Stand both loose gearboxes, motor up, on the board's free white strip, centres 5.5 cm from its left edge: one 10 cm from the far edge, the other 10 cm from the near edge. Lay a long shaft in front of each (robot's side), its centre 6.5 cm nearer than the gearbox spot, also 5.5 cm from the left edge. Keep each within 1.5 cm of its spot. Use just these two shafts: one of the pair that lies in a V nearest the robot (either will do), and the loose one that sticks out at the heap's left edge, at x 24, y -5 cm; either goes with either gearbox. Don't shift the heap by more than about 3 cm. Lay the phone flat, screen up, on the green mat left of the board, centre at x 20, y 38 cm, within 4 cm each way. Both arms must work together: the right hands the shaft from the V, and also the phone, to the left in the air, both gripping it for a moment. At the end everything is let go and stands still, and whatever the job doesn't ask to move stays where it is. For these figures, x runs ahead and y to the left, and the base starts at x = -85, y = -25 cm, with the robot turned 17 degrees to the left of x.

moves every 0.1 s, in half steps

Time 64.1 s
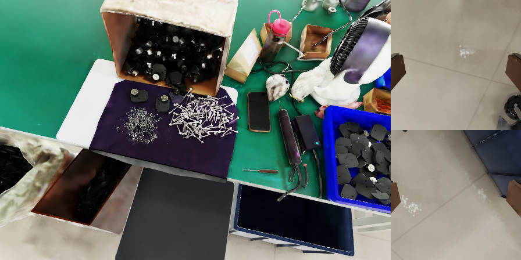C564 R595751215497597526572484568075e634749169 L357762213502600500600498509074e357749157 E500522

B500500497 E500615
E500615
E500572
E500519
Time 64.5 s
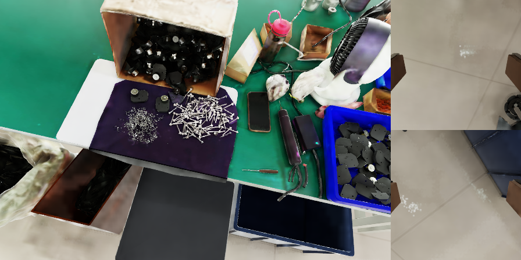C564 R595751215497597526572484567075e634749168 L358762213502600500600498509074e358749158 E500542

hold
hold
R497498508500502502500e494500503
R487492529501506506500e479500514
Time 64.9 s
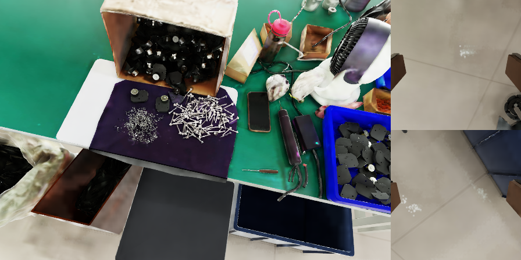C564 R595751216496596526573485566075e632748170 L358762213502600500600498509074e358749158 E500542

R477484554503510510500e457498530
R465478577503516514500e436494544
R453472594501520516500e417488555
R444470603498520518500e402480561
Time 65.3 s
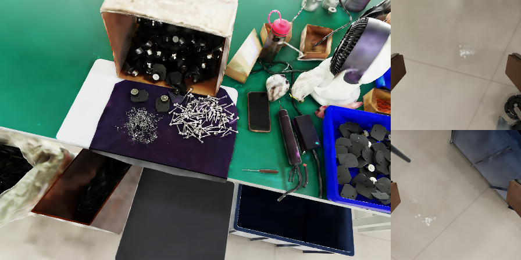C564 R587746234490595528583492555075e618746179 L358762213502600500600498509074e358749158 E500542

R434472604494518520500e388472562
R423476599490516517500e378462559
R409480590489514511500e370452557
R399484577485510507500e367442548
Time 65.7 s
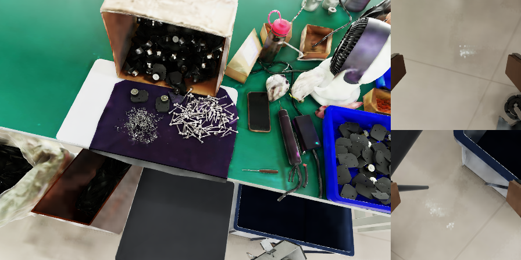C564 R570742255484596522589505545074e592738190 L358762213502600500600498509074e358749158 E500542

R388486560482504502500e366434538
R382488540482498496500e371428529
R380490521483492492500e378428515
R383490507483488488500e387430506
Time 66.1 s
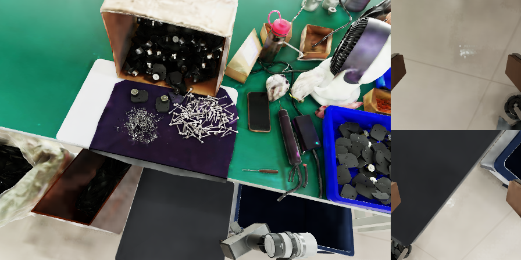C564 R546740263487599509589507545074e566723196 L358762213502600500600498509074e358749158 E500542

R392490496487486485500e400434497
R407490488489486483500e417444490
R425492483491486485500e433454490
R447492485495488489500e453468490
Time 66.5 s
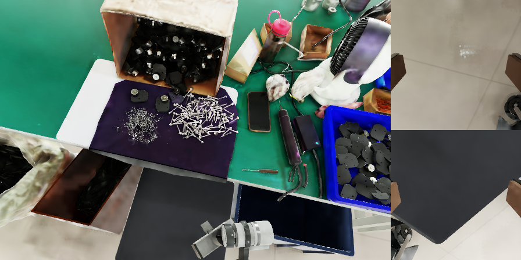C564 R528738260498600500584501554074e549712195 L358762213502600500600498509074e358749158 E500542

R469494489499494494500e473482491
R488498497e490494497
hold
hold
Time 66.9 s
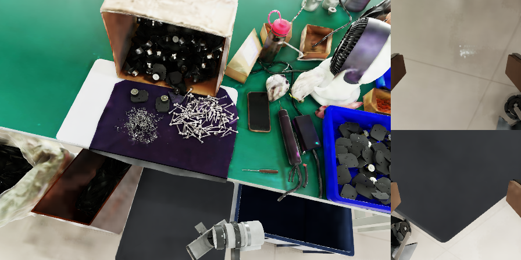C564 R525738260500600500583500555074e546710194 L358762213502600500600498509074e358749158 E500542

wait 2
R500488500 L500488500
R500476500 L500476500
R500472500 L500472502
R500470500 L500470500
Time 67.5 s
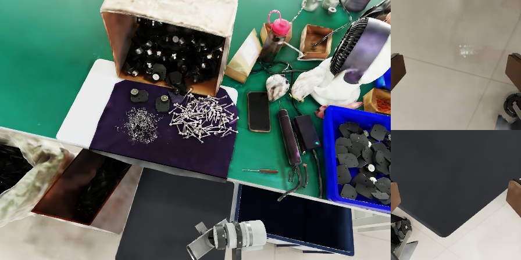C564 R525733260500600500583500555074e546707194 L358758213502600500600498509074e358746159 E500542

R500470500e515472507 L500470500
R500474500e502478500 L500474500
R504474500 L500474500
R496472498 L500472500
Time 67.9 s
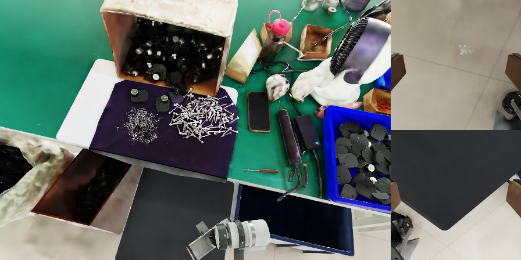C564 R525728259500600500583500555074e546701194 L358752213502600500600498509074e358741159 E500542

R500468500 L500468500
R500470500e517472508 L502470500
R500470500e519472510 L502470500
R504474500 L500474500
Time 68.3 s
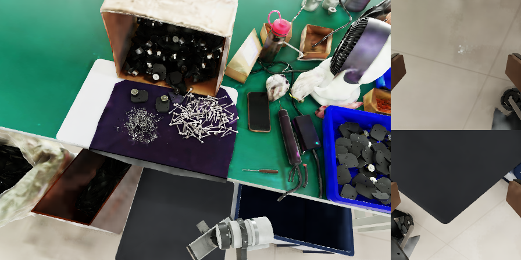C564 R525722260500600500583500555074e548696195 L358746213502600500600498509074e358735158 E500542

R500474500 L500474500
R498474500 L500472500
R500468500 L500468500
R500468500 L500470500
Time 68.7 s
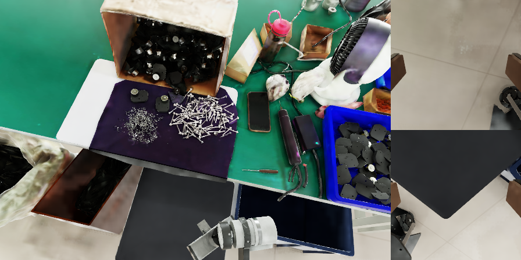C564 R525717260500600500583500555074e547690195 L358741213502600500600498509074e358729159 E500542

R500468500 L500470500
R500476500 L500476500
R500476500e498474500 L500474500
R498472500 L500472500
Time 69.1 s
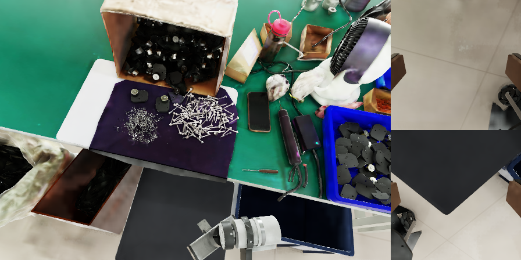C564 R525712259500600500583500555074e547685194 L358736213502600500600498509074e358724159 E500542

R500468500 L500468500
R500470500 L500470500
R500468500 L500470500
R500474500e498476498 L500474500e512476503
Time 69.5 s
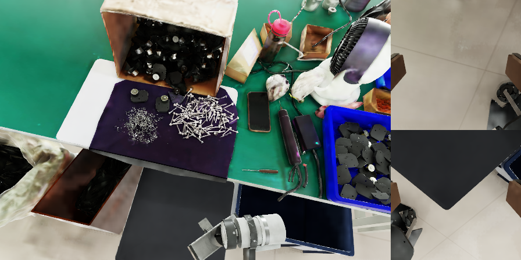C564 R525706260500600500583500555074e547679194 L358730213502600500600498509074e358718159 E500542

R500474500e502474500 L500474500e512474501
R498472500 L502472500
R502468500 L500468500
R500470500 L500470500
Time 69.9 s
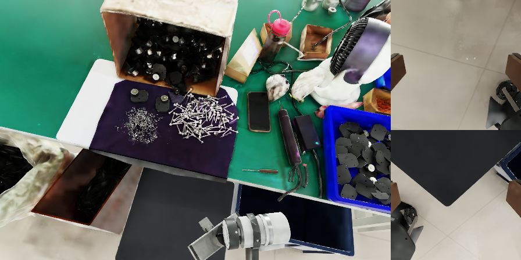C564 R525700259500600500583500555074e547674195 L358724213502600500600498509074e359713159 E500542

R500470500 L500470500
R500474500 L500474500
R500474500e500474500 L500474500
R500472500 L500472500
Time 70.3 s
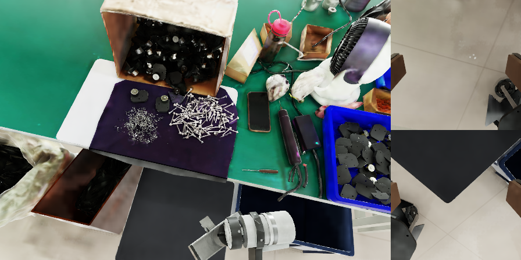C564 R525695259500600500583500555074e547668195 L358719213502600500600498509074e359708159 E500542

R500470500 L500470500
R500468500 L500468500
R500468500 L500468500
R500474500 L500474500
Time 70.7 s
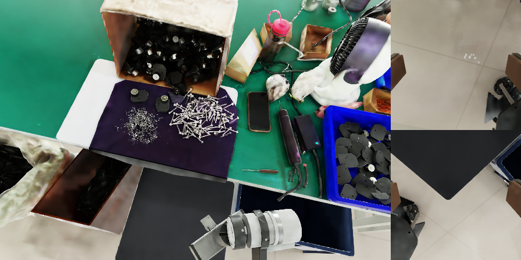C564 R525689259500600500583500555074e547662195 L358713213502600500600498509074e359702159 E500542

R500476500e500474500 L500476500
R498474500 L502474502
R502468500 L500468500
R500468500 L500468500
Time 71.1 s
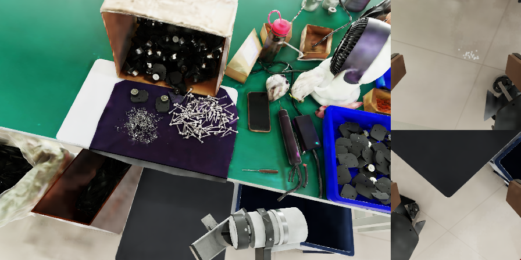C564 R525684259500600500583500555074e547657194 L358708213502600500600498509074e359696159 E500542

R500468500 L500468500
R500474500e496476498 L500474500
R500476500e500474500 L500474500
R500472500 L500472500
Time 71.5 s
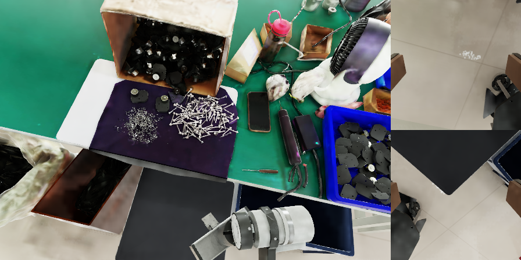C564 R525678259500600500583500555074e547652194 L358703213502600500600498509074e359691159 E500542

R502468500 L500470500e510470501
R500468500 L500470500e512470501
R500470500 L502468500
R500476500e496478498 L500474500
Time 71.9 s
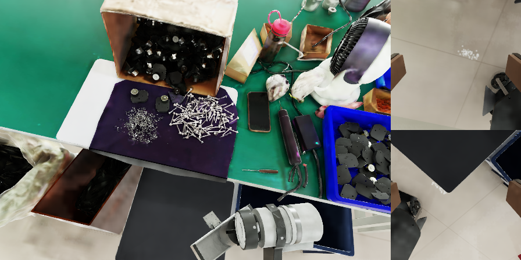C564 R525673259500600500583500555074e547646194 L358697213502600500600498509074e361685159 E500542

R500474500e500474500 L500476500
R498472500 L500472500
R500470500 L500468500
R500468500 L500470500
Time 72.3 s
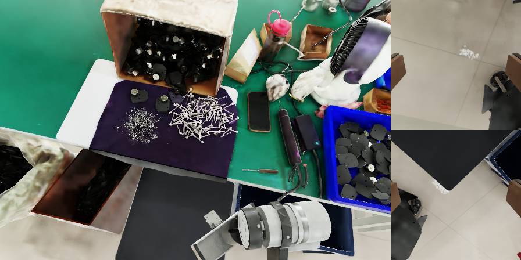C564 R525667259500600500583500555074e547641194 L358691213502600500600498509074e361680159 E500542

R500468500 L500470500
R500474500e498478498 L500474500
R500488500e498490500 L500486500
R500496500 L500496500
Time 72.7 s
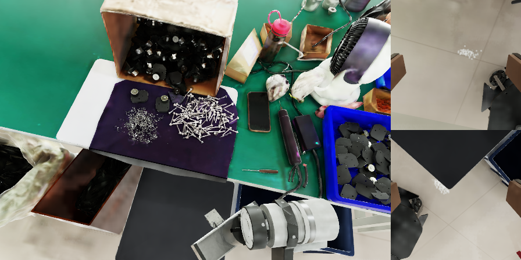C564 R525663259500600500583500555074e546636194 L358688213502600500600498509074e361676159 E500542

hold
hold
L507498509e502496504
L527496535504506498500e507488513
L554494569510512499500e514480525
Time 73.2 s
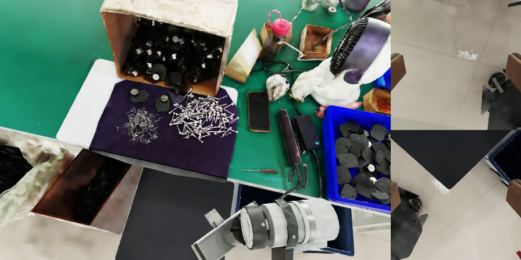C564 R525663259500600500583500555074e547637194 L362687219503600502600497506074e362674161 E500542

L582490596514516497500e519468536
L606486610514518495500e524458544
L631482623516520496500e531448553
L649480626520522498500e535440555
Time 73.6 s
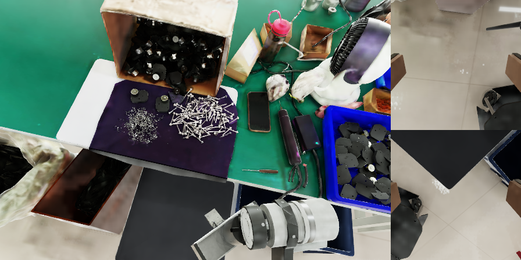C564 R525663260500600500583500555074e547637194 L388685244507599515599494490074e368665171 E500542

L661478621520522498500e537434556
L666478612520520496500e541428554
L663478602520518496500e542426550
L654480589520516498500e542422546
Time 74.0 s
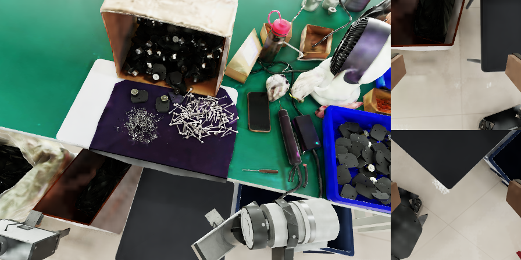C564 R525663260500600500583500555074e547637194 L423681268513595529597494475074e376650182 E500542

L637480579520514500500e542422540
L618480569520510500500e541426532
L597480561518508500500e536432525
L577482553516506499500e532438521
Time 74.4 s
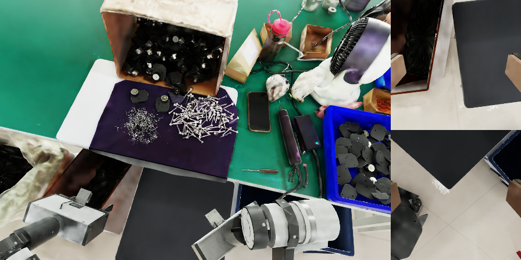C564 R525663260500600500583500555074e547637194 L448678283517590541594498467074e385635189 E500542

L556482543514504499500e527450515
L537486532510502501500e519464510
L520492518506500501500e512476505
L507494507e504492502
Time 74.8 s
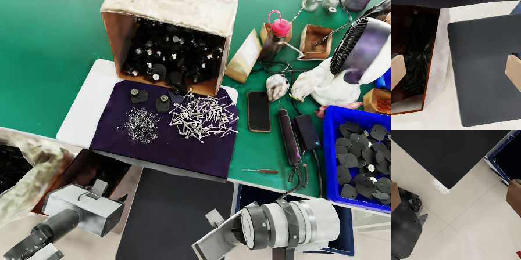C564 R525663259500600500583500555074e547637194 L455676289517587546594500466074e389628191 E500542

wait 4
B504502498
B509504496
B514506494
B517507493
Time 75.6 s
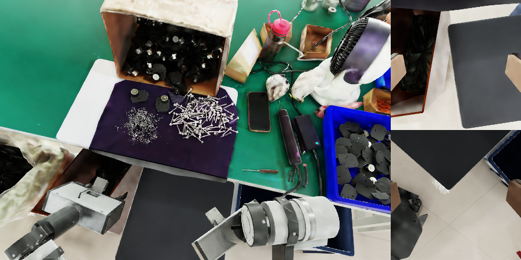C564 R525663261500600500584500555074e546637196 L455675291517587546594500465074e388628193 E500542

B518508492
B519508491
B519508491
B519508491
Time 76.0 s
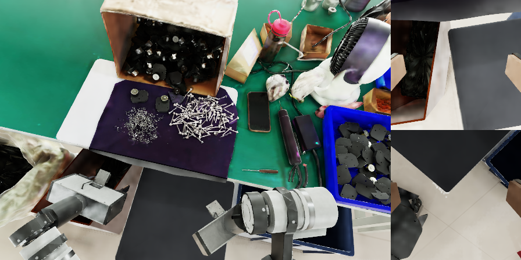C564 R526663265500600500585500553074e546637199 L456675295518587546593500464074e388628199 E500542

B519508491
B519508491
B519508491
B519508491
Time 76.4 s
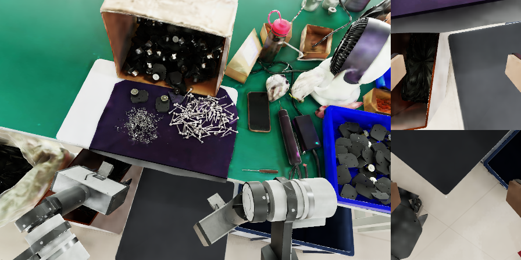C564 R526663268500600500585500552074e546637202 L457675300519587546593500462074e387628205 E500542

B519508491
B519508491
B519508490
B519508490
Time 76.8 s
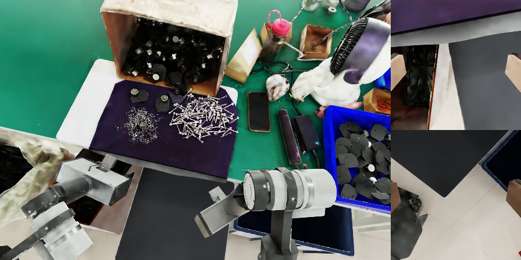C564 R527663272500600500586500551074e545637206 L459675305520587546592500461074e387628211 E500542

B518508491
B518508491
B518508491
B519508491
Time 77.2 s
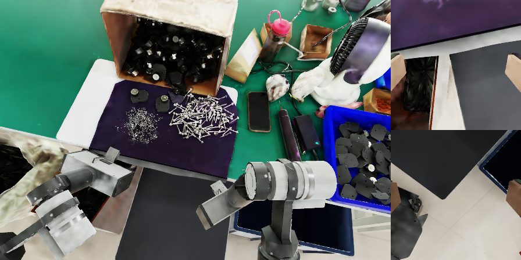C564 R528663276500600500587500549074e545637209 L460675310520587545591500459074e387628217 E500542

B519508491
B519508491
B519508491
B519508491
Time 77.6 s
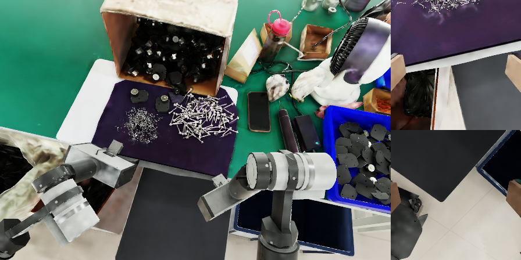C564 R529663279500600500588500548074e545637213 L461675315521587545591500458074e387628223 E500542

B519508491
B519508491
B519508491
B519508491
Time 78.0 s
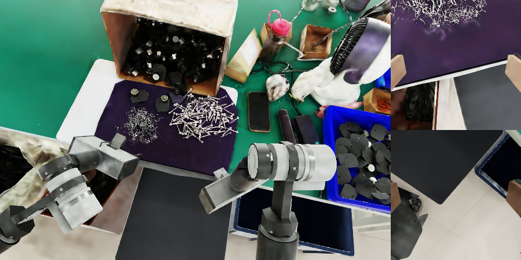C564 R530663283500600500589500547074e545637216 L463675319522587545590500456074e387628229 E500542

B519508491
B518508491
B518508491
B518508491
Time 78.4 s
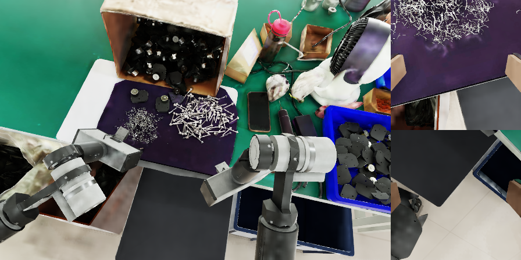C564 R531663287500600500589500545074e544637220 L464675324522587544589500455074e387628235 E500542

B519508491
B519508490
B519508490
B519508491
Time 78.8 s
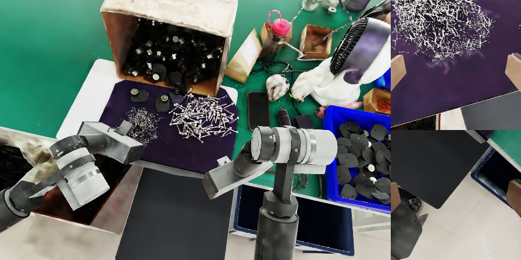C564 R532663290500600500590500544074e544637223 L466675329523587544589500454074e387628241 E500542

B519508491
B519508491
B519508491
B519508491
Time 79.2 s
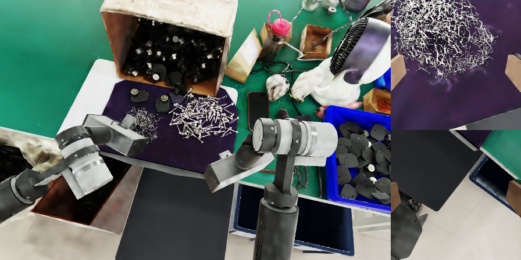C564 R533663294500600500591500542074e544637226 L468675334524587543588500452074e388628247 E500542

B518508491
B518508491
B518508491
B519508491
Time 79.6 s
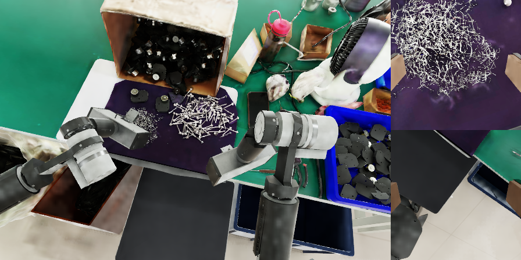C564 R534663298500600500591500541074e544637230 L469675338525587543587500451074e388628252 E500542

B519508491
B519508491
B519508491
B519508491
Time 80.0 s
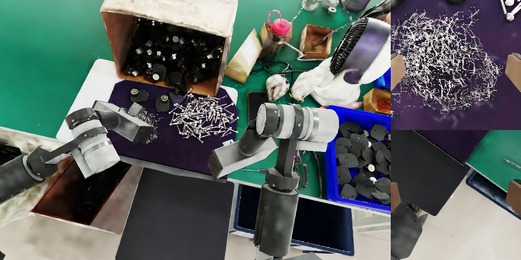C564 R535663301500600500592500539074e545637233 L471675343525587543586500449074e389628258 E500542

B519508490
B518508490
B518508491
B518508491
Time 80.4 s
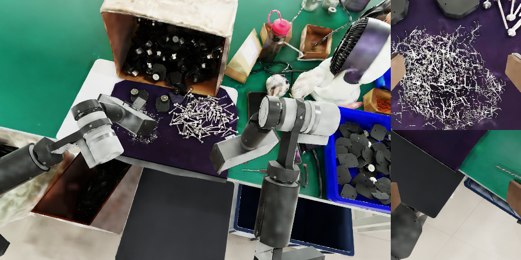C564 R537663305500600500593500538074e545637237 L473675347526587542585500448074e389628264 E500542

B519508491
B519508491
B519508491
B519508491
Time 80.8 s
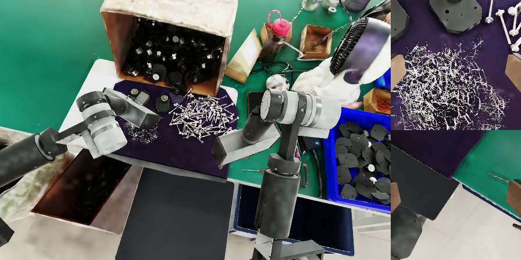C564 R538663308500600500593500536074e545637240 L475675352527587542585500447074e390628270 E500542

B519508491
B518508491
B518509491
B518509491
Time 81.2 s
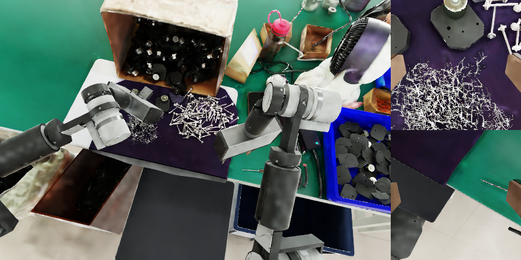C564 R539663312500600500594500535074e545637244 L477675356527587541584500445074e391628276 E500542

B519509491
B519508491
B519508491
B519508490
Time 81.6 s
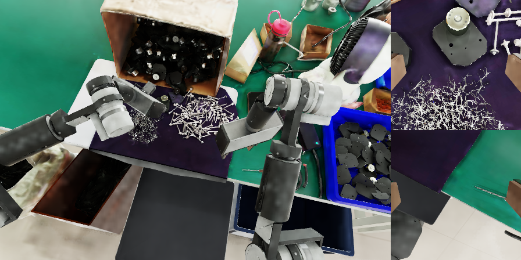C564 R540663315500600500594500533074e546637247 L479675361528587541583500444074e391628282 E500542

B518508490
B518508490
B518508491
B519508491
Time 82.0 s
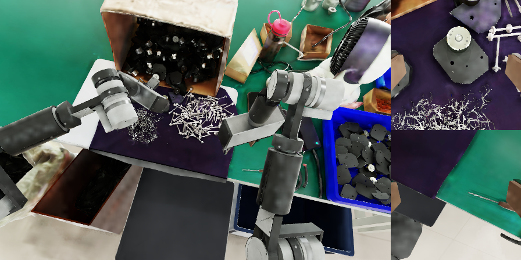C564 R542663319500600500595500532074e546637250 L482675365529587540582500443074e393628288 E500542

B519508491
B519508491
B519508491
B519509491
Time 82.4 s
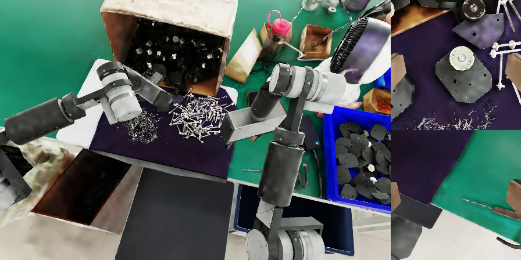C564 R544663322500600500595500530074e546637254 L484675370529587540581500441074e394628294 E500542

B514507493
B509505495
B505503497
hold
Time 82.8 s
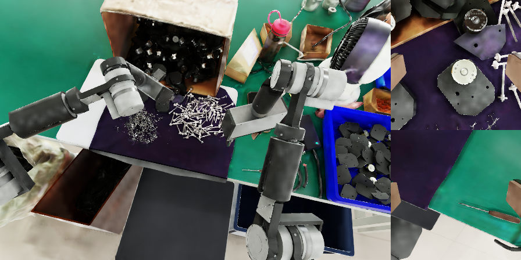C564 R545663324500600500596500529074e547637256 L486675372530587540580500440074e394628297 E500542

hold
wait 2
L502506498500500500493
L504512497500500500493
L505516497500502500486
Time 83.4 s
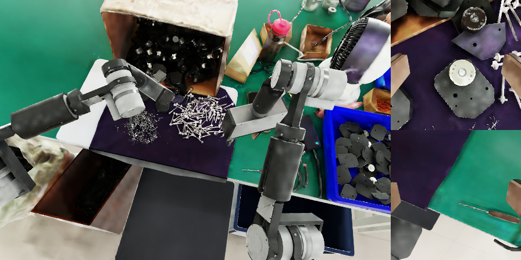C564 R545663324500600500596500529074e547637256 L486677372530587540580500440065e395629297 E500542

L505516495500502500486
L505516495500500500486e510518488
L504518497500500500486e510518488
L504522497500500500487
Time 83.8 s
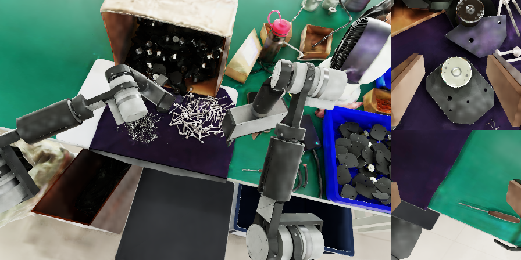C564 R545663324500600500596500529074e547637256 L487681371530587540580500440043e396632295 E500542

L502522500500500500492
L500514498
L500508498
L500504500500500500493
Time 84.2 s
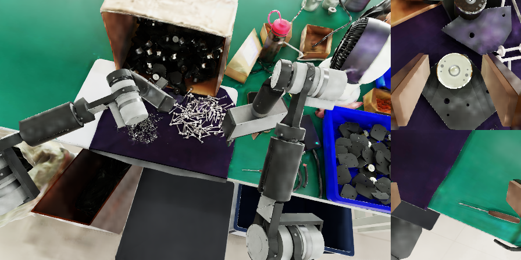C564 R545663324500600500596500529074e547637256 L487684371530587540580500440036e396633295 E500542

L500500500500500500493
L500500500500500500486
L500500500500500500486
L500498500500500500486
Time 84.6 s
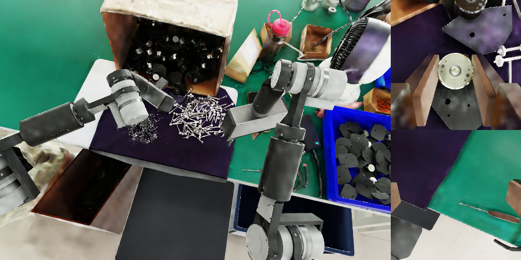C564 R545663324500600500596500529074e547637256 L487684371530587540580500440023e396634295 E500542

L500498500500500500487
L500500500500500500487
L500500500500500500493
L500498500500500500493
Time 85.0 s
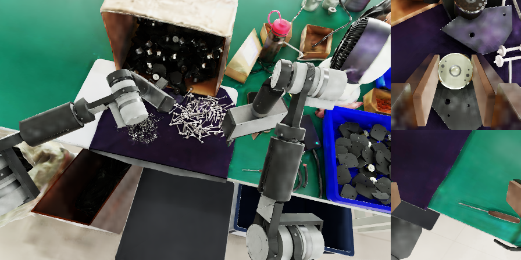C564 R545663324500600500596500529074e547637256 L487684371530587540580500440023e396633295 E500542

L500486500500500500493
L500476500
L500472502
L500472502
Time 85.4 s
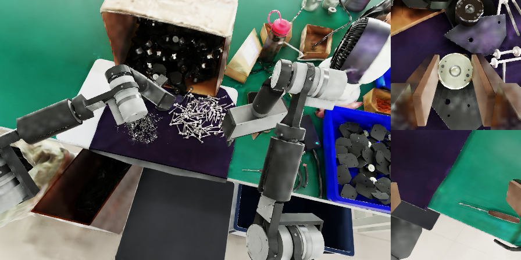C564 R545663324500600500596500529074e547637256 L487680371530587540580500440023e396631296 E500542

L500472500
L500472500
L500470500
L500470500
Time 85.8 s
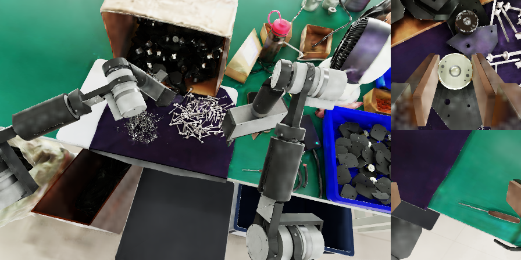C564 R545663324500600500596500529074e547637256 L487674371530587540580500440023e396629296 E500542

L500472502
L500472502
L502472500
L502472500
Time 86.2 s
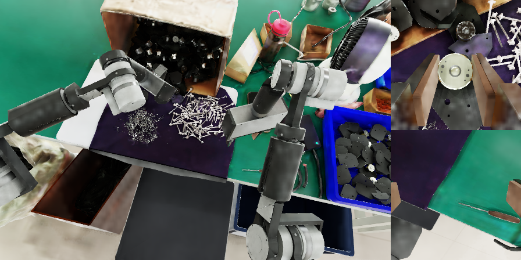C564 R545663324500600500596500529074e547637256 L487669371530587540580500440023e396626297 E500542

L500482500
L500494500
hold
hold
L492500502e494502501
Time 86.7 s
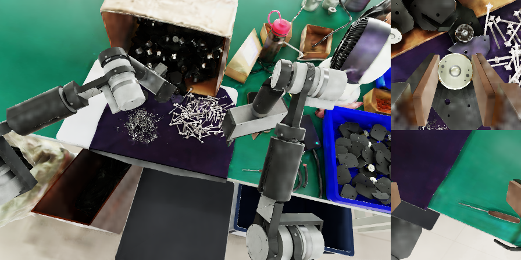C564 R545663324500600500596500529074e547637256 L487667371530587540580500440023e395626298 E500542

L469508506498496498490e473516507
L440518508498492498490e445534513
L412526507500490498490e419552514
L388532502500490498490e398564510
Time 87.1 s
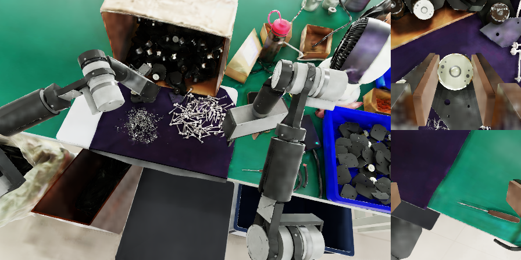C564 R545663324500600500596500529074e547637255 L472671372529587541583498444023e383634300 E500542

L370536493498488498490e384568503
L362536483500488500490e374566495
L361534471500488500490e373558487
L363528460500488502490e376552480
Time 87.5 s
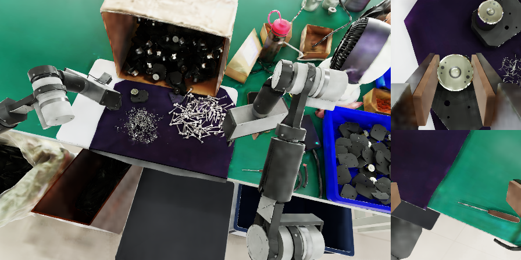C564 R545663324500600500596500529074e547637255 L443678367526587543588498452023e357647298 E500542

L377522456500492502490e389540476
L396518458500494502490e403530475
L421512465500494502490e429518480
L455506478e459508488
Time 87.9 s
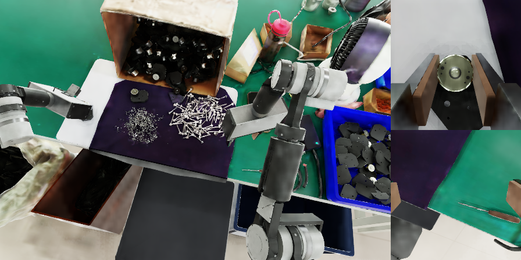C564 R545663324500600500596500529074e547637256 L423681359522587544590499456023e339653294 E500542

L482502491e485502495
L496498499
hold
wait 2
L500508500
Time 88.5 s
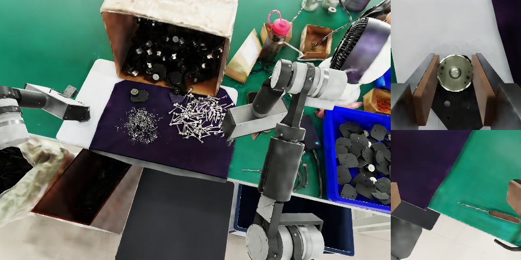C564 R545663324500600500596500529074e547637256 L422682359522587544590499456023e337653293 E500542

L500514500
L500514498
L500510500
L500506500
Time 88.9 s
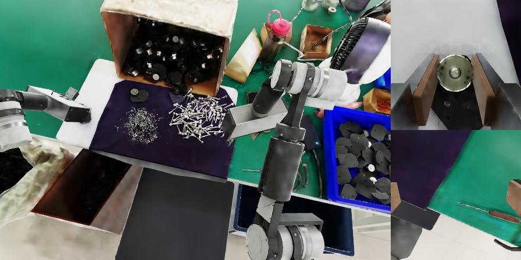C564 R545663324500600500596500529074e547637256 L422684359522587544590499456023e337655292 E500542

L500502500500500502516e509510494
L500500500500500502516e509510496
L502500498500500500507
hold
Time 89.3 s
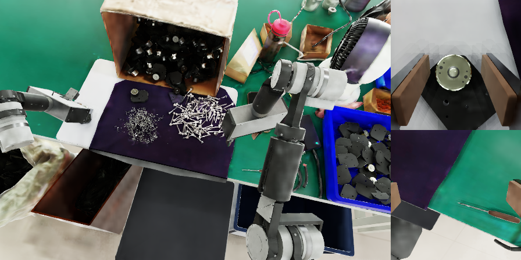C564 R545663324500600500596500529074e547637256 L422684359522587544590500456038e338656292 E500542

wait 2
L500488500
L500480500
L500476502
L500476500
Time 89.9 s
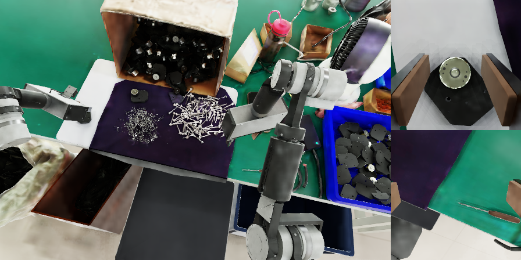C564 R545663324500600500596500529074e547637256 L422681359521587544590500456038e338654293 E500542

L502476500
L502476500
L500486500
L500496502
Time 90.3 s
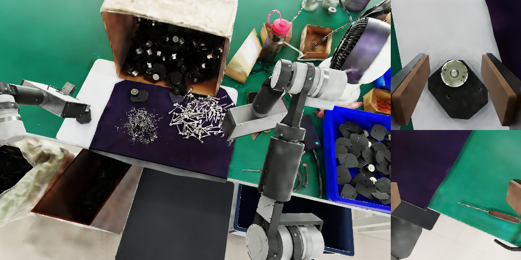C564 R545663324500600500596500529074e547637256 L422677359522587544590500456038e339652294 E500542

hold
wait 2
L509498504e507498503
L535502520500502498500e530492508
L565504538e558484515
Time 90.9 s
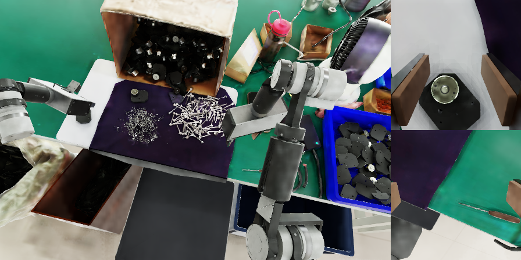C564 R545663324500600500596500529074e547637256 L427678362523587544590499456038e344651295 E500542

L587504548498502498500e582474520
L604500551500504498500e596464522
L609498548500504500500e602458518
L604496540500504502500e600454513
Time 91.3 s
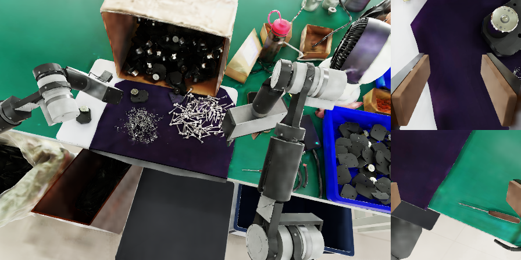C564 R545663324500600500596500529074e547637256 L449679372524587543589498454038e363644299 E500542

L590494531500506502500e587456507
L569492521e566464503
L543494512502502502500e541476500
L515496503e512492500
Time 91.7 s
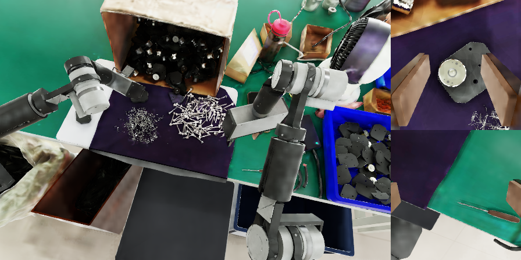C564 R545663324500600500596500529074e547637256 L462678376524587543587500451038e376638300 E500542

hold
hold
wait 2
L498506498
L496514499
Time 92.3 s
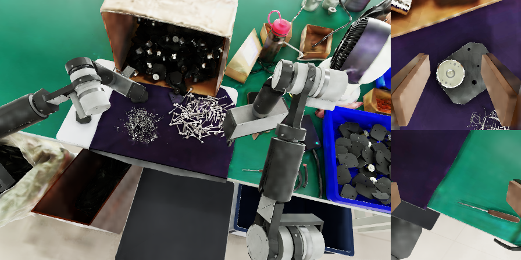C564 R545663324500600500596500529074e547637255 L462679376524587543587500451038e376638300 E500542

L494516501
L496508501
L498508500e508516490
L500512500e510518488
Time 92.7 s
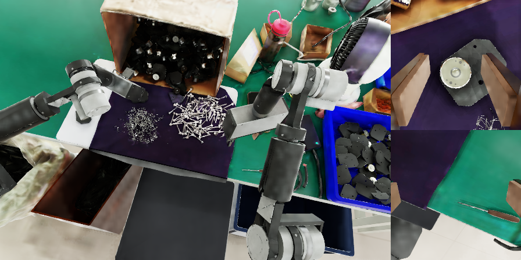C564 R545663324500600500596500529074e547637255 L461681377524587544587500451038e376641299 E500542

L502512498
L500510498
L500508498
L500506500
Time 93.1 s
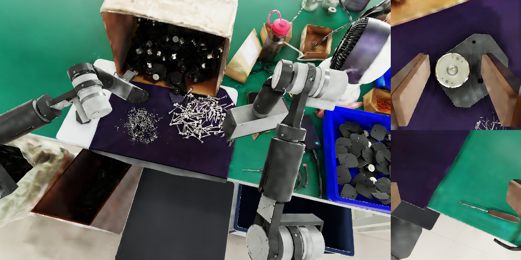C564 R545663324500600500596500529074e547637255 L461683376524587543587500451038e376642298 E500542

L498506500
L498504500500500500493
L500502500500500500493
L500500500500500500486
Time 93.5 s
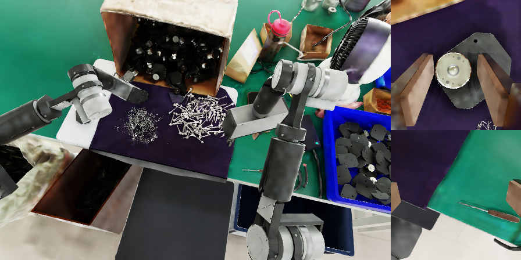C564 R545663324500600500596500529074e547637255 L461684376524587543587500451028e376643298 E500542

L500500500500500500486
L500500500500500500486
L500498500500500500487
L500498500500500500493
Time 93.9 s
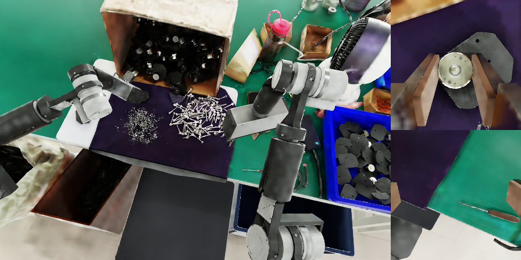C564 R545663324500600500596500529074e547637255 L461684377524587543587500451023e376643298 E500542

L500500500500500500493
L500492500500500500493
L500484500
L500482500
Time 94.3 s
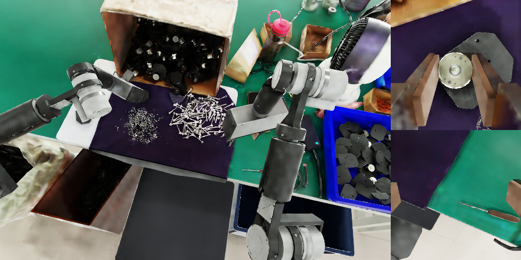C564 R545663324500600500596500529074e547637255 L461683376524587543587500451023e376642298 E500542

L500482500
L500488500
L500496502
hold
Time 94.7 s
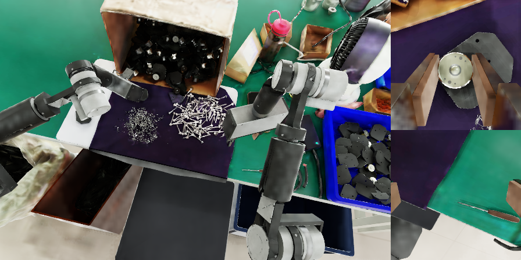C564 R545663324500600500596500529074e547637255 L461681376524587543587500451023e375641299 E500542

hold
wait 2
L457502521498498500490e474502503
L362506565498492500490e412510510
L290504590500490500490e367514511
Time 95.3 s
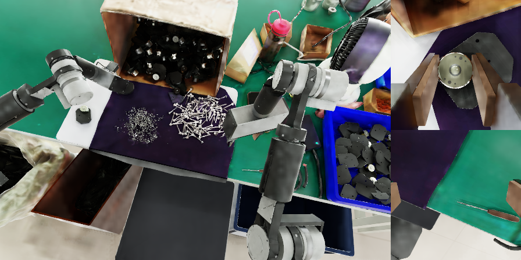C564 R545663324500600500596500529074e547637255 L442681385523587543588500453023e367642300 E500542

L322498569502492500490e391508504
L422498528e453502499
L485500505
hold
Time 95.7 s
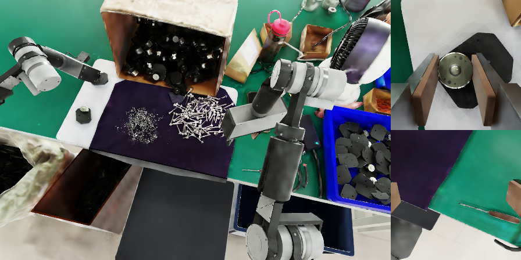C564 R544663324500600500596500529074e547637256 L425681391522587545590500456023e354644300 E500542

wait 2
L500506500
L500514500
L500514500
L500508500
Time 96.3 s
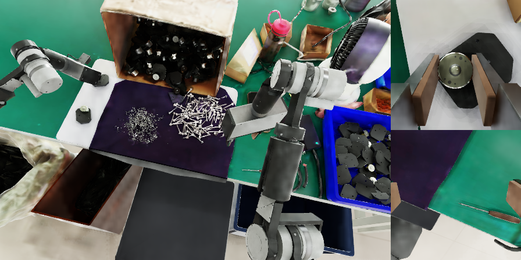C564 R545663324500600500596500529074e547637256 L425684391522587545590500456023e354645299 E500542

L500504500
L500502500500500500516
L500500500500500500516
L500500500500500500506
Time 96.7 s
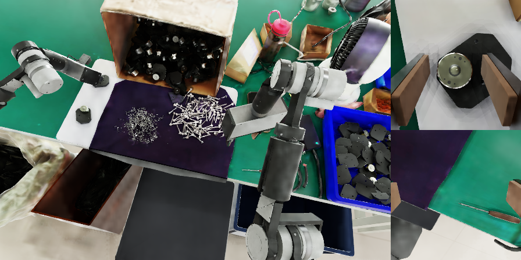C564 R545663324500600500596500529074e547637256 L425684391522587545590500456038e354645299 E500542

hold
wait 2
L500490500
L500480500
L500476500
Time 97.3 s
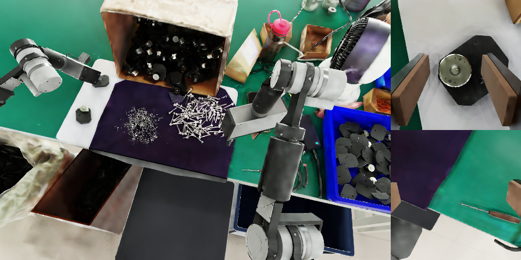C564 R545663324500600500596500529074e547637256 L425682391522587545590500456038e354644300 E500542

L500476500
L500476502
L500476502
L500486500
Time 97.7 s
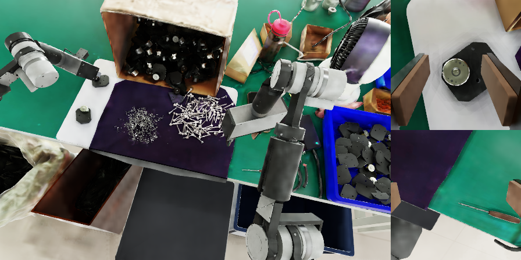C564 R545663324500600500596500529074e547637256 L425678391522587545590500456038e354642301 E500542

L500494500
hold
hold
L535504489498504500500e521492502
L622516457492516500500e571478506
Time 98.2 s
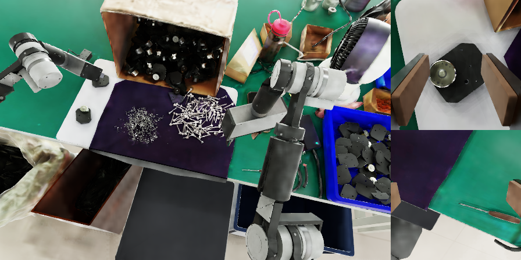C564 R544663324500600500596500529074e547637256 L432679389523588542588499453038e359640301 E500542

L712522417488528502500e627460503
L752514385489534504500e660444495
L743502370493532505500e659436481
L695494384497526507500e635440473
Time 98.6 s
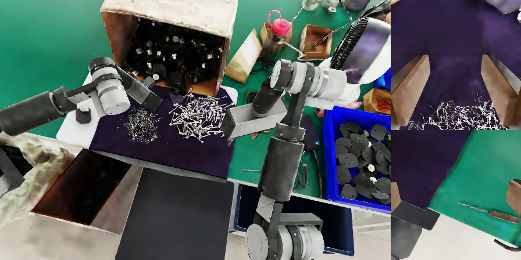C564 R545663324500600500596500529074e547636256 L481682365528591530576498434038e388630299 E500542

L619490423501518506500e587458477
L543492471500508502500e533482489
L507498494
hold
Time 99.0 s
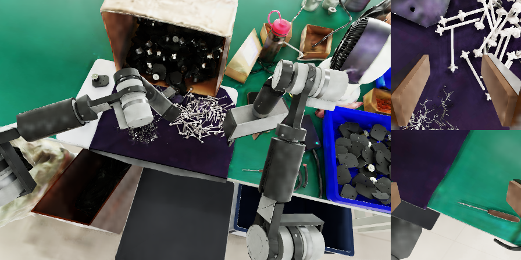C564 R545663324500600500596500529074e547636255 L492681358529591528572499430038e398625297 E500542

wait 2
L500506502498498502495
L500514502495498505495
L500514500493500507490
L500514500495500505490e534502479
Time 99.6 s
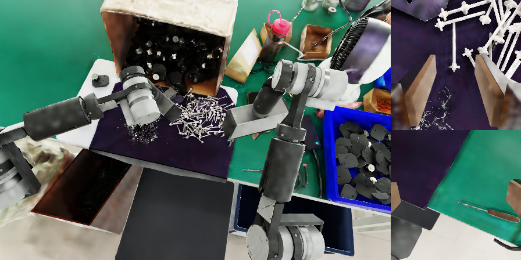C564 R545663324500600500596500529074e547636255 L492684359525593526572500431027e402624295 E500542

L502518502496500503490e527516480
L504524499496498501490
L502512500500500500493
L500504500
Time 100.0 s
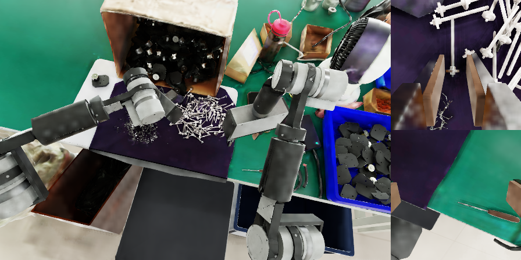C564 R545663324500600500596500529074e547636255 L492687359524594525572500431015e405626293 E500542

L500502500500500500492
L500500500500500500495
L500500500500500500495
L500500500500500500495
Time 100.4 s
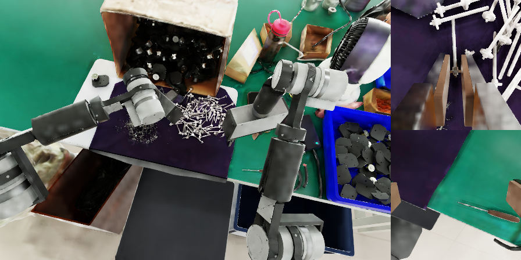C564 R545663324500600500596500529074e547636255 L492687359524594525572500431008e405626293 E500542

L500500500500500500495
L500500500500500500495
L500500500500500500495
L495496495500500500505
L489492488
L493496493
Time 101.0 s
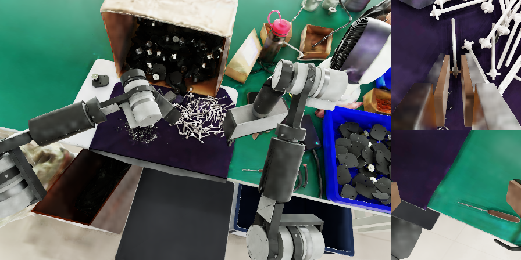C564 R545663324500600500596500529074e547636255 L491687358524594525572500431008e403628294 E500542

L495490497
L497480496502500498500
L498478498503500495500e488518500
L495478497504500497500e489518498
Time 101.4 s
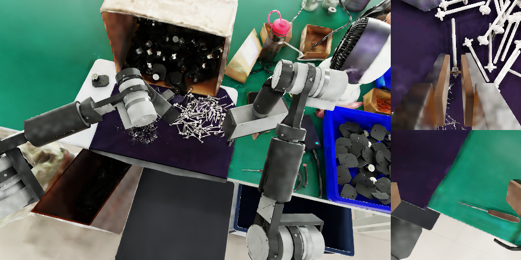C564 R545663324500600500596500529074e547636255 L490683357525593526572500431008e401630294 E500542

L499480496504500497500
L500478498504500497500
L498478498504502497500
L498476498503502495500
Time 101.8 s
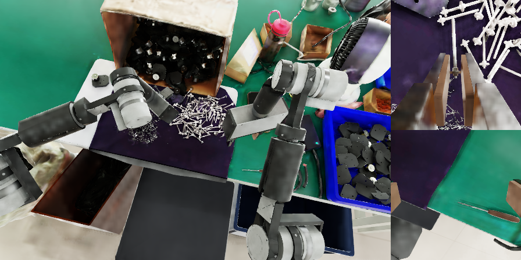C564 R545663324500600500596500529074e547636255 L490678356528592528572500430008e398631295 E500542

L498486498
hold
hold
hold
L473504509498494500500e484510503
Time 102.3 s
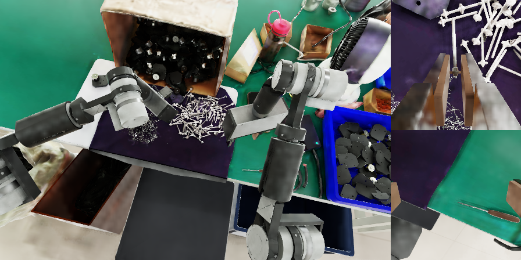C564 R545663324500600500596500529074e547636255 L488678356528592529572499431008e395633296 E500542

L405518534496480501500e440534514
L325530554492466502500e386556521
L265534560491458504500e352568516
L249526551495456505500e344564503
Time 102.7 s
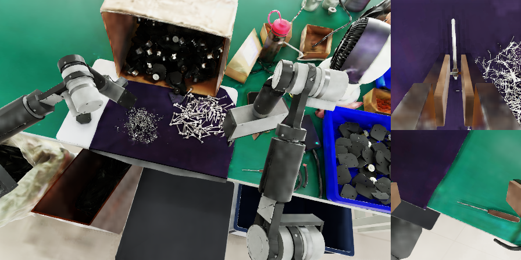C564 R545663324500600500596500529074e547637255 L449683367519594530588498452008e373643298 E500542

L286514531499462504500e366548495
L362506514501476504500e415526493
L446502505500490502500e467508497
L490500502
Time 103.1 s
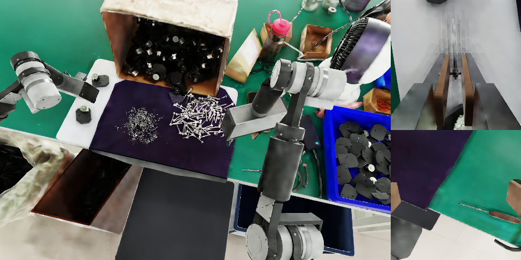C564 R544663324500600500596500529074e547637256 L423685370511594532594500466008e356649297 E500542

hold
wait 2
L500504500
L500508500
L500510500
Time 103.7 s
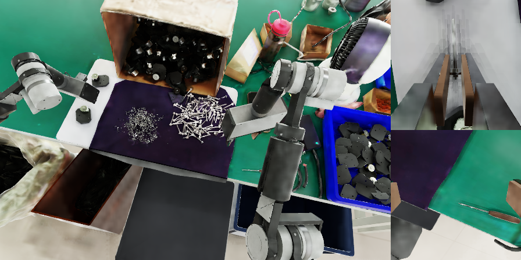C564 R544663324500600500596500529074e547637256 L423686370512594532594500466008e356650297 E500542

L500510500
L500506500
L500504500
L500504500
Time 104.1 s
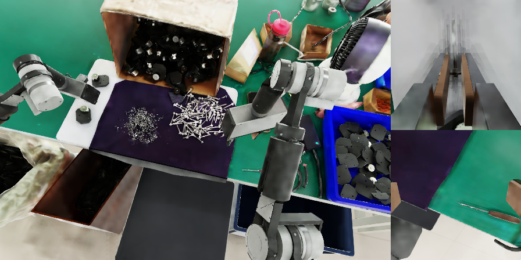C564 R544663324500600500596500529074e547637256 L423687370512594532594500467008e356651296 E500542

L500502498500502500514
L500500498500502500512
hold
hold
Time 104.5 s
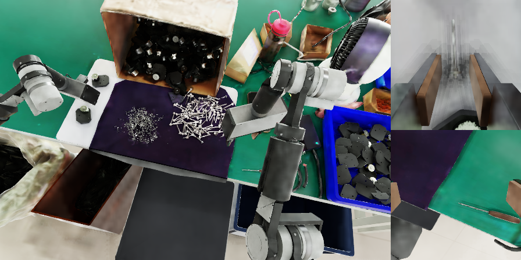C564 R544663324500600500596500529074e547637256 L423687370512594532594500466020e355651296 E500542

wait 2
L500490500
L500482500
L500480502
L500480502
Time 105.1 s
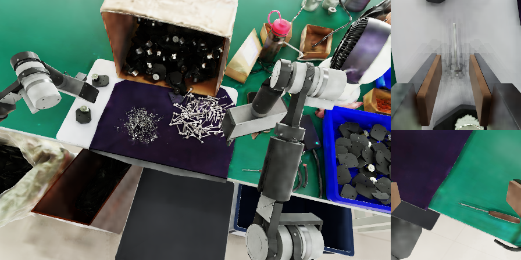C564 R544663324500600500596500529074e547637256 L423685370512594532594500466020e356649297 E500542

L500488500
L500494500
hold
hold
R495504505502494500500e500502498
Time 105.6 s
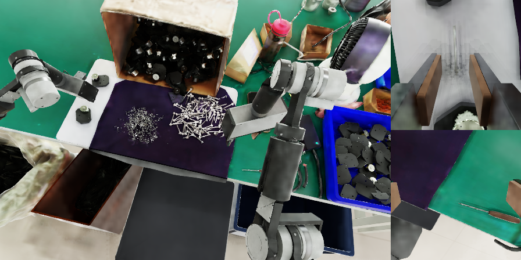C564 R544663325500600501595500530074e547637256 L423684370512594532594500466020e356649297 E500542

R478514515506484501500e503510495
R458528525511472504500e507522493
R443542530514460507500e510530490
R430552526514456507500e514536487
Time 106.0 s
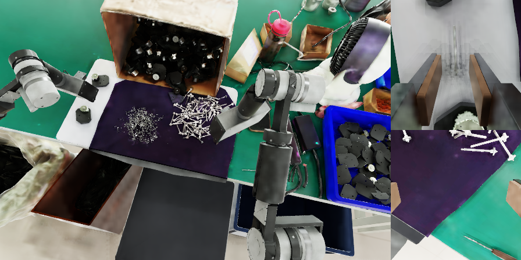C564 R534670330495599509585500552074e548642254 L423683370512594532594500466020e356649297 E500542

R424554519514458507500e516538487
R428552508510460510500e514534487
R441544502508468509500e510528488
R465526499505482503500e507516493
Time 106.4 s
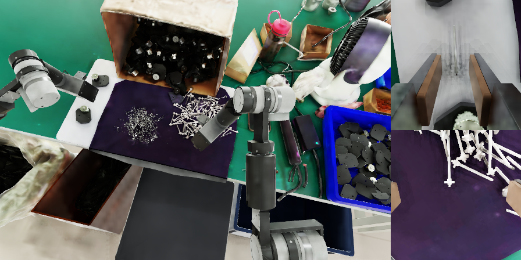C564 R520680332486598514569499573075e551648252 L423683370512594532594500466020e356649297 E500542

R489508498e504504497
hold
hold
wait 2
R500504500498500500495
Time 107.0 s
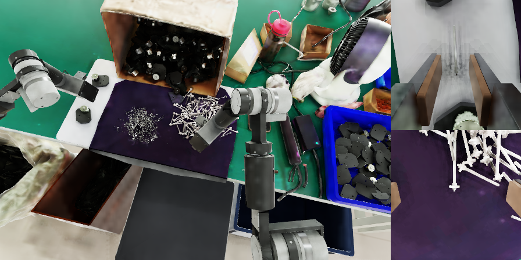C564 R519681332485598514568499574073e551649251 L423683370512594532594500466020e356649297 E500542

R502508500498502498495
R502510498497502496490
R502510498495502497490
R502508500497502496490
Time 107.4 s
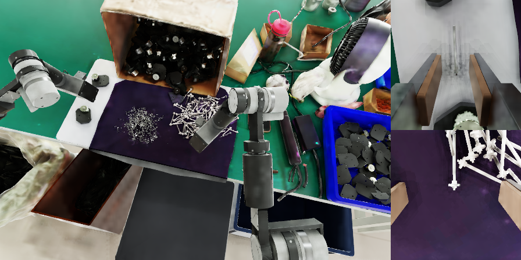C564 R519683332488599512569500573062e551648252 L423683370512594532594500466020e356649297 E500542

R502508500497502496490
R500510500497500496490
R500512500497500496490
R500514500498500498490
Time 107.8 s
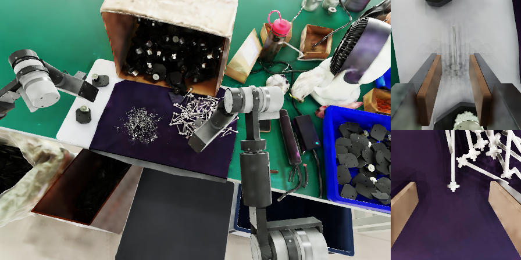C564 R520686332490599510569500573048e550648252 L423683370512594532594500466020e356649297 E500542

R498514500500502500490
R498512500500502500490
R500508500500500500490
R500504500500500500490
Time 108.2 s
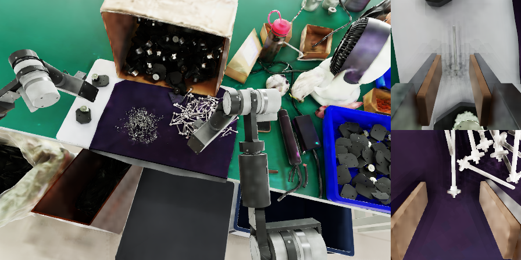C564 R519688332490599510569500572035e550649251 L423683370512594532594500466020e356649297 E500542

R500502500500500500490
R500500500500500500490
R500500500500500500490
R500500500500500500490
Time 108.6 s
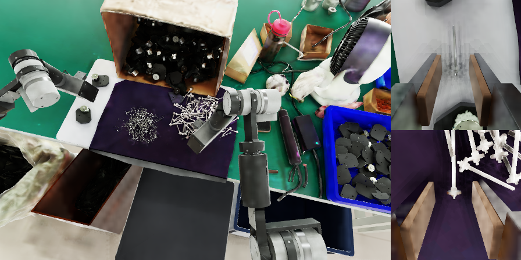C564 R519688332490599510569500572024e550649251 L423683370512594532594500466020e356649297 E500542

R500500500498500500490
R502500500498500498490
R502500500500500498490
R500500498500500500492
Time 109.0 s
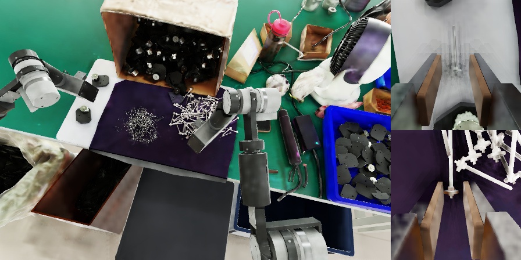C564 R519688332490599510569499572012e550648252 L423683370512594532594500466020e356649297 E500542

R500500498500500500494
R500500498500500500495
R500500500500500500495
R500500500500500500495
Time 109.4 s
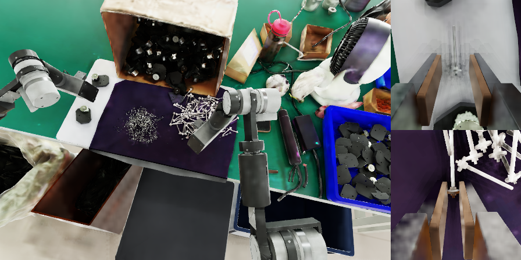C564 R519688332490599510569499572008e550648252 L423683370512594532594500466020e356649297 E500542

R500500498500500500495
R500500498500500500505
R503498495
R507496493
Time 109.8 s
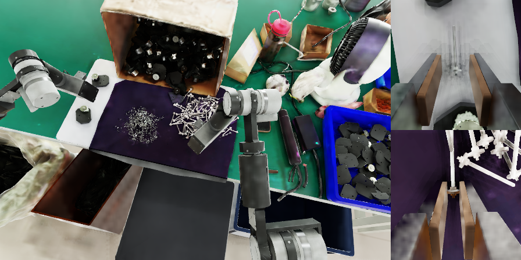C564 R520688331490599510569499572008e550649251 L423683370512594532594500466020e356649297 E500542

R509496492e516506499
R507496495e516506501
R507488496503500504500
R505480495505500507500
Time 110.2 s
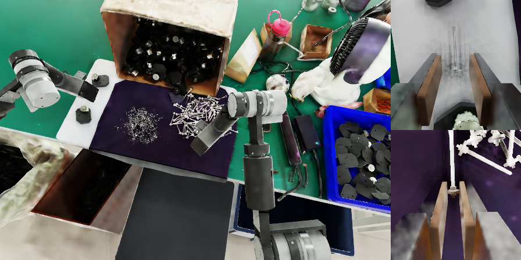C564 R521686330488599511569500573008e553651251 L423683370512594532594500466020e356649297 E500542

R507480495505498507500
R507480495505498505500
R504488497
hold
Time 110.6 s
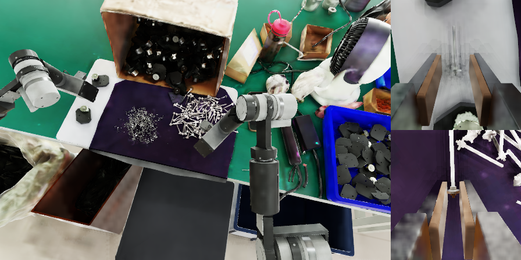C564 R522683329485598514568499573008e554653250 L423683370512594532594500466020e356649297 E500542

hold
hold
R496498501500502502500e500502498
R486500503502506508500e499504496
R475502507503514514500e501508494
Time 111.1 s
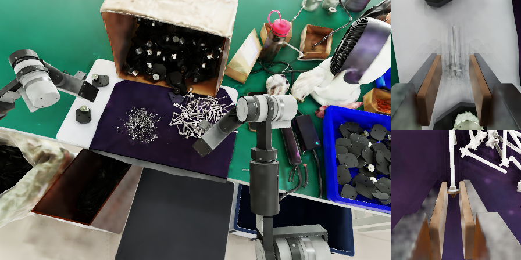C564 R520683330482597516571502571008e554654249 L423683370512594532594500466020e356649297 E500542

R464502511502522520500e500510492
R454502513501526524500e498512490
R448498515500530531500e498516488
R442494516497534535500e497518486
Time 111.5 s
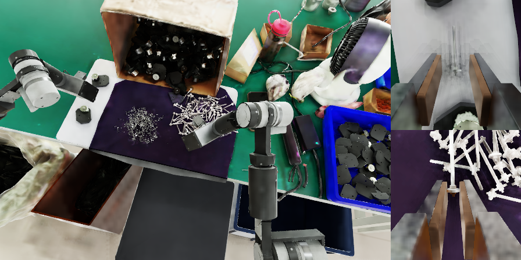C564 R509683333466591522582518554008e554657247 L423683370512594532594500466020e356649297 E500542

R440490516493536538500e497518486
R440484514492538540500e497520484
R442480514488540543500e498522482
R445476513487538546500e498522482
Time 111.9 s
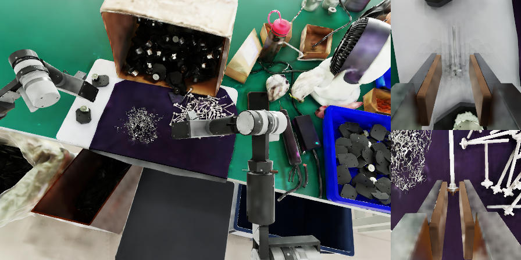C564 R496678337446579529584548526008e554661244 L423683370512594532594500466020e356649297 E500542

R451472512484536544500e496522482
R457470511482532542500e497518484
R464470511484528540500e497516486
R473474509484526534500e497514486
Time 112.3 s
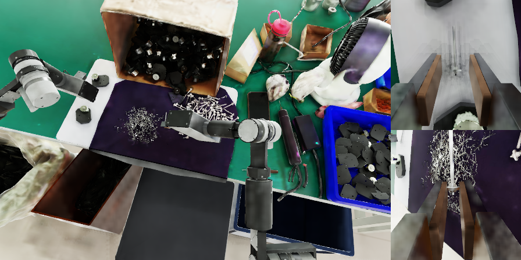C564 R487672340431563535567574500008e553665241 L423683370512594532594500466020e356649297 E500542

R481478506485520527500e498512488
R487482505490514520500e498508492
R493488504494508511500e499504496
R498496500497502505500e500500498
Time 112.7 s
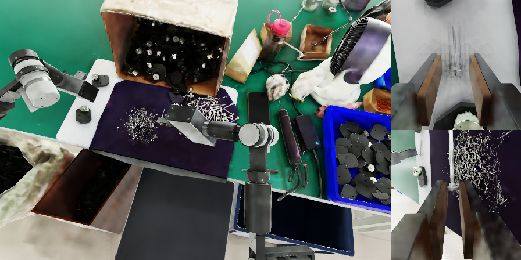C564 R485669341426556538557582489008e553667239 L423683370512594532594500466020e356649297 E500542

hold
hold
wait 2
L519502494497500495500e508500498
L565504479487502476500e524506495
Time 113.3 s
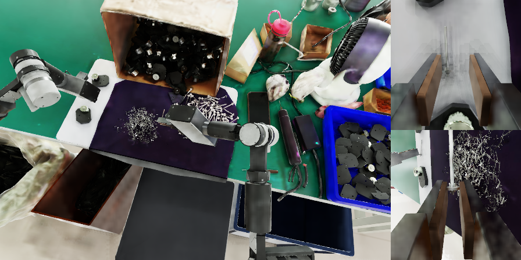C564 R485669341426556538556582489008e553667239 L427684369517594530594494465020e358649297 E500542

L620502460475502456500e541512490
L662488443464502440500e556514487
L682462433460502431500e564514481
L678438434457500429500e565516479
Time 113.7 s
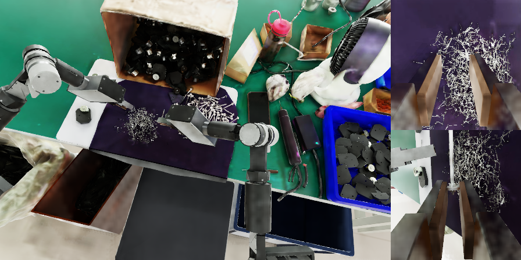C564 R485669341426556538556582489008e553667239 L463678356559580505578444473020e369652294 E500542

L654426443458498435500e561512478
L616428456467496447500e547510480
L566452475480498469500e528506488
L523482491492500489500e511500496
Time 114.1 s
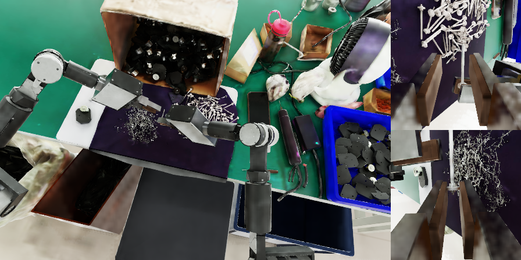C564 R485669341426556538556582489008e553667239 L483666349581557492556418488020e377654291 E500542

L504496499
hold
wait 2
L510504498e506498499
L530514496e516496497
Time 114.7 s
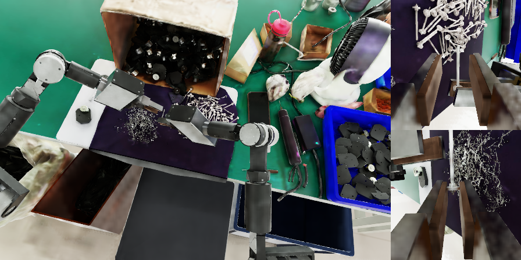C564 R485669341426556538556582489008e553667239 L485667349582557492556418489020e378654291 E500542

L534516495e518496496
L516506497e510498498
hold
hold
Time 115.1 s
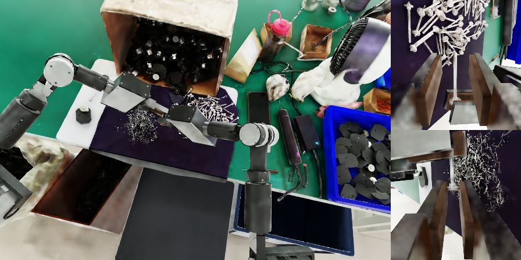C564 R485669341426556538556582489008e553667239 L488669348582557492556418489020e381654290 E500542

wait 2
L500500500500500500495
L500500500500500500495
L500498500500500500491
L500498500500500500492
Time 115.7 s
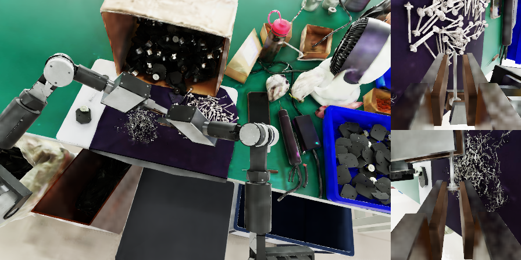C564 R485669341426556538556582489008e553667239 L488669348582557492556418489009e381654290 E500542

L500500500500500500494
L500500500500500500495
hold
hold
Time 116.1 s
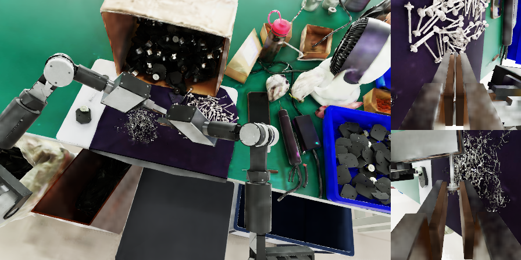C564 R485669341426556538556582489008e553667239 L488669348582557492556418488001e381654290 E500542

hold
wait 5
R500498500500500500514
R500498500500500500513
R500500500500500500505
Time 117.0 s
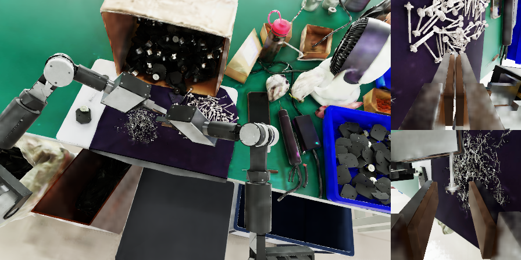C564 R485669341426556538556582489021e553667239 L488669348582557492556418488001e381654290 E500542

hold
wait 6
R515486493e508502498
R543464479e526506499
R548462476e530508498
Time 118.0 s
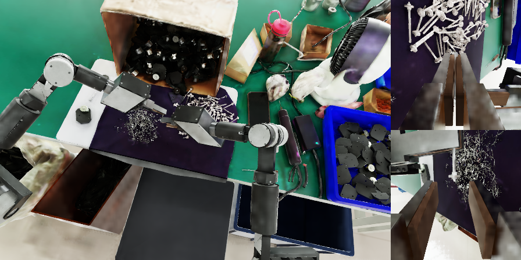C564 R490664338426556537557582489021e555667239 L488669348582557492556418488001e380654290 E500542

R525484491e516504499
R506496499
hold
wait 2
L483506497504502507500e490500502
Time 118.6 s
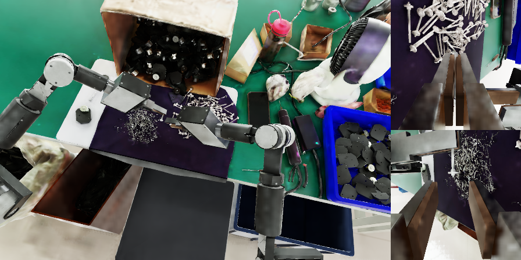C564 R492663337426556538556582489021e557668239 L488669348581558491557419488001e379654291 E500542

L439526492511506526500e467500509
L381548485522510547500e436500517
L331560481527512564500e412500520
L296560482530510576500e402494520
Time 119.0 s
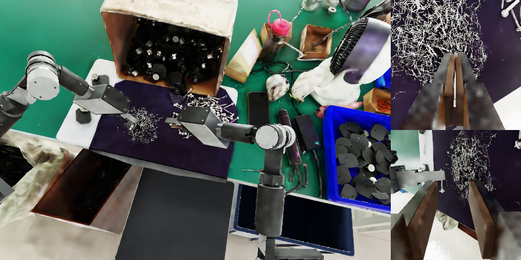C564 R492663337426556538556582488021e557668239 L459680344551586498582451471001e366653294 E500542

L284546482530506576500e401490516
L305524484527500564500e408490510
L338510486523498553500e425490505
L406502490512500530500e458492502
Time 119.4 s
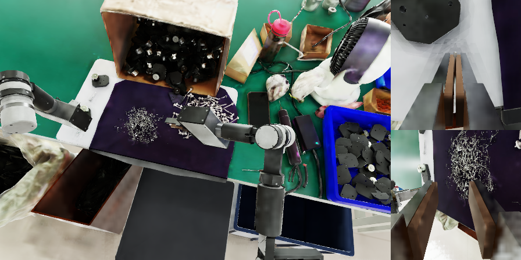C564 R492663337426556538556582489021e557668239 L420685341509599515594497466001e349652296 E500542

L465500497504500511500e484496501
L494498499
hold
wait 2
L500506500
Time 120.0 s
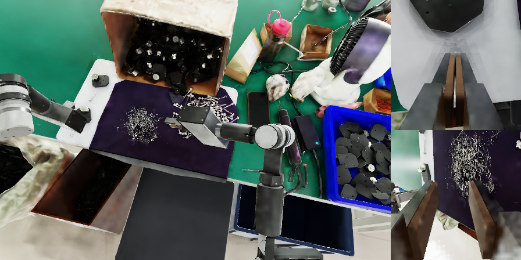C564 R492663337426556537556582489021e557668239 L418685340506599516594500466001e347651296 E500542

L500512500
L498512500
L498508500
L500506500
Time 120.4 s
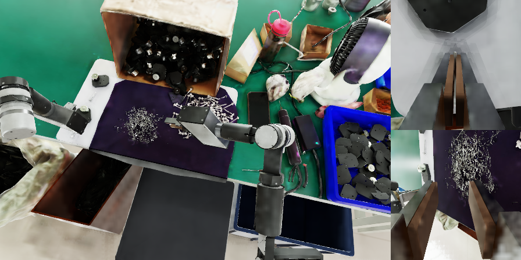C564 R492663337426556537556582489021e557668239 L418687340506599516594500466001e347652295 E500542

L500504500
L500502500500500500515
L500500500500500500515
L500500500500500500506
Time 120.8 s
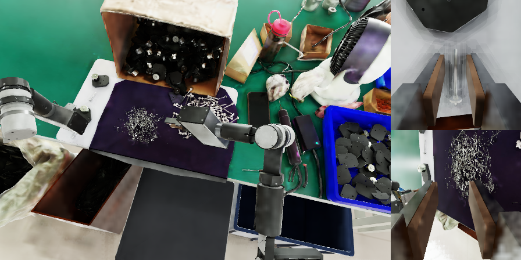C564 R492663337426556537556582489021e557668239 L418688340506599516594500466015e347653295 E500542

hold
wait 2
L500488498500500500508
L499478496500500500508
L499476496500500500511
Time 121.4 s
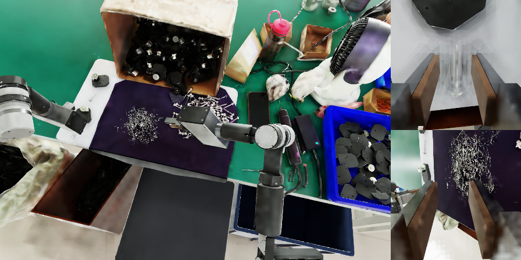C564 R492663337426556537556582489021e557668239 L417685340506599516594500466026e347652296 E500542

L499476496500500500508
L502484498
L502494500
hold
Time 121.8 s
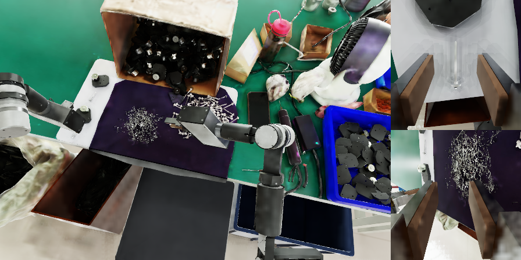C564 R492663337426556537556582489021e558667239 L417683339506599516594500466031e348651296 E500542

hold
R518506511503502495500e507498503
R565524538508504480500e523488512
R626540569515506460500e542476524
R682544586518506447500e560466533
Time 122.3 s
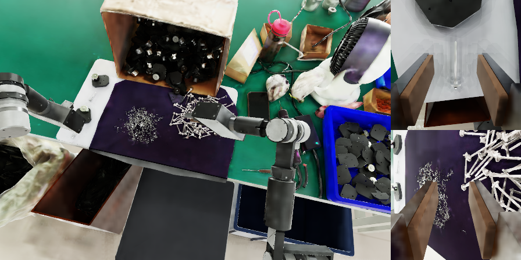C564 R512670348441567545573568493021e564664243 L417683339506599516594500466031e348651296 E500542

R723540586516506440500e570458535
R746530575512506436500e574452532
R748516556506504438500e571450531
R725502534501502445500e564452524
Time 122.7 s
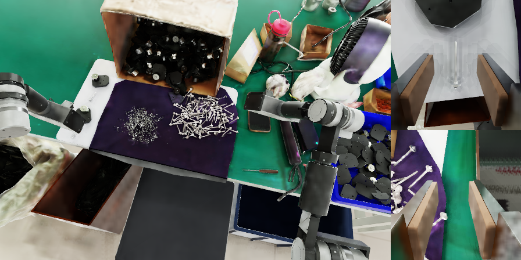C564 R564676362479583551596528494021e578655249 L417683339506599516594500466031e348651296 E500542

R675492518498500460500e550462516
R605492505497500476500e530476508
R539494500500500492500e511492502
R506498501
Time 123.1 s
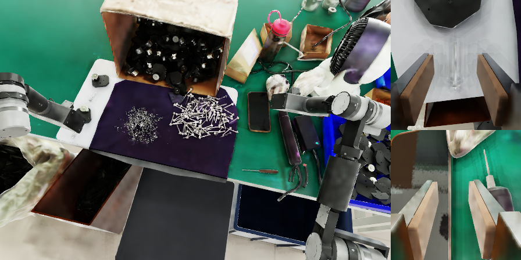C564 R583675363491586551599514494021e584651251 L418683339506599516594500466031e348651296 E500542

hold
hold
hold
R501508504497500496479
R502518508493500493479
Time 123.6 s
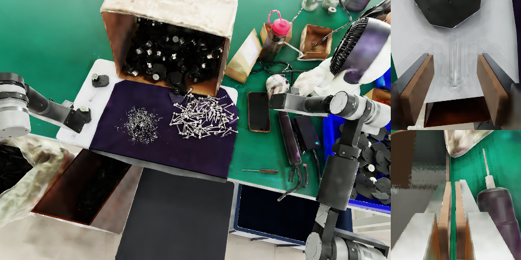C564 R583677364493587549599512494001e584650251 L418683339506599516594500466031e348651296 E500542

R502520510493500493500
R502518512495502493500
R502518510495502493500
R502518510495500495500
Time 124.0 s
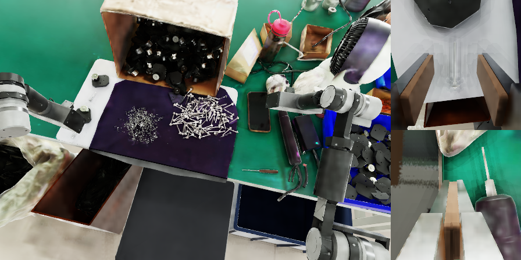C564 R583681366497589545599507492000e583646254 L418683339506599516594500466031e348651296 E500542

R502520510495500495500
R502520508495500495500e482482510
R499518504e481490506
R495520503498500498500
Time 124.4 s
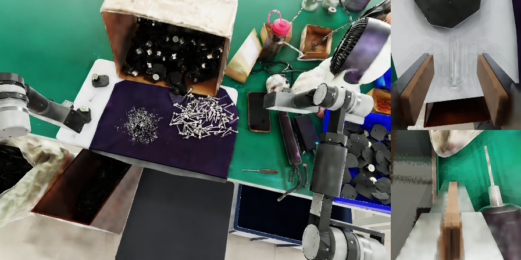C564 R584686367500590543600503492000e580644255 L418683339506599516594500466031e348651296 E500542

R498516502
R496508501
R489502498501502504500
R485500495502504508500
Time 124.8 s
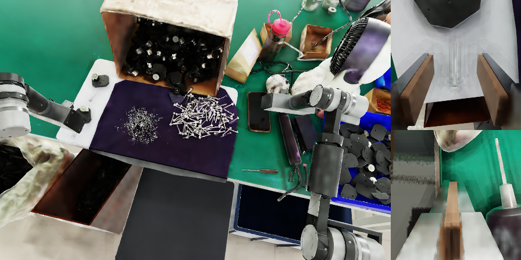C564 R582688367499590543600505491000e579645255 L418683339506599516594500466031e348651296 E500542

R482500493502504508500
R480500494500504508500
R481500496500504508500
R483500495502504508500e481508496
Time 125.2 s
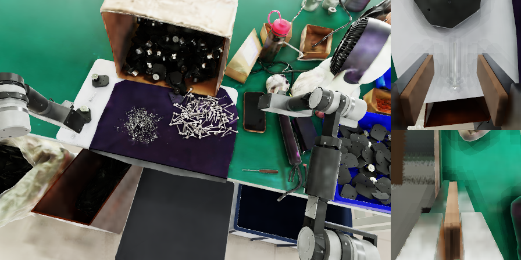C564 R578688366495590543599511488000e578647254 L418683339506599516594500466031e348651296 E500542

R482500493502504508500e478510494
R478500494500502508500
R489500496
R503498493501502504500
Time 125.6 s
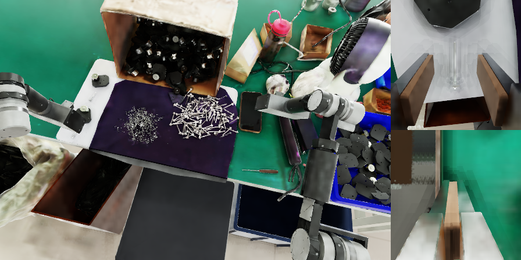C564 R576688365492590544598515487000e575649253 L418683339506599516594500466031e348651296 E500542

R510498490
R509500492
R504500491
R502500489500502502500
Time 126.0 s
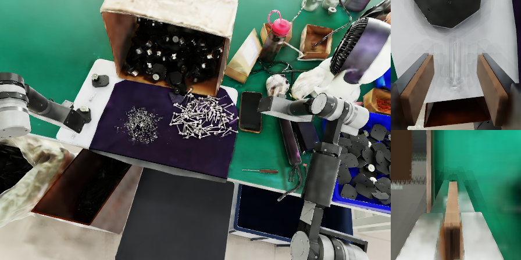C564 R577687363491589544598517486000e576651252 L418683339506599516594500466031e348651296 E500542

R502500489
R502500491
R500500492
R498498492e485506497
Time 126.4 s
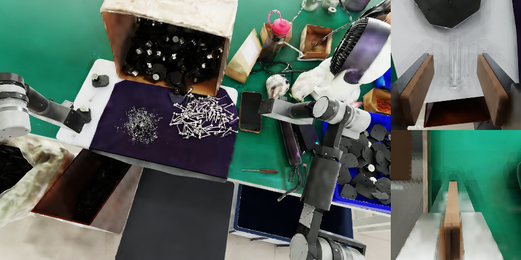C564 R577687361491589544597517485000e576653250 L418683339506599516594500466031e348651296 E500542

R498500492e485504497
R497500495
R499500494
R499498494500502500500
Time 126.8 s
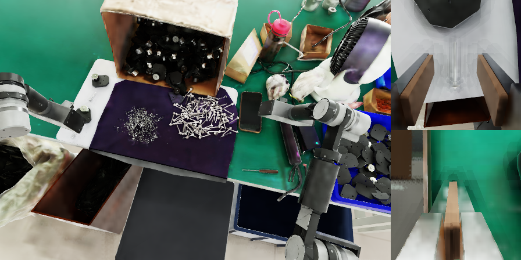C564 R577687360491589544597517485000e574654250 L418683339506599516594500466031e348651296 E500542

R499500496
R499500496
R501500496
R499500496
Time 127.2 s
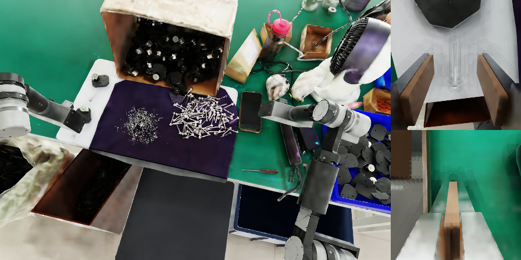C564 R577688359491589544597517485000e573655249 L418683339506599516594500466031e348651296 E500542

R499500494
R499498494
R499500496
R499500496
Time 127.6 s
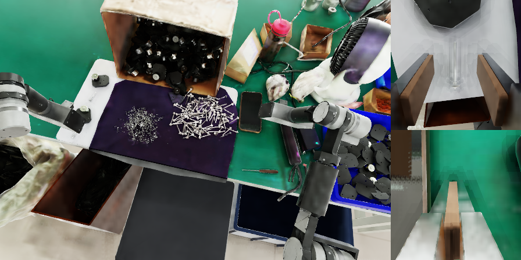C564 R577688358491589544597517485000e573656249 L418683339506599516594500466031e348651296 E500542

R499500496
R499500496
Re487500498
Re488498500
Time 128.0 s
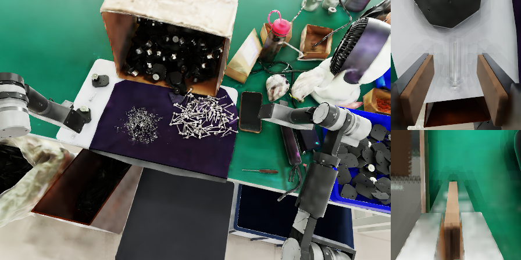C564 R577688357491589544597517484000e572656248 L418683339506599516594500466031e348651296 E500542

hold
hold
hold
R496498501
R492498502
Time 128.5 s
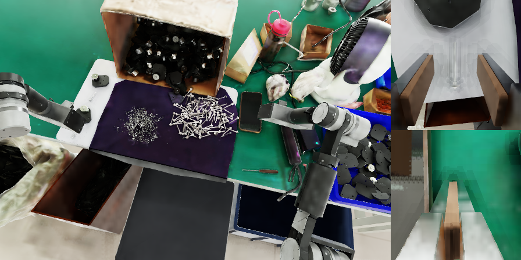C564 R576688357491589544597517485000e571656248 L418683339506599516594500466031e348651296 E500542

R493500504
R493500504
R494498501
R494500501
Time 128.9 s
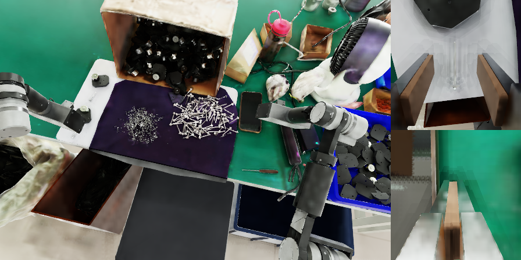C564 R575688358491589544597517485000e571656248 L418683339506599516594500466031e348651296 E500542

R494500501
R494498501
R494500501
hold
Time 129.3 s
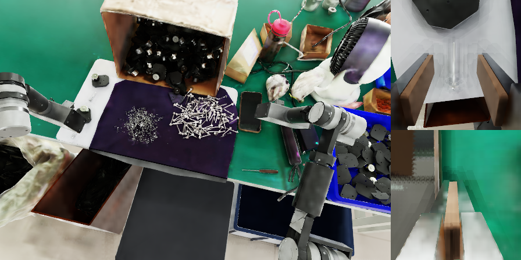C564 R574688358492589544597517484000e570656248 L418683339506599516594500466031e348651297 E500542

R496500501
R496500501
R494500501
R494500501
R494500501
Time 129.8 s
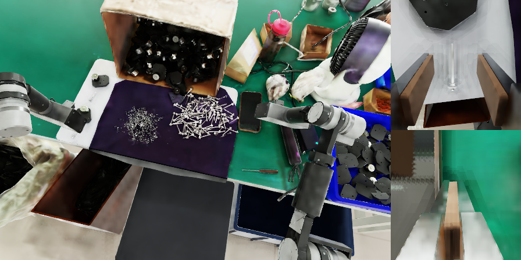C564 R574688358492589544597517484000e570656248 L418683339506599516594500466031e348651297 E500542

R495500503
R494500501
R496500501
R494500501
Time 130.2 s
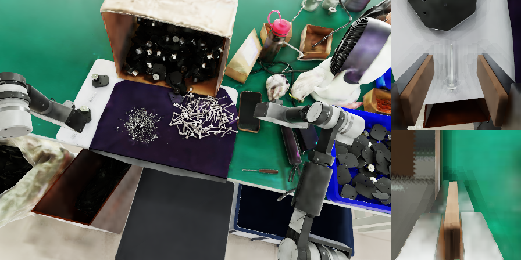C564 R573688358492589544597517484000e570655248 L419683340506599516594500466031e348651297 E500542

R494500501
R496500501
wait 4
R498498498500502502500
R497496496501500504500
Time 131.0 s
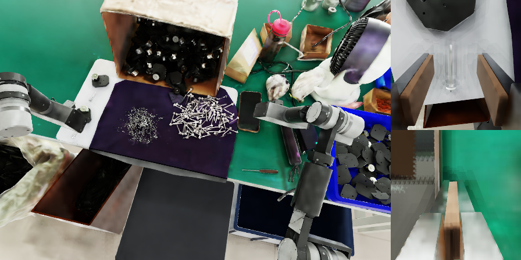C564 R573688358492589545597517483000e570655248 L419683340506599516594500466031e348651297 E500542

R498492498499500506500
R498490500499500506500
R498488500502500508500
R498488498502500510500
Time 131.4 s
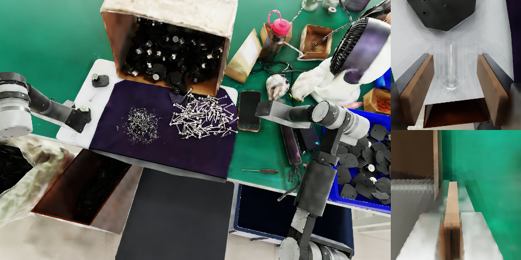C564 R573686358487588545596523484000e570655248 L419683340506599516594500466031e348651297 E500542

R498490498502500510500
R496488501502500510500
R496488501502500508500
R496488501502500508500
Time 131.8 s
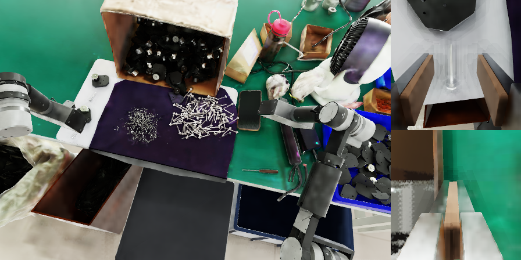C564 R573684358481587546594529484000e571655249 L419683340506599516594500466031e348651297 E500542

R496488501502500510500
R496488501500500510500
R494488501500500508500
R494488501502500508500
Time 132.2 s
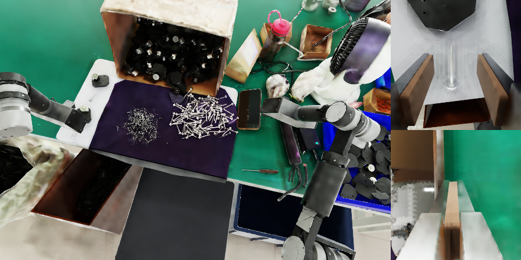C564 R572681358476585547592535484000e572654249 L419683340506599516594500466031e348651297 E500542

R494488499502500512500
R494490499503500516500
R494490501503500516500
R494490501501500514500
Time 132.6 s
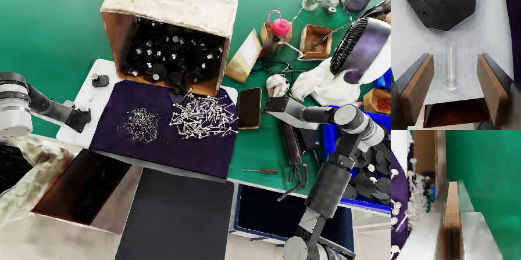C564 R571679358467581549588545485000e573654249 L419683340506599516594500466031e348651297 E500542

R492492500501500514500
R492490500503500516500
R492492502503500516500
R492492502503498514500
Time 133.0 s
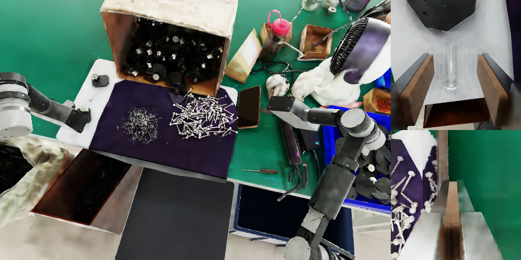C564 R569677359458575550582555486000e574654248 L419683340506599516594500466031e348651297 E500542

R492492500503498514500
R492494500501500516500
R494496499501500516514
R494496501503500514507
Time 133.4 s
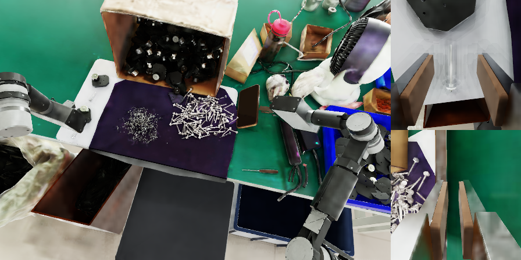C564 R568675359450569552576564487008e575655248 L419683340506599516594500466031e348651297 E500542

R494496501503500514500
R494496499501500514500
R494498499501500516506
R494498501503500516506
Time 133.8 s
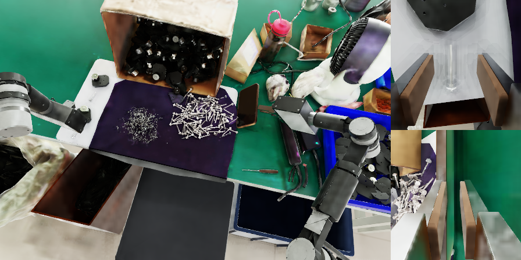C564 R567674359442562553568573489010e575655247 L419683340506599516594500466031e348651297 E500542

R494500499504500518508
R494502499502500520506
R494502501502500520507
R494502501504500518505
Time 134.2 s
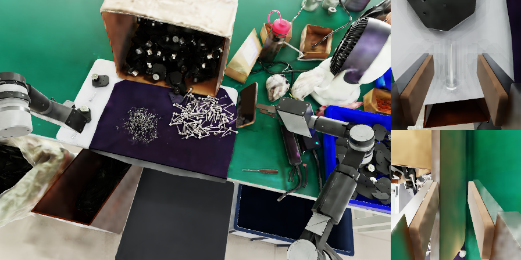C564 R565674359434552555556582491021e576656247 L419683340506599516594500466031e348651297 E500542

R496502499502500512500
R498500498500500510500
R498498498500498510500
R498492500501498506511
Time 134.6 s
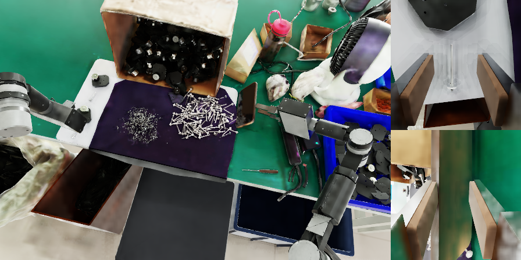C564 R565674359430546554550586491025e577657246 L418683340506599516594500466031e348651297 E500542

R500486500500500502511
R500490500
R498496500
hold
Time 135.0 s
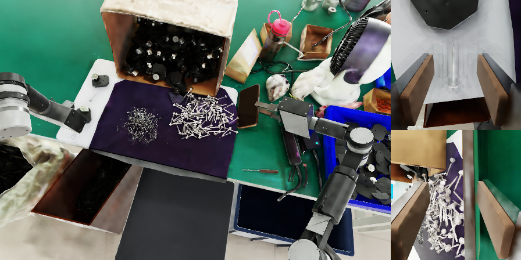C564 R564673360430546554550586492033e576656247 L418683339506599516594500466031e348651297 E500542

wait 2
R498504500498500490500
R494508501498500480500
R492508502498500478494
R492510502496500478494
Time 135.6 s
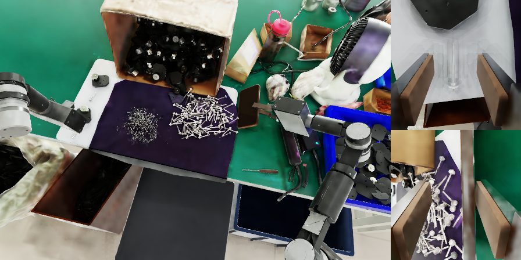C564 R563675360437556553561579490029e574656247 L418683339506599516594500466031e348651297 E500542

R492510502495500476494
R492508502497500476495
R492508502498500478494
R492510502496500478495
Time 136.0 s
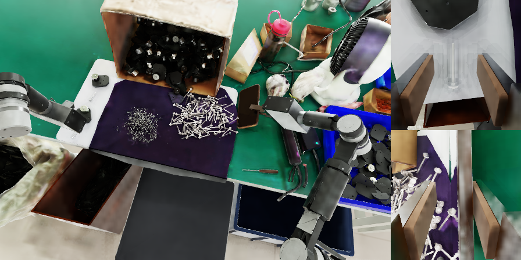C564 R562677360448568551574566487023e572656248 L418683339506599516594500466031e348651297 E500542

R494506501498500488500
R496502501
R498500500500500500479
R498498500500500500479
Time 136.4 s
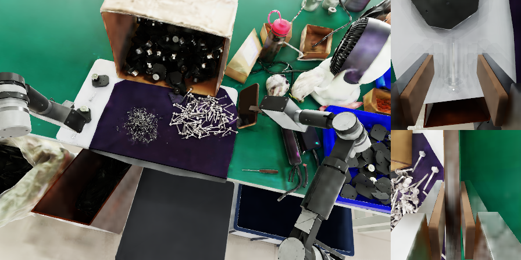C564 R561678360450570551576564487008e571656248 L418683339506599516594500466031e348651297 E500542

R500500500500500500493
R500500500500500500493
R500500500500500500493
R504490497
R505480497
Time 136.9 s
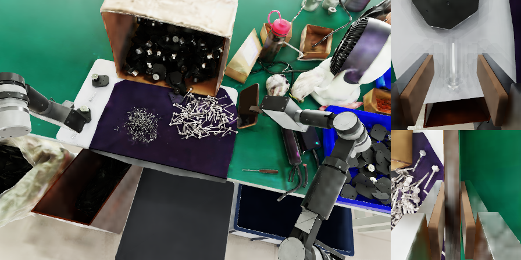C564 R561677360449570551576564487009e571655248 L418683339506599516594500466031e348651297 E500542

R503476493
R502476489
R500476488
R500478488
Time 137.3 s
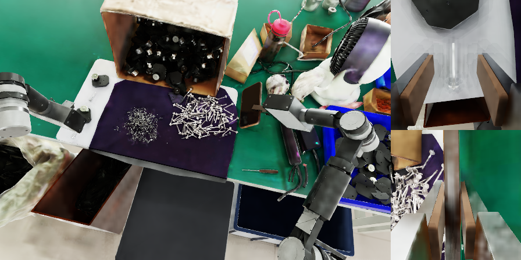C564 R562672357450570551576564487009e570655248 L418683339506599516594500466031e348651297 E500542

R499488494e508504498
R500496500e510502498
hold
hold
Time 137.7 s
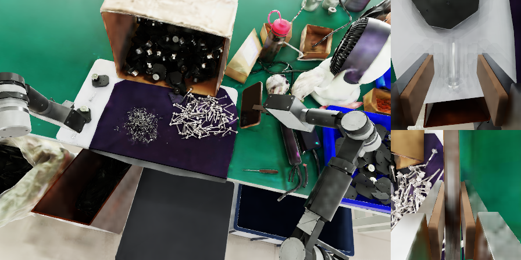C564 R561671357450570551576564487009e571656247 L418683339506599516594500466031e348651297 E500542

R494500501502502502493e495508495
R480500504507510507493e483530479
R462500502513520516493e469556457
R439494492517526523493e456578435
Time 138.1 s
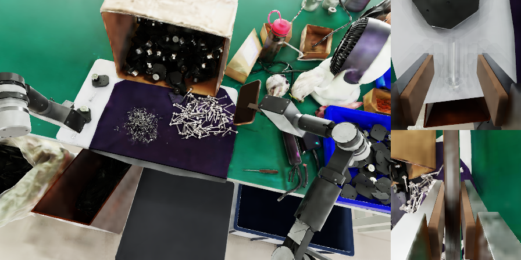C564 R556670358450561562568572484009e566665241 L418683339506599516594500466031e348651297 E500542

R418478476521526532493e446588417
R401456455525524542493e439590400
R392434432524522550493e435584389
R392418412521516555493e436572384
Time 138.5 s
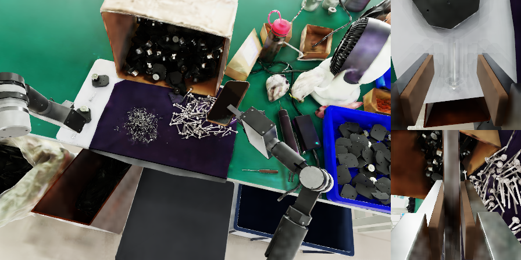C564 R535657347448530580536593490008e554682220 L418683339506599516594500466031e348651297 E500542

R403410403519508555493e441554391
R419408402517504552493e450540402
R445430417510502541493e462526424
R469454449507500525493e476514454
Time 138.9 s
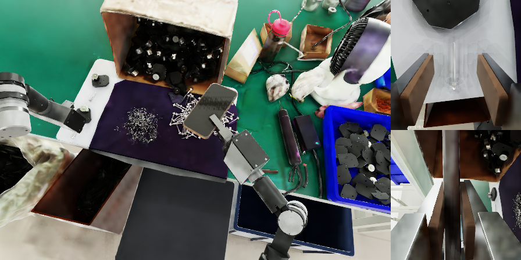C564 R520639329445502584503600500009e544691202 L418683339506599516594500466031e348651297 E500542

R488488482502500508493e491502486
R497498496
hold
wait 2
L512502498499502496500e502502498
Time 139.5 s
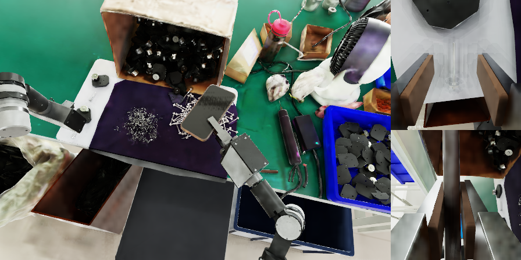C564 R519639327446500584501600500009e543691200 L418683339507599516594499466031e348651296 E500542

L545506489493506485500e511508496
L587508478484512471500e525514491
L626502468479514457500e536520489
L655488458475514446500e545526483
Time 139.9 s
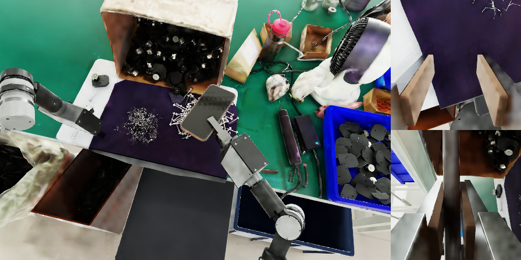C564 R519639327446500584501600500009e543691200 L441683334534594502586470460031e354654294 E500542

L672468455471512437500e553528479
L681442457469508429500e556530476
L674416465468504425500e560530472
L657394480468498425500e559528470
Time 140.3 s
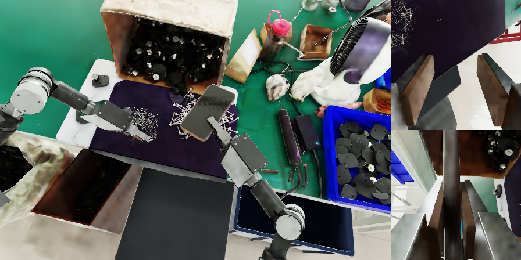C564 R519639327446500584501600500009e543691200 L479668326578560481553421469031e366661289 E500542

L633384500469490427500e557526468
L606386517468484433500e553524469
L575402530470484445500e547518472
L552416536474484454500e540512476
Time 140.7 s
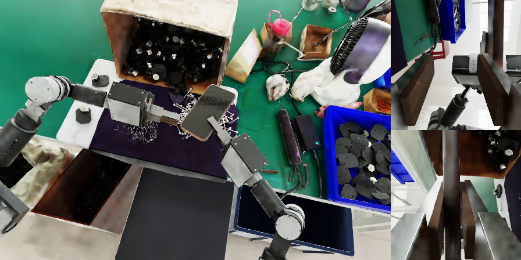C564 R519639327446500584501600500009e543691200 L500644331598513483512401493031e377665283 E500542

L531440534481486467500e529510480
L517468521490492480500e518506488
L505490505496498493500e505502495
hold
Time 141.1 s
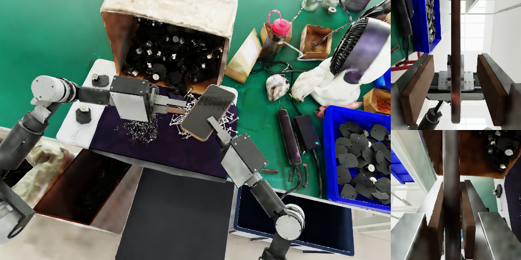C564 R519639327446500584500600500009e543691200 L503638335599499488499400500031e380666281 E500542

hold
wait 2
L520498498e500490510
L554498493e503470524
L556500493e503468526
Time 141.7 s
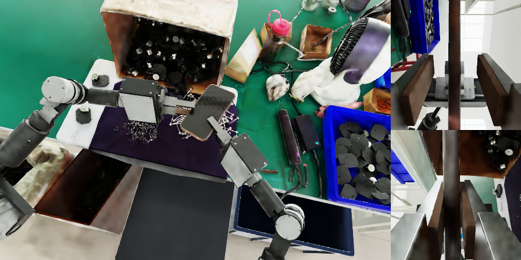C564 R519639327445500584500600500009e543691200 L510638334599499488499400500031e381663283 E500542

L526502497e503482514
L504500499
hold
hold
hold
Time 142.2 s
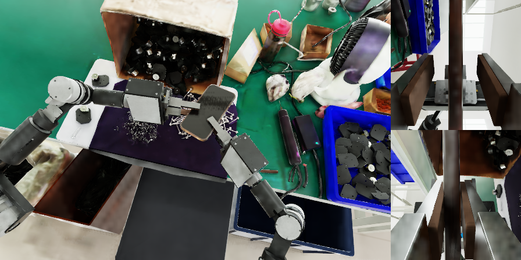C564 R519639327446500584500600500009e543691200 L512638334599499488499400500031e381661285 E500542

L500500500500500500468
L500500500500500500468
L500498500500500500491
L500498500500500500492
L500500500500500500492
L500500500500500500492
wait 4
R500498500500500500523
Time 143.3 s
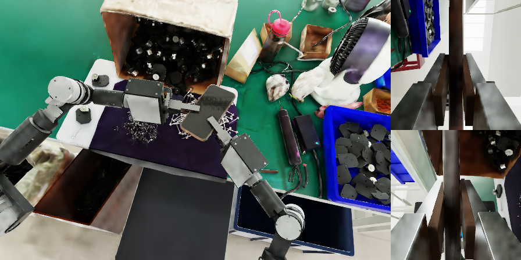C564 R519638327446500584500600500014e543691200 L512639334599499488499400500008e381661285 E500542

R500498500500500500523
R500498500500500500510
hold
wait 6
R514500481e504504491
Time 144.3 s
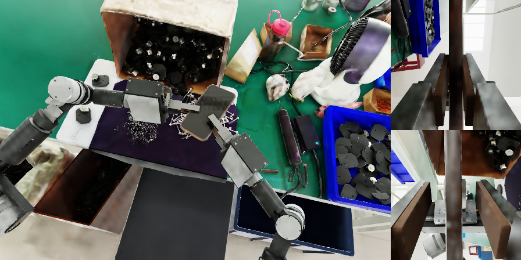C564 R519638327445500584500600500030e543691199 L512639334599499488499400500009e381661285 E500542

R538500445e508512468
R541500439e507514464
R521502471e505506483
R503502495
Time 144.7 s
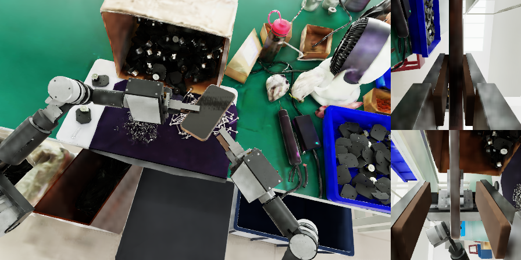C564 R525638318446500584500600500030e544693194 L512639334599499488499400500009e380662285 E500542

hold
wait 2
L471512520503496504492e484504501
L393548568509490513492e439518502
L294590619513482524492e387530498
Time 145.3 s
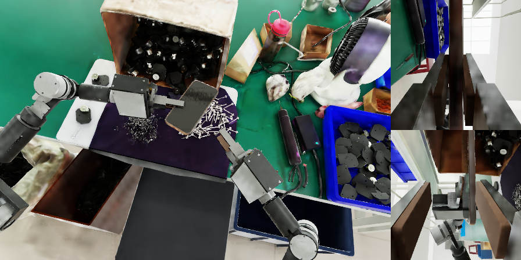C564 R525638318446500584500600500030e544693194 L495646344599507493507400495008e372664285 E500542

L201616647519474535492e347534490
L309568586513484522492e404518491
L284562571511482526492e397512484
L159584581515474546492e345510469
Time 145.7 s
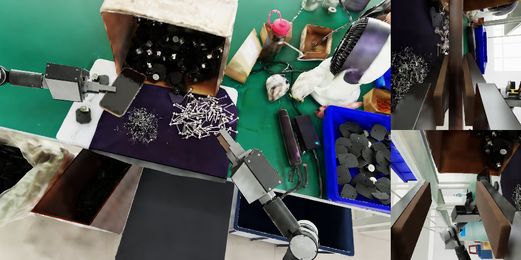C564 R525638318446500584500600500030e544693194 L439665365595531510532406487008e346669282 E500542

L278550552508482531492e400502480
L308530529508484527492e418496478
L253530518509480537492e398494467
L315516511506484527492e423492475
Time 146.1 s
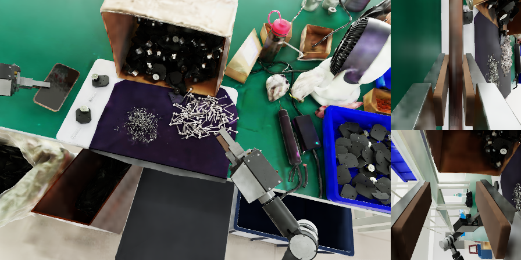C564 R525638318445500584500600500030e544693194 L391673371582552524555418488009e325668277 E500542

L431502502502494510492e472496491
L490498500
hold
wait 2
L500510500
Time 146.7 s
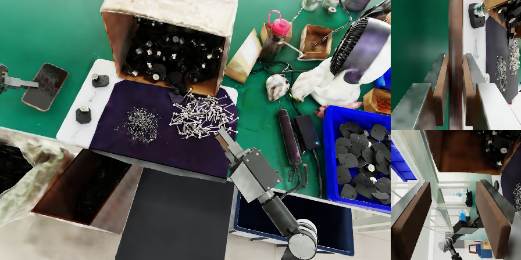C564 R524638318445500584500600500030e544693195 L385673371580553526558419488009e322668275 E500542

L500522500
L500526500
L500524500
L500514500
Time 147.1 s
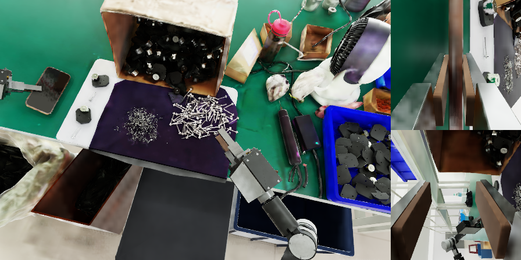C564 R524638318445500584500600500030e544693195 L385678371580553526558419488009e322670274 E500542

L500506500
L500502500500500500540
L500500500500500500540
L500500500500500500540
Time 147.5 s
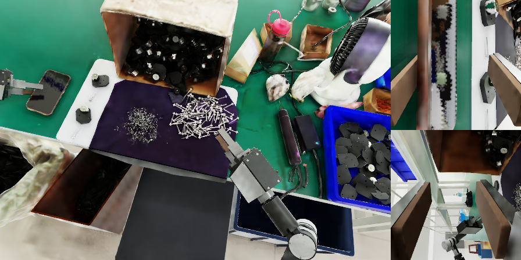C564 R524638318445500584500600500030e544693195 L385679371580553526558419488054e322670274 E500542

L500500500500500500522
L500500500500500500510
hold
hold
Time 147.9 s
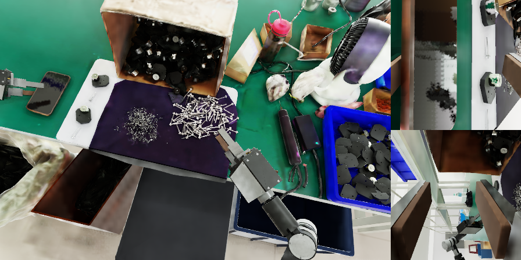C564 R524638318445500584500600500030e544693195 L385679371580553526558419488069e322670274 E500542

hold
hold
L490498502
L480496504
L476496505
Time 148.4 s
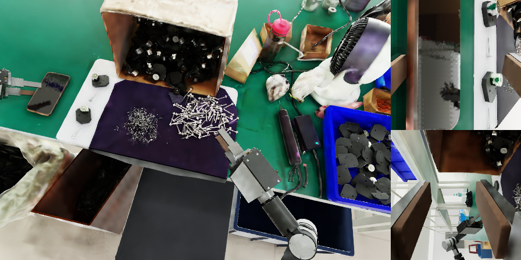C564 R525638318445500584500600500030e544693194 L383679372580553526557419488069e321669274 E500542

L476496505
L478494504
L478492504
L488496502
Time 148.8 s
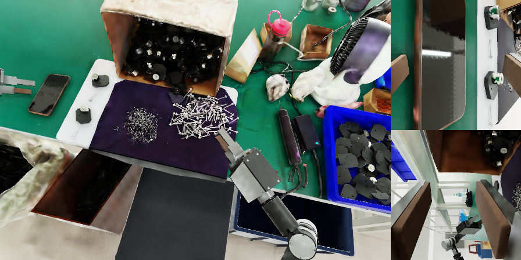C564 R525638318445500584500600500030e544693194 L378678372580553526557419488070e319668274 E500542

L492490500
L489482498
L489480498
L491478498
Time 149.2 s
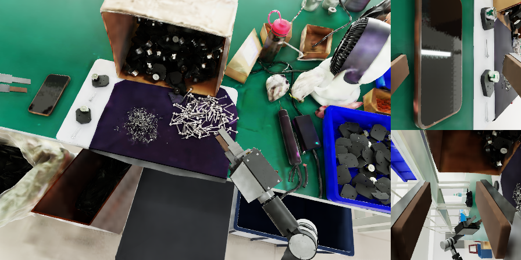C564 R525638318445500584500600500030e544693194 L377675372580553526558419488070e317666275 E500542

L491476496
L489476496
L489478498
L491478498
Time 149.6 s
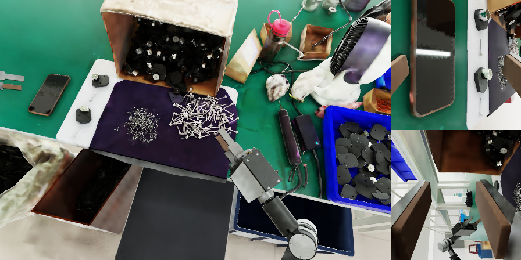C564 R525638318445500584500600500030e544693194 L375670371580553526558419488070e316665275 E500542

L496486499
L498494500
hold
hold
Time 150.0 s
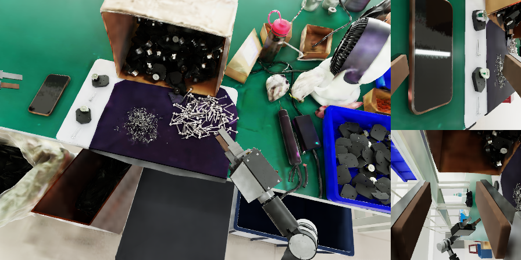C564 R525638318445500584500600500030e544693194 L374669371580553526558419488070e316664276 E500542

hold
hold
hold
hold
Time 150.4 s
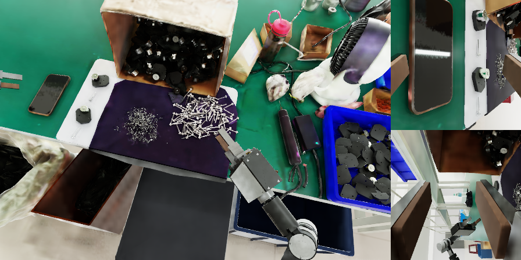C564 R525638318445500584500600500030e544693194 L374669371580553526558419488070e315664276 E500542

hold
hold
hold
hold
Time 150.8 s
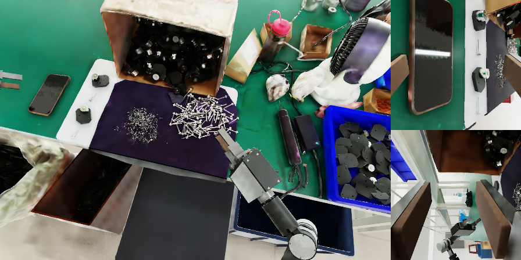C564 R525638318445500584500600500030e544693194 L374669371580553526558419488070e315664276 E500542

hold
hold
hold
hold
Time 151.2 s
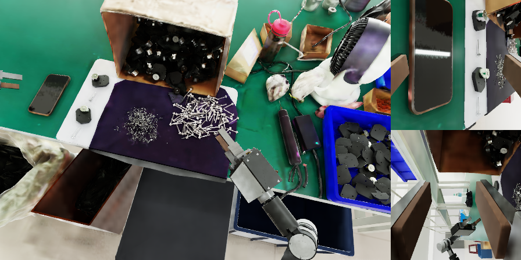C564 R525638318445500584500600500030e544693194 L374669371580553526558419488070e315664276 E500542

done
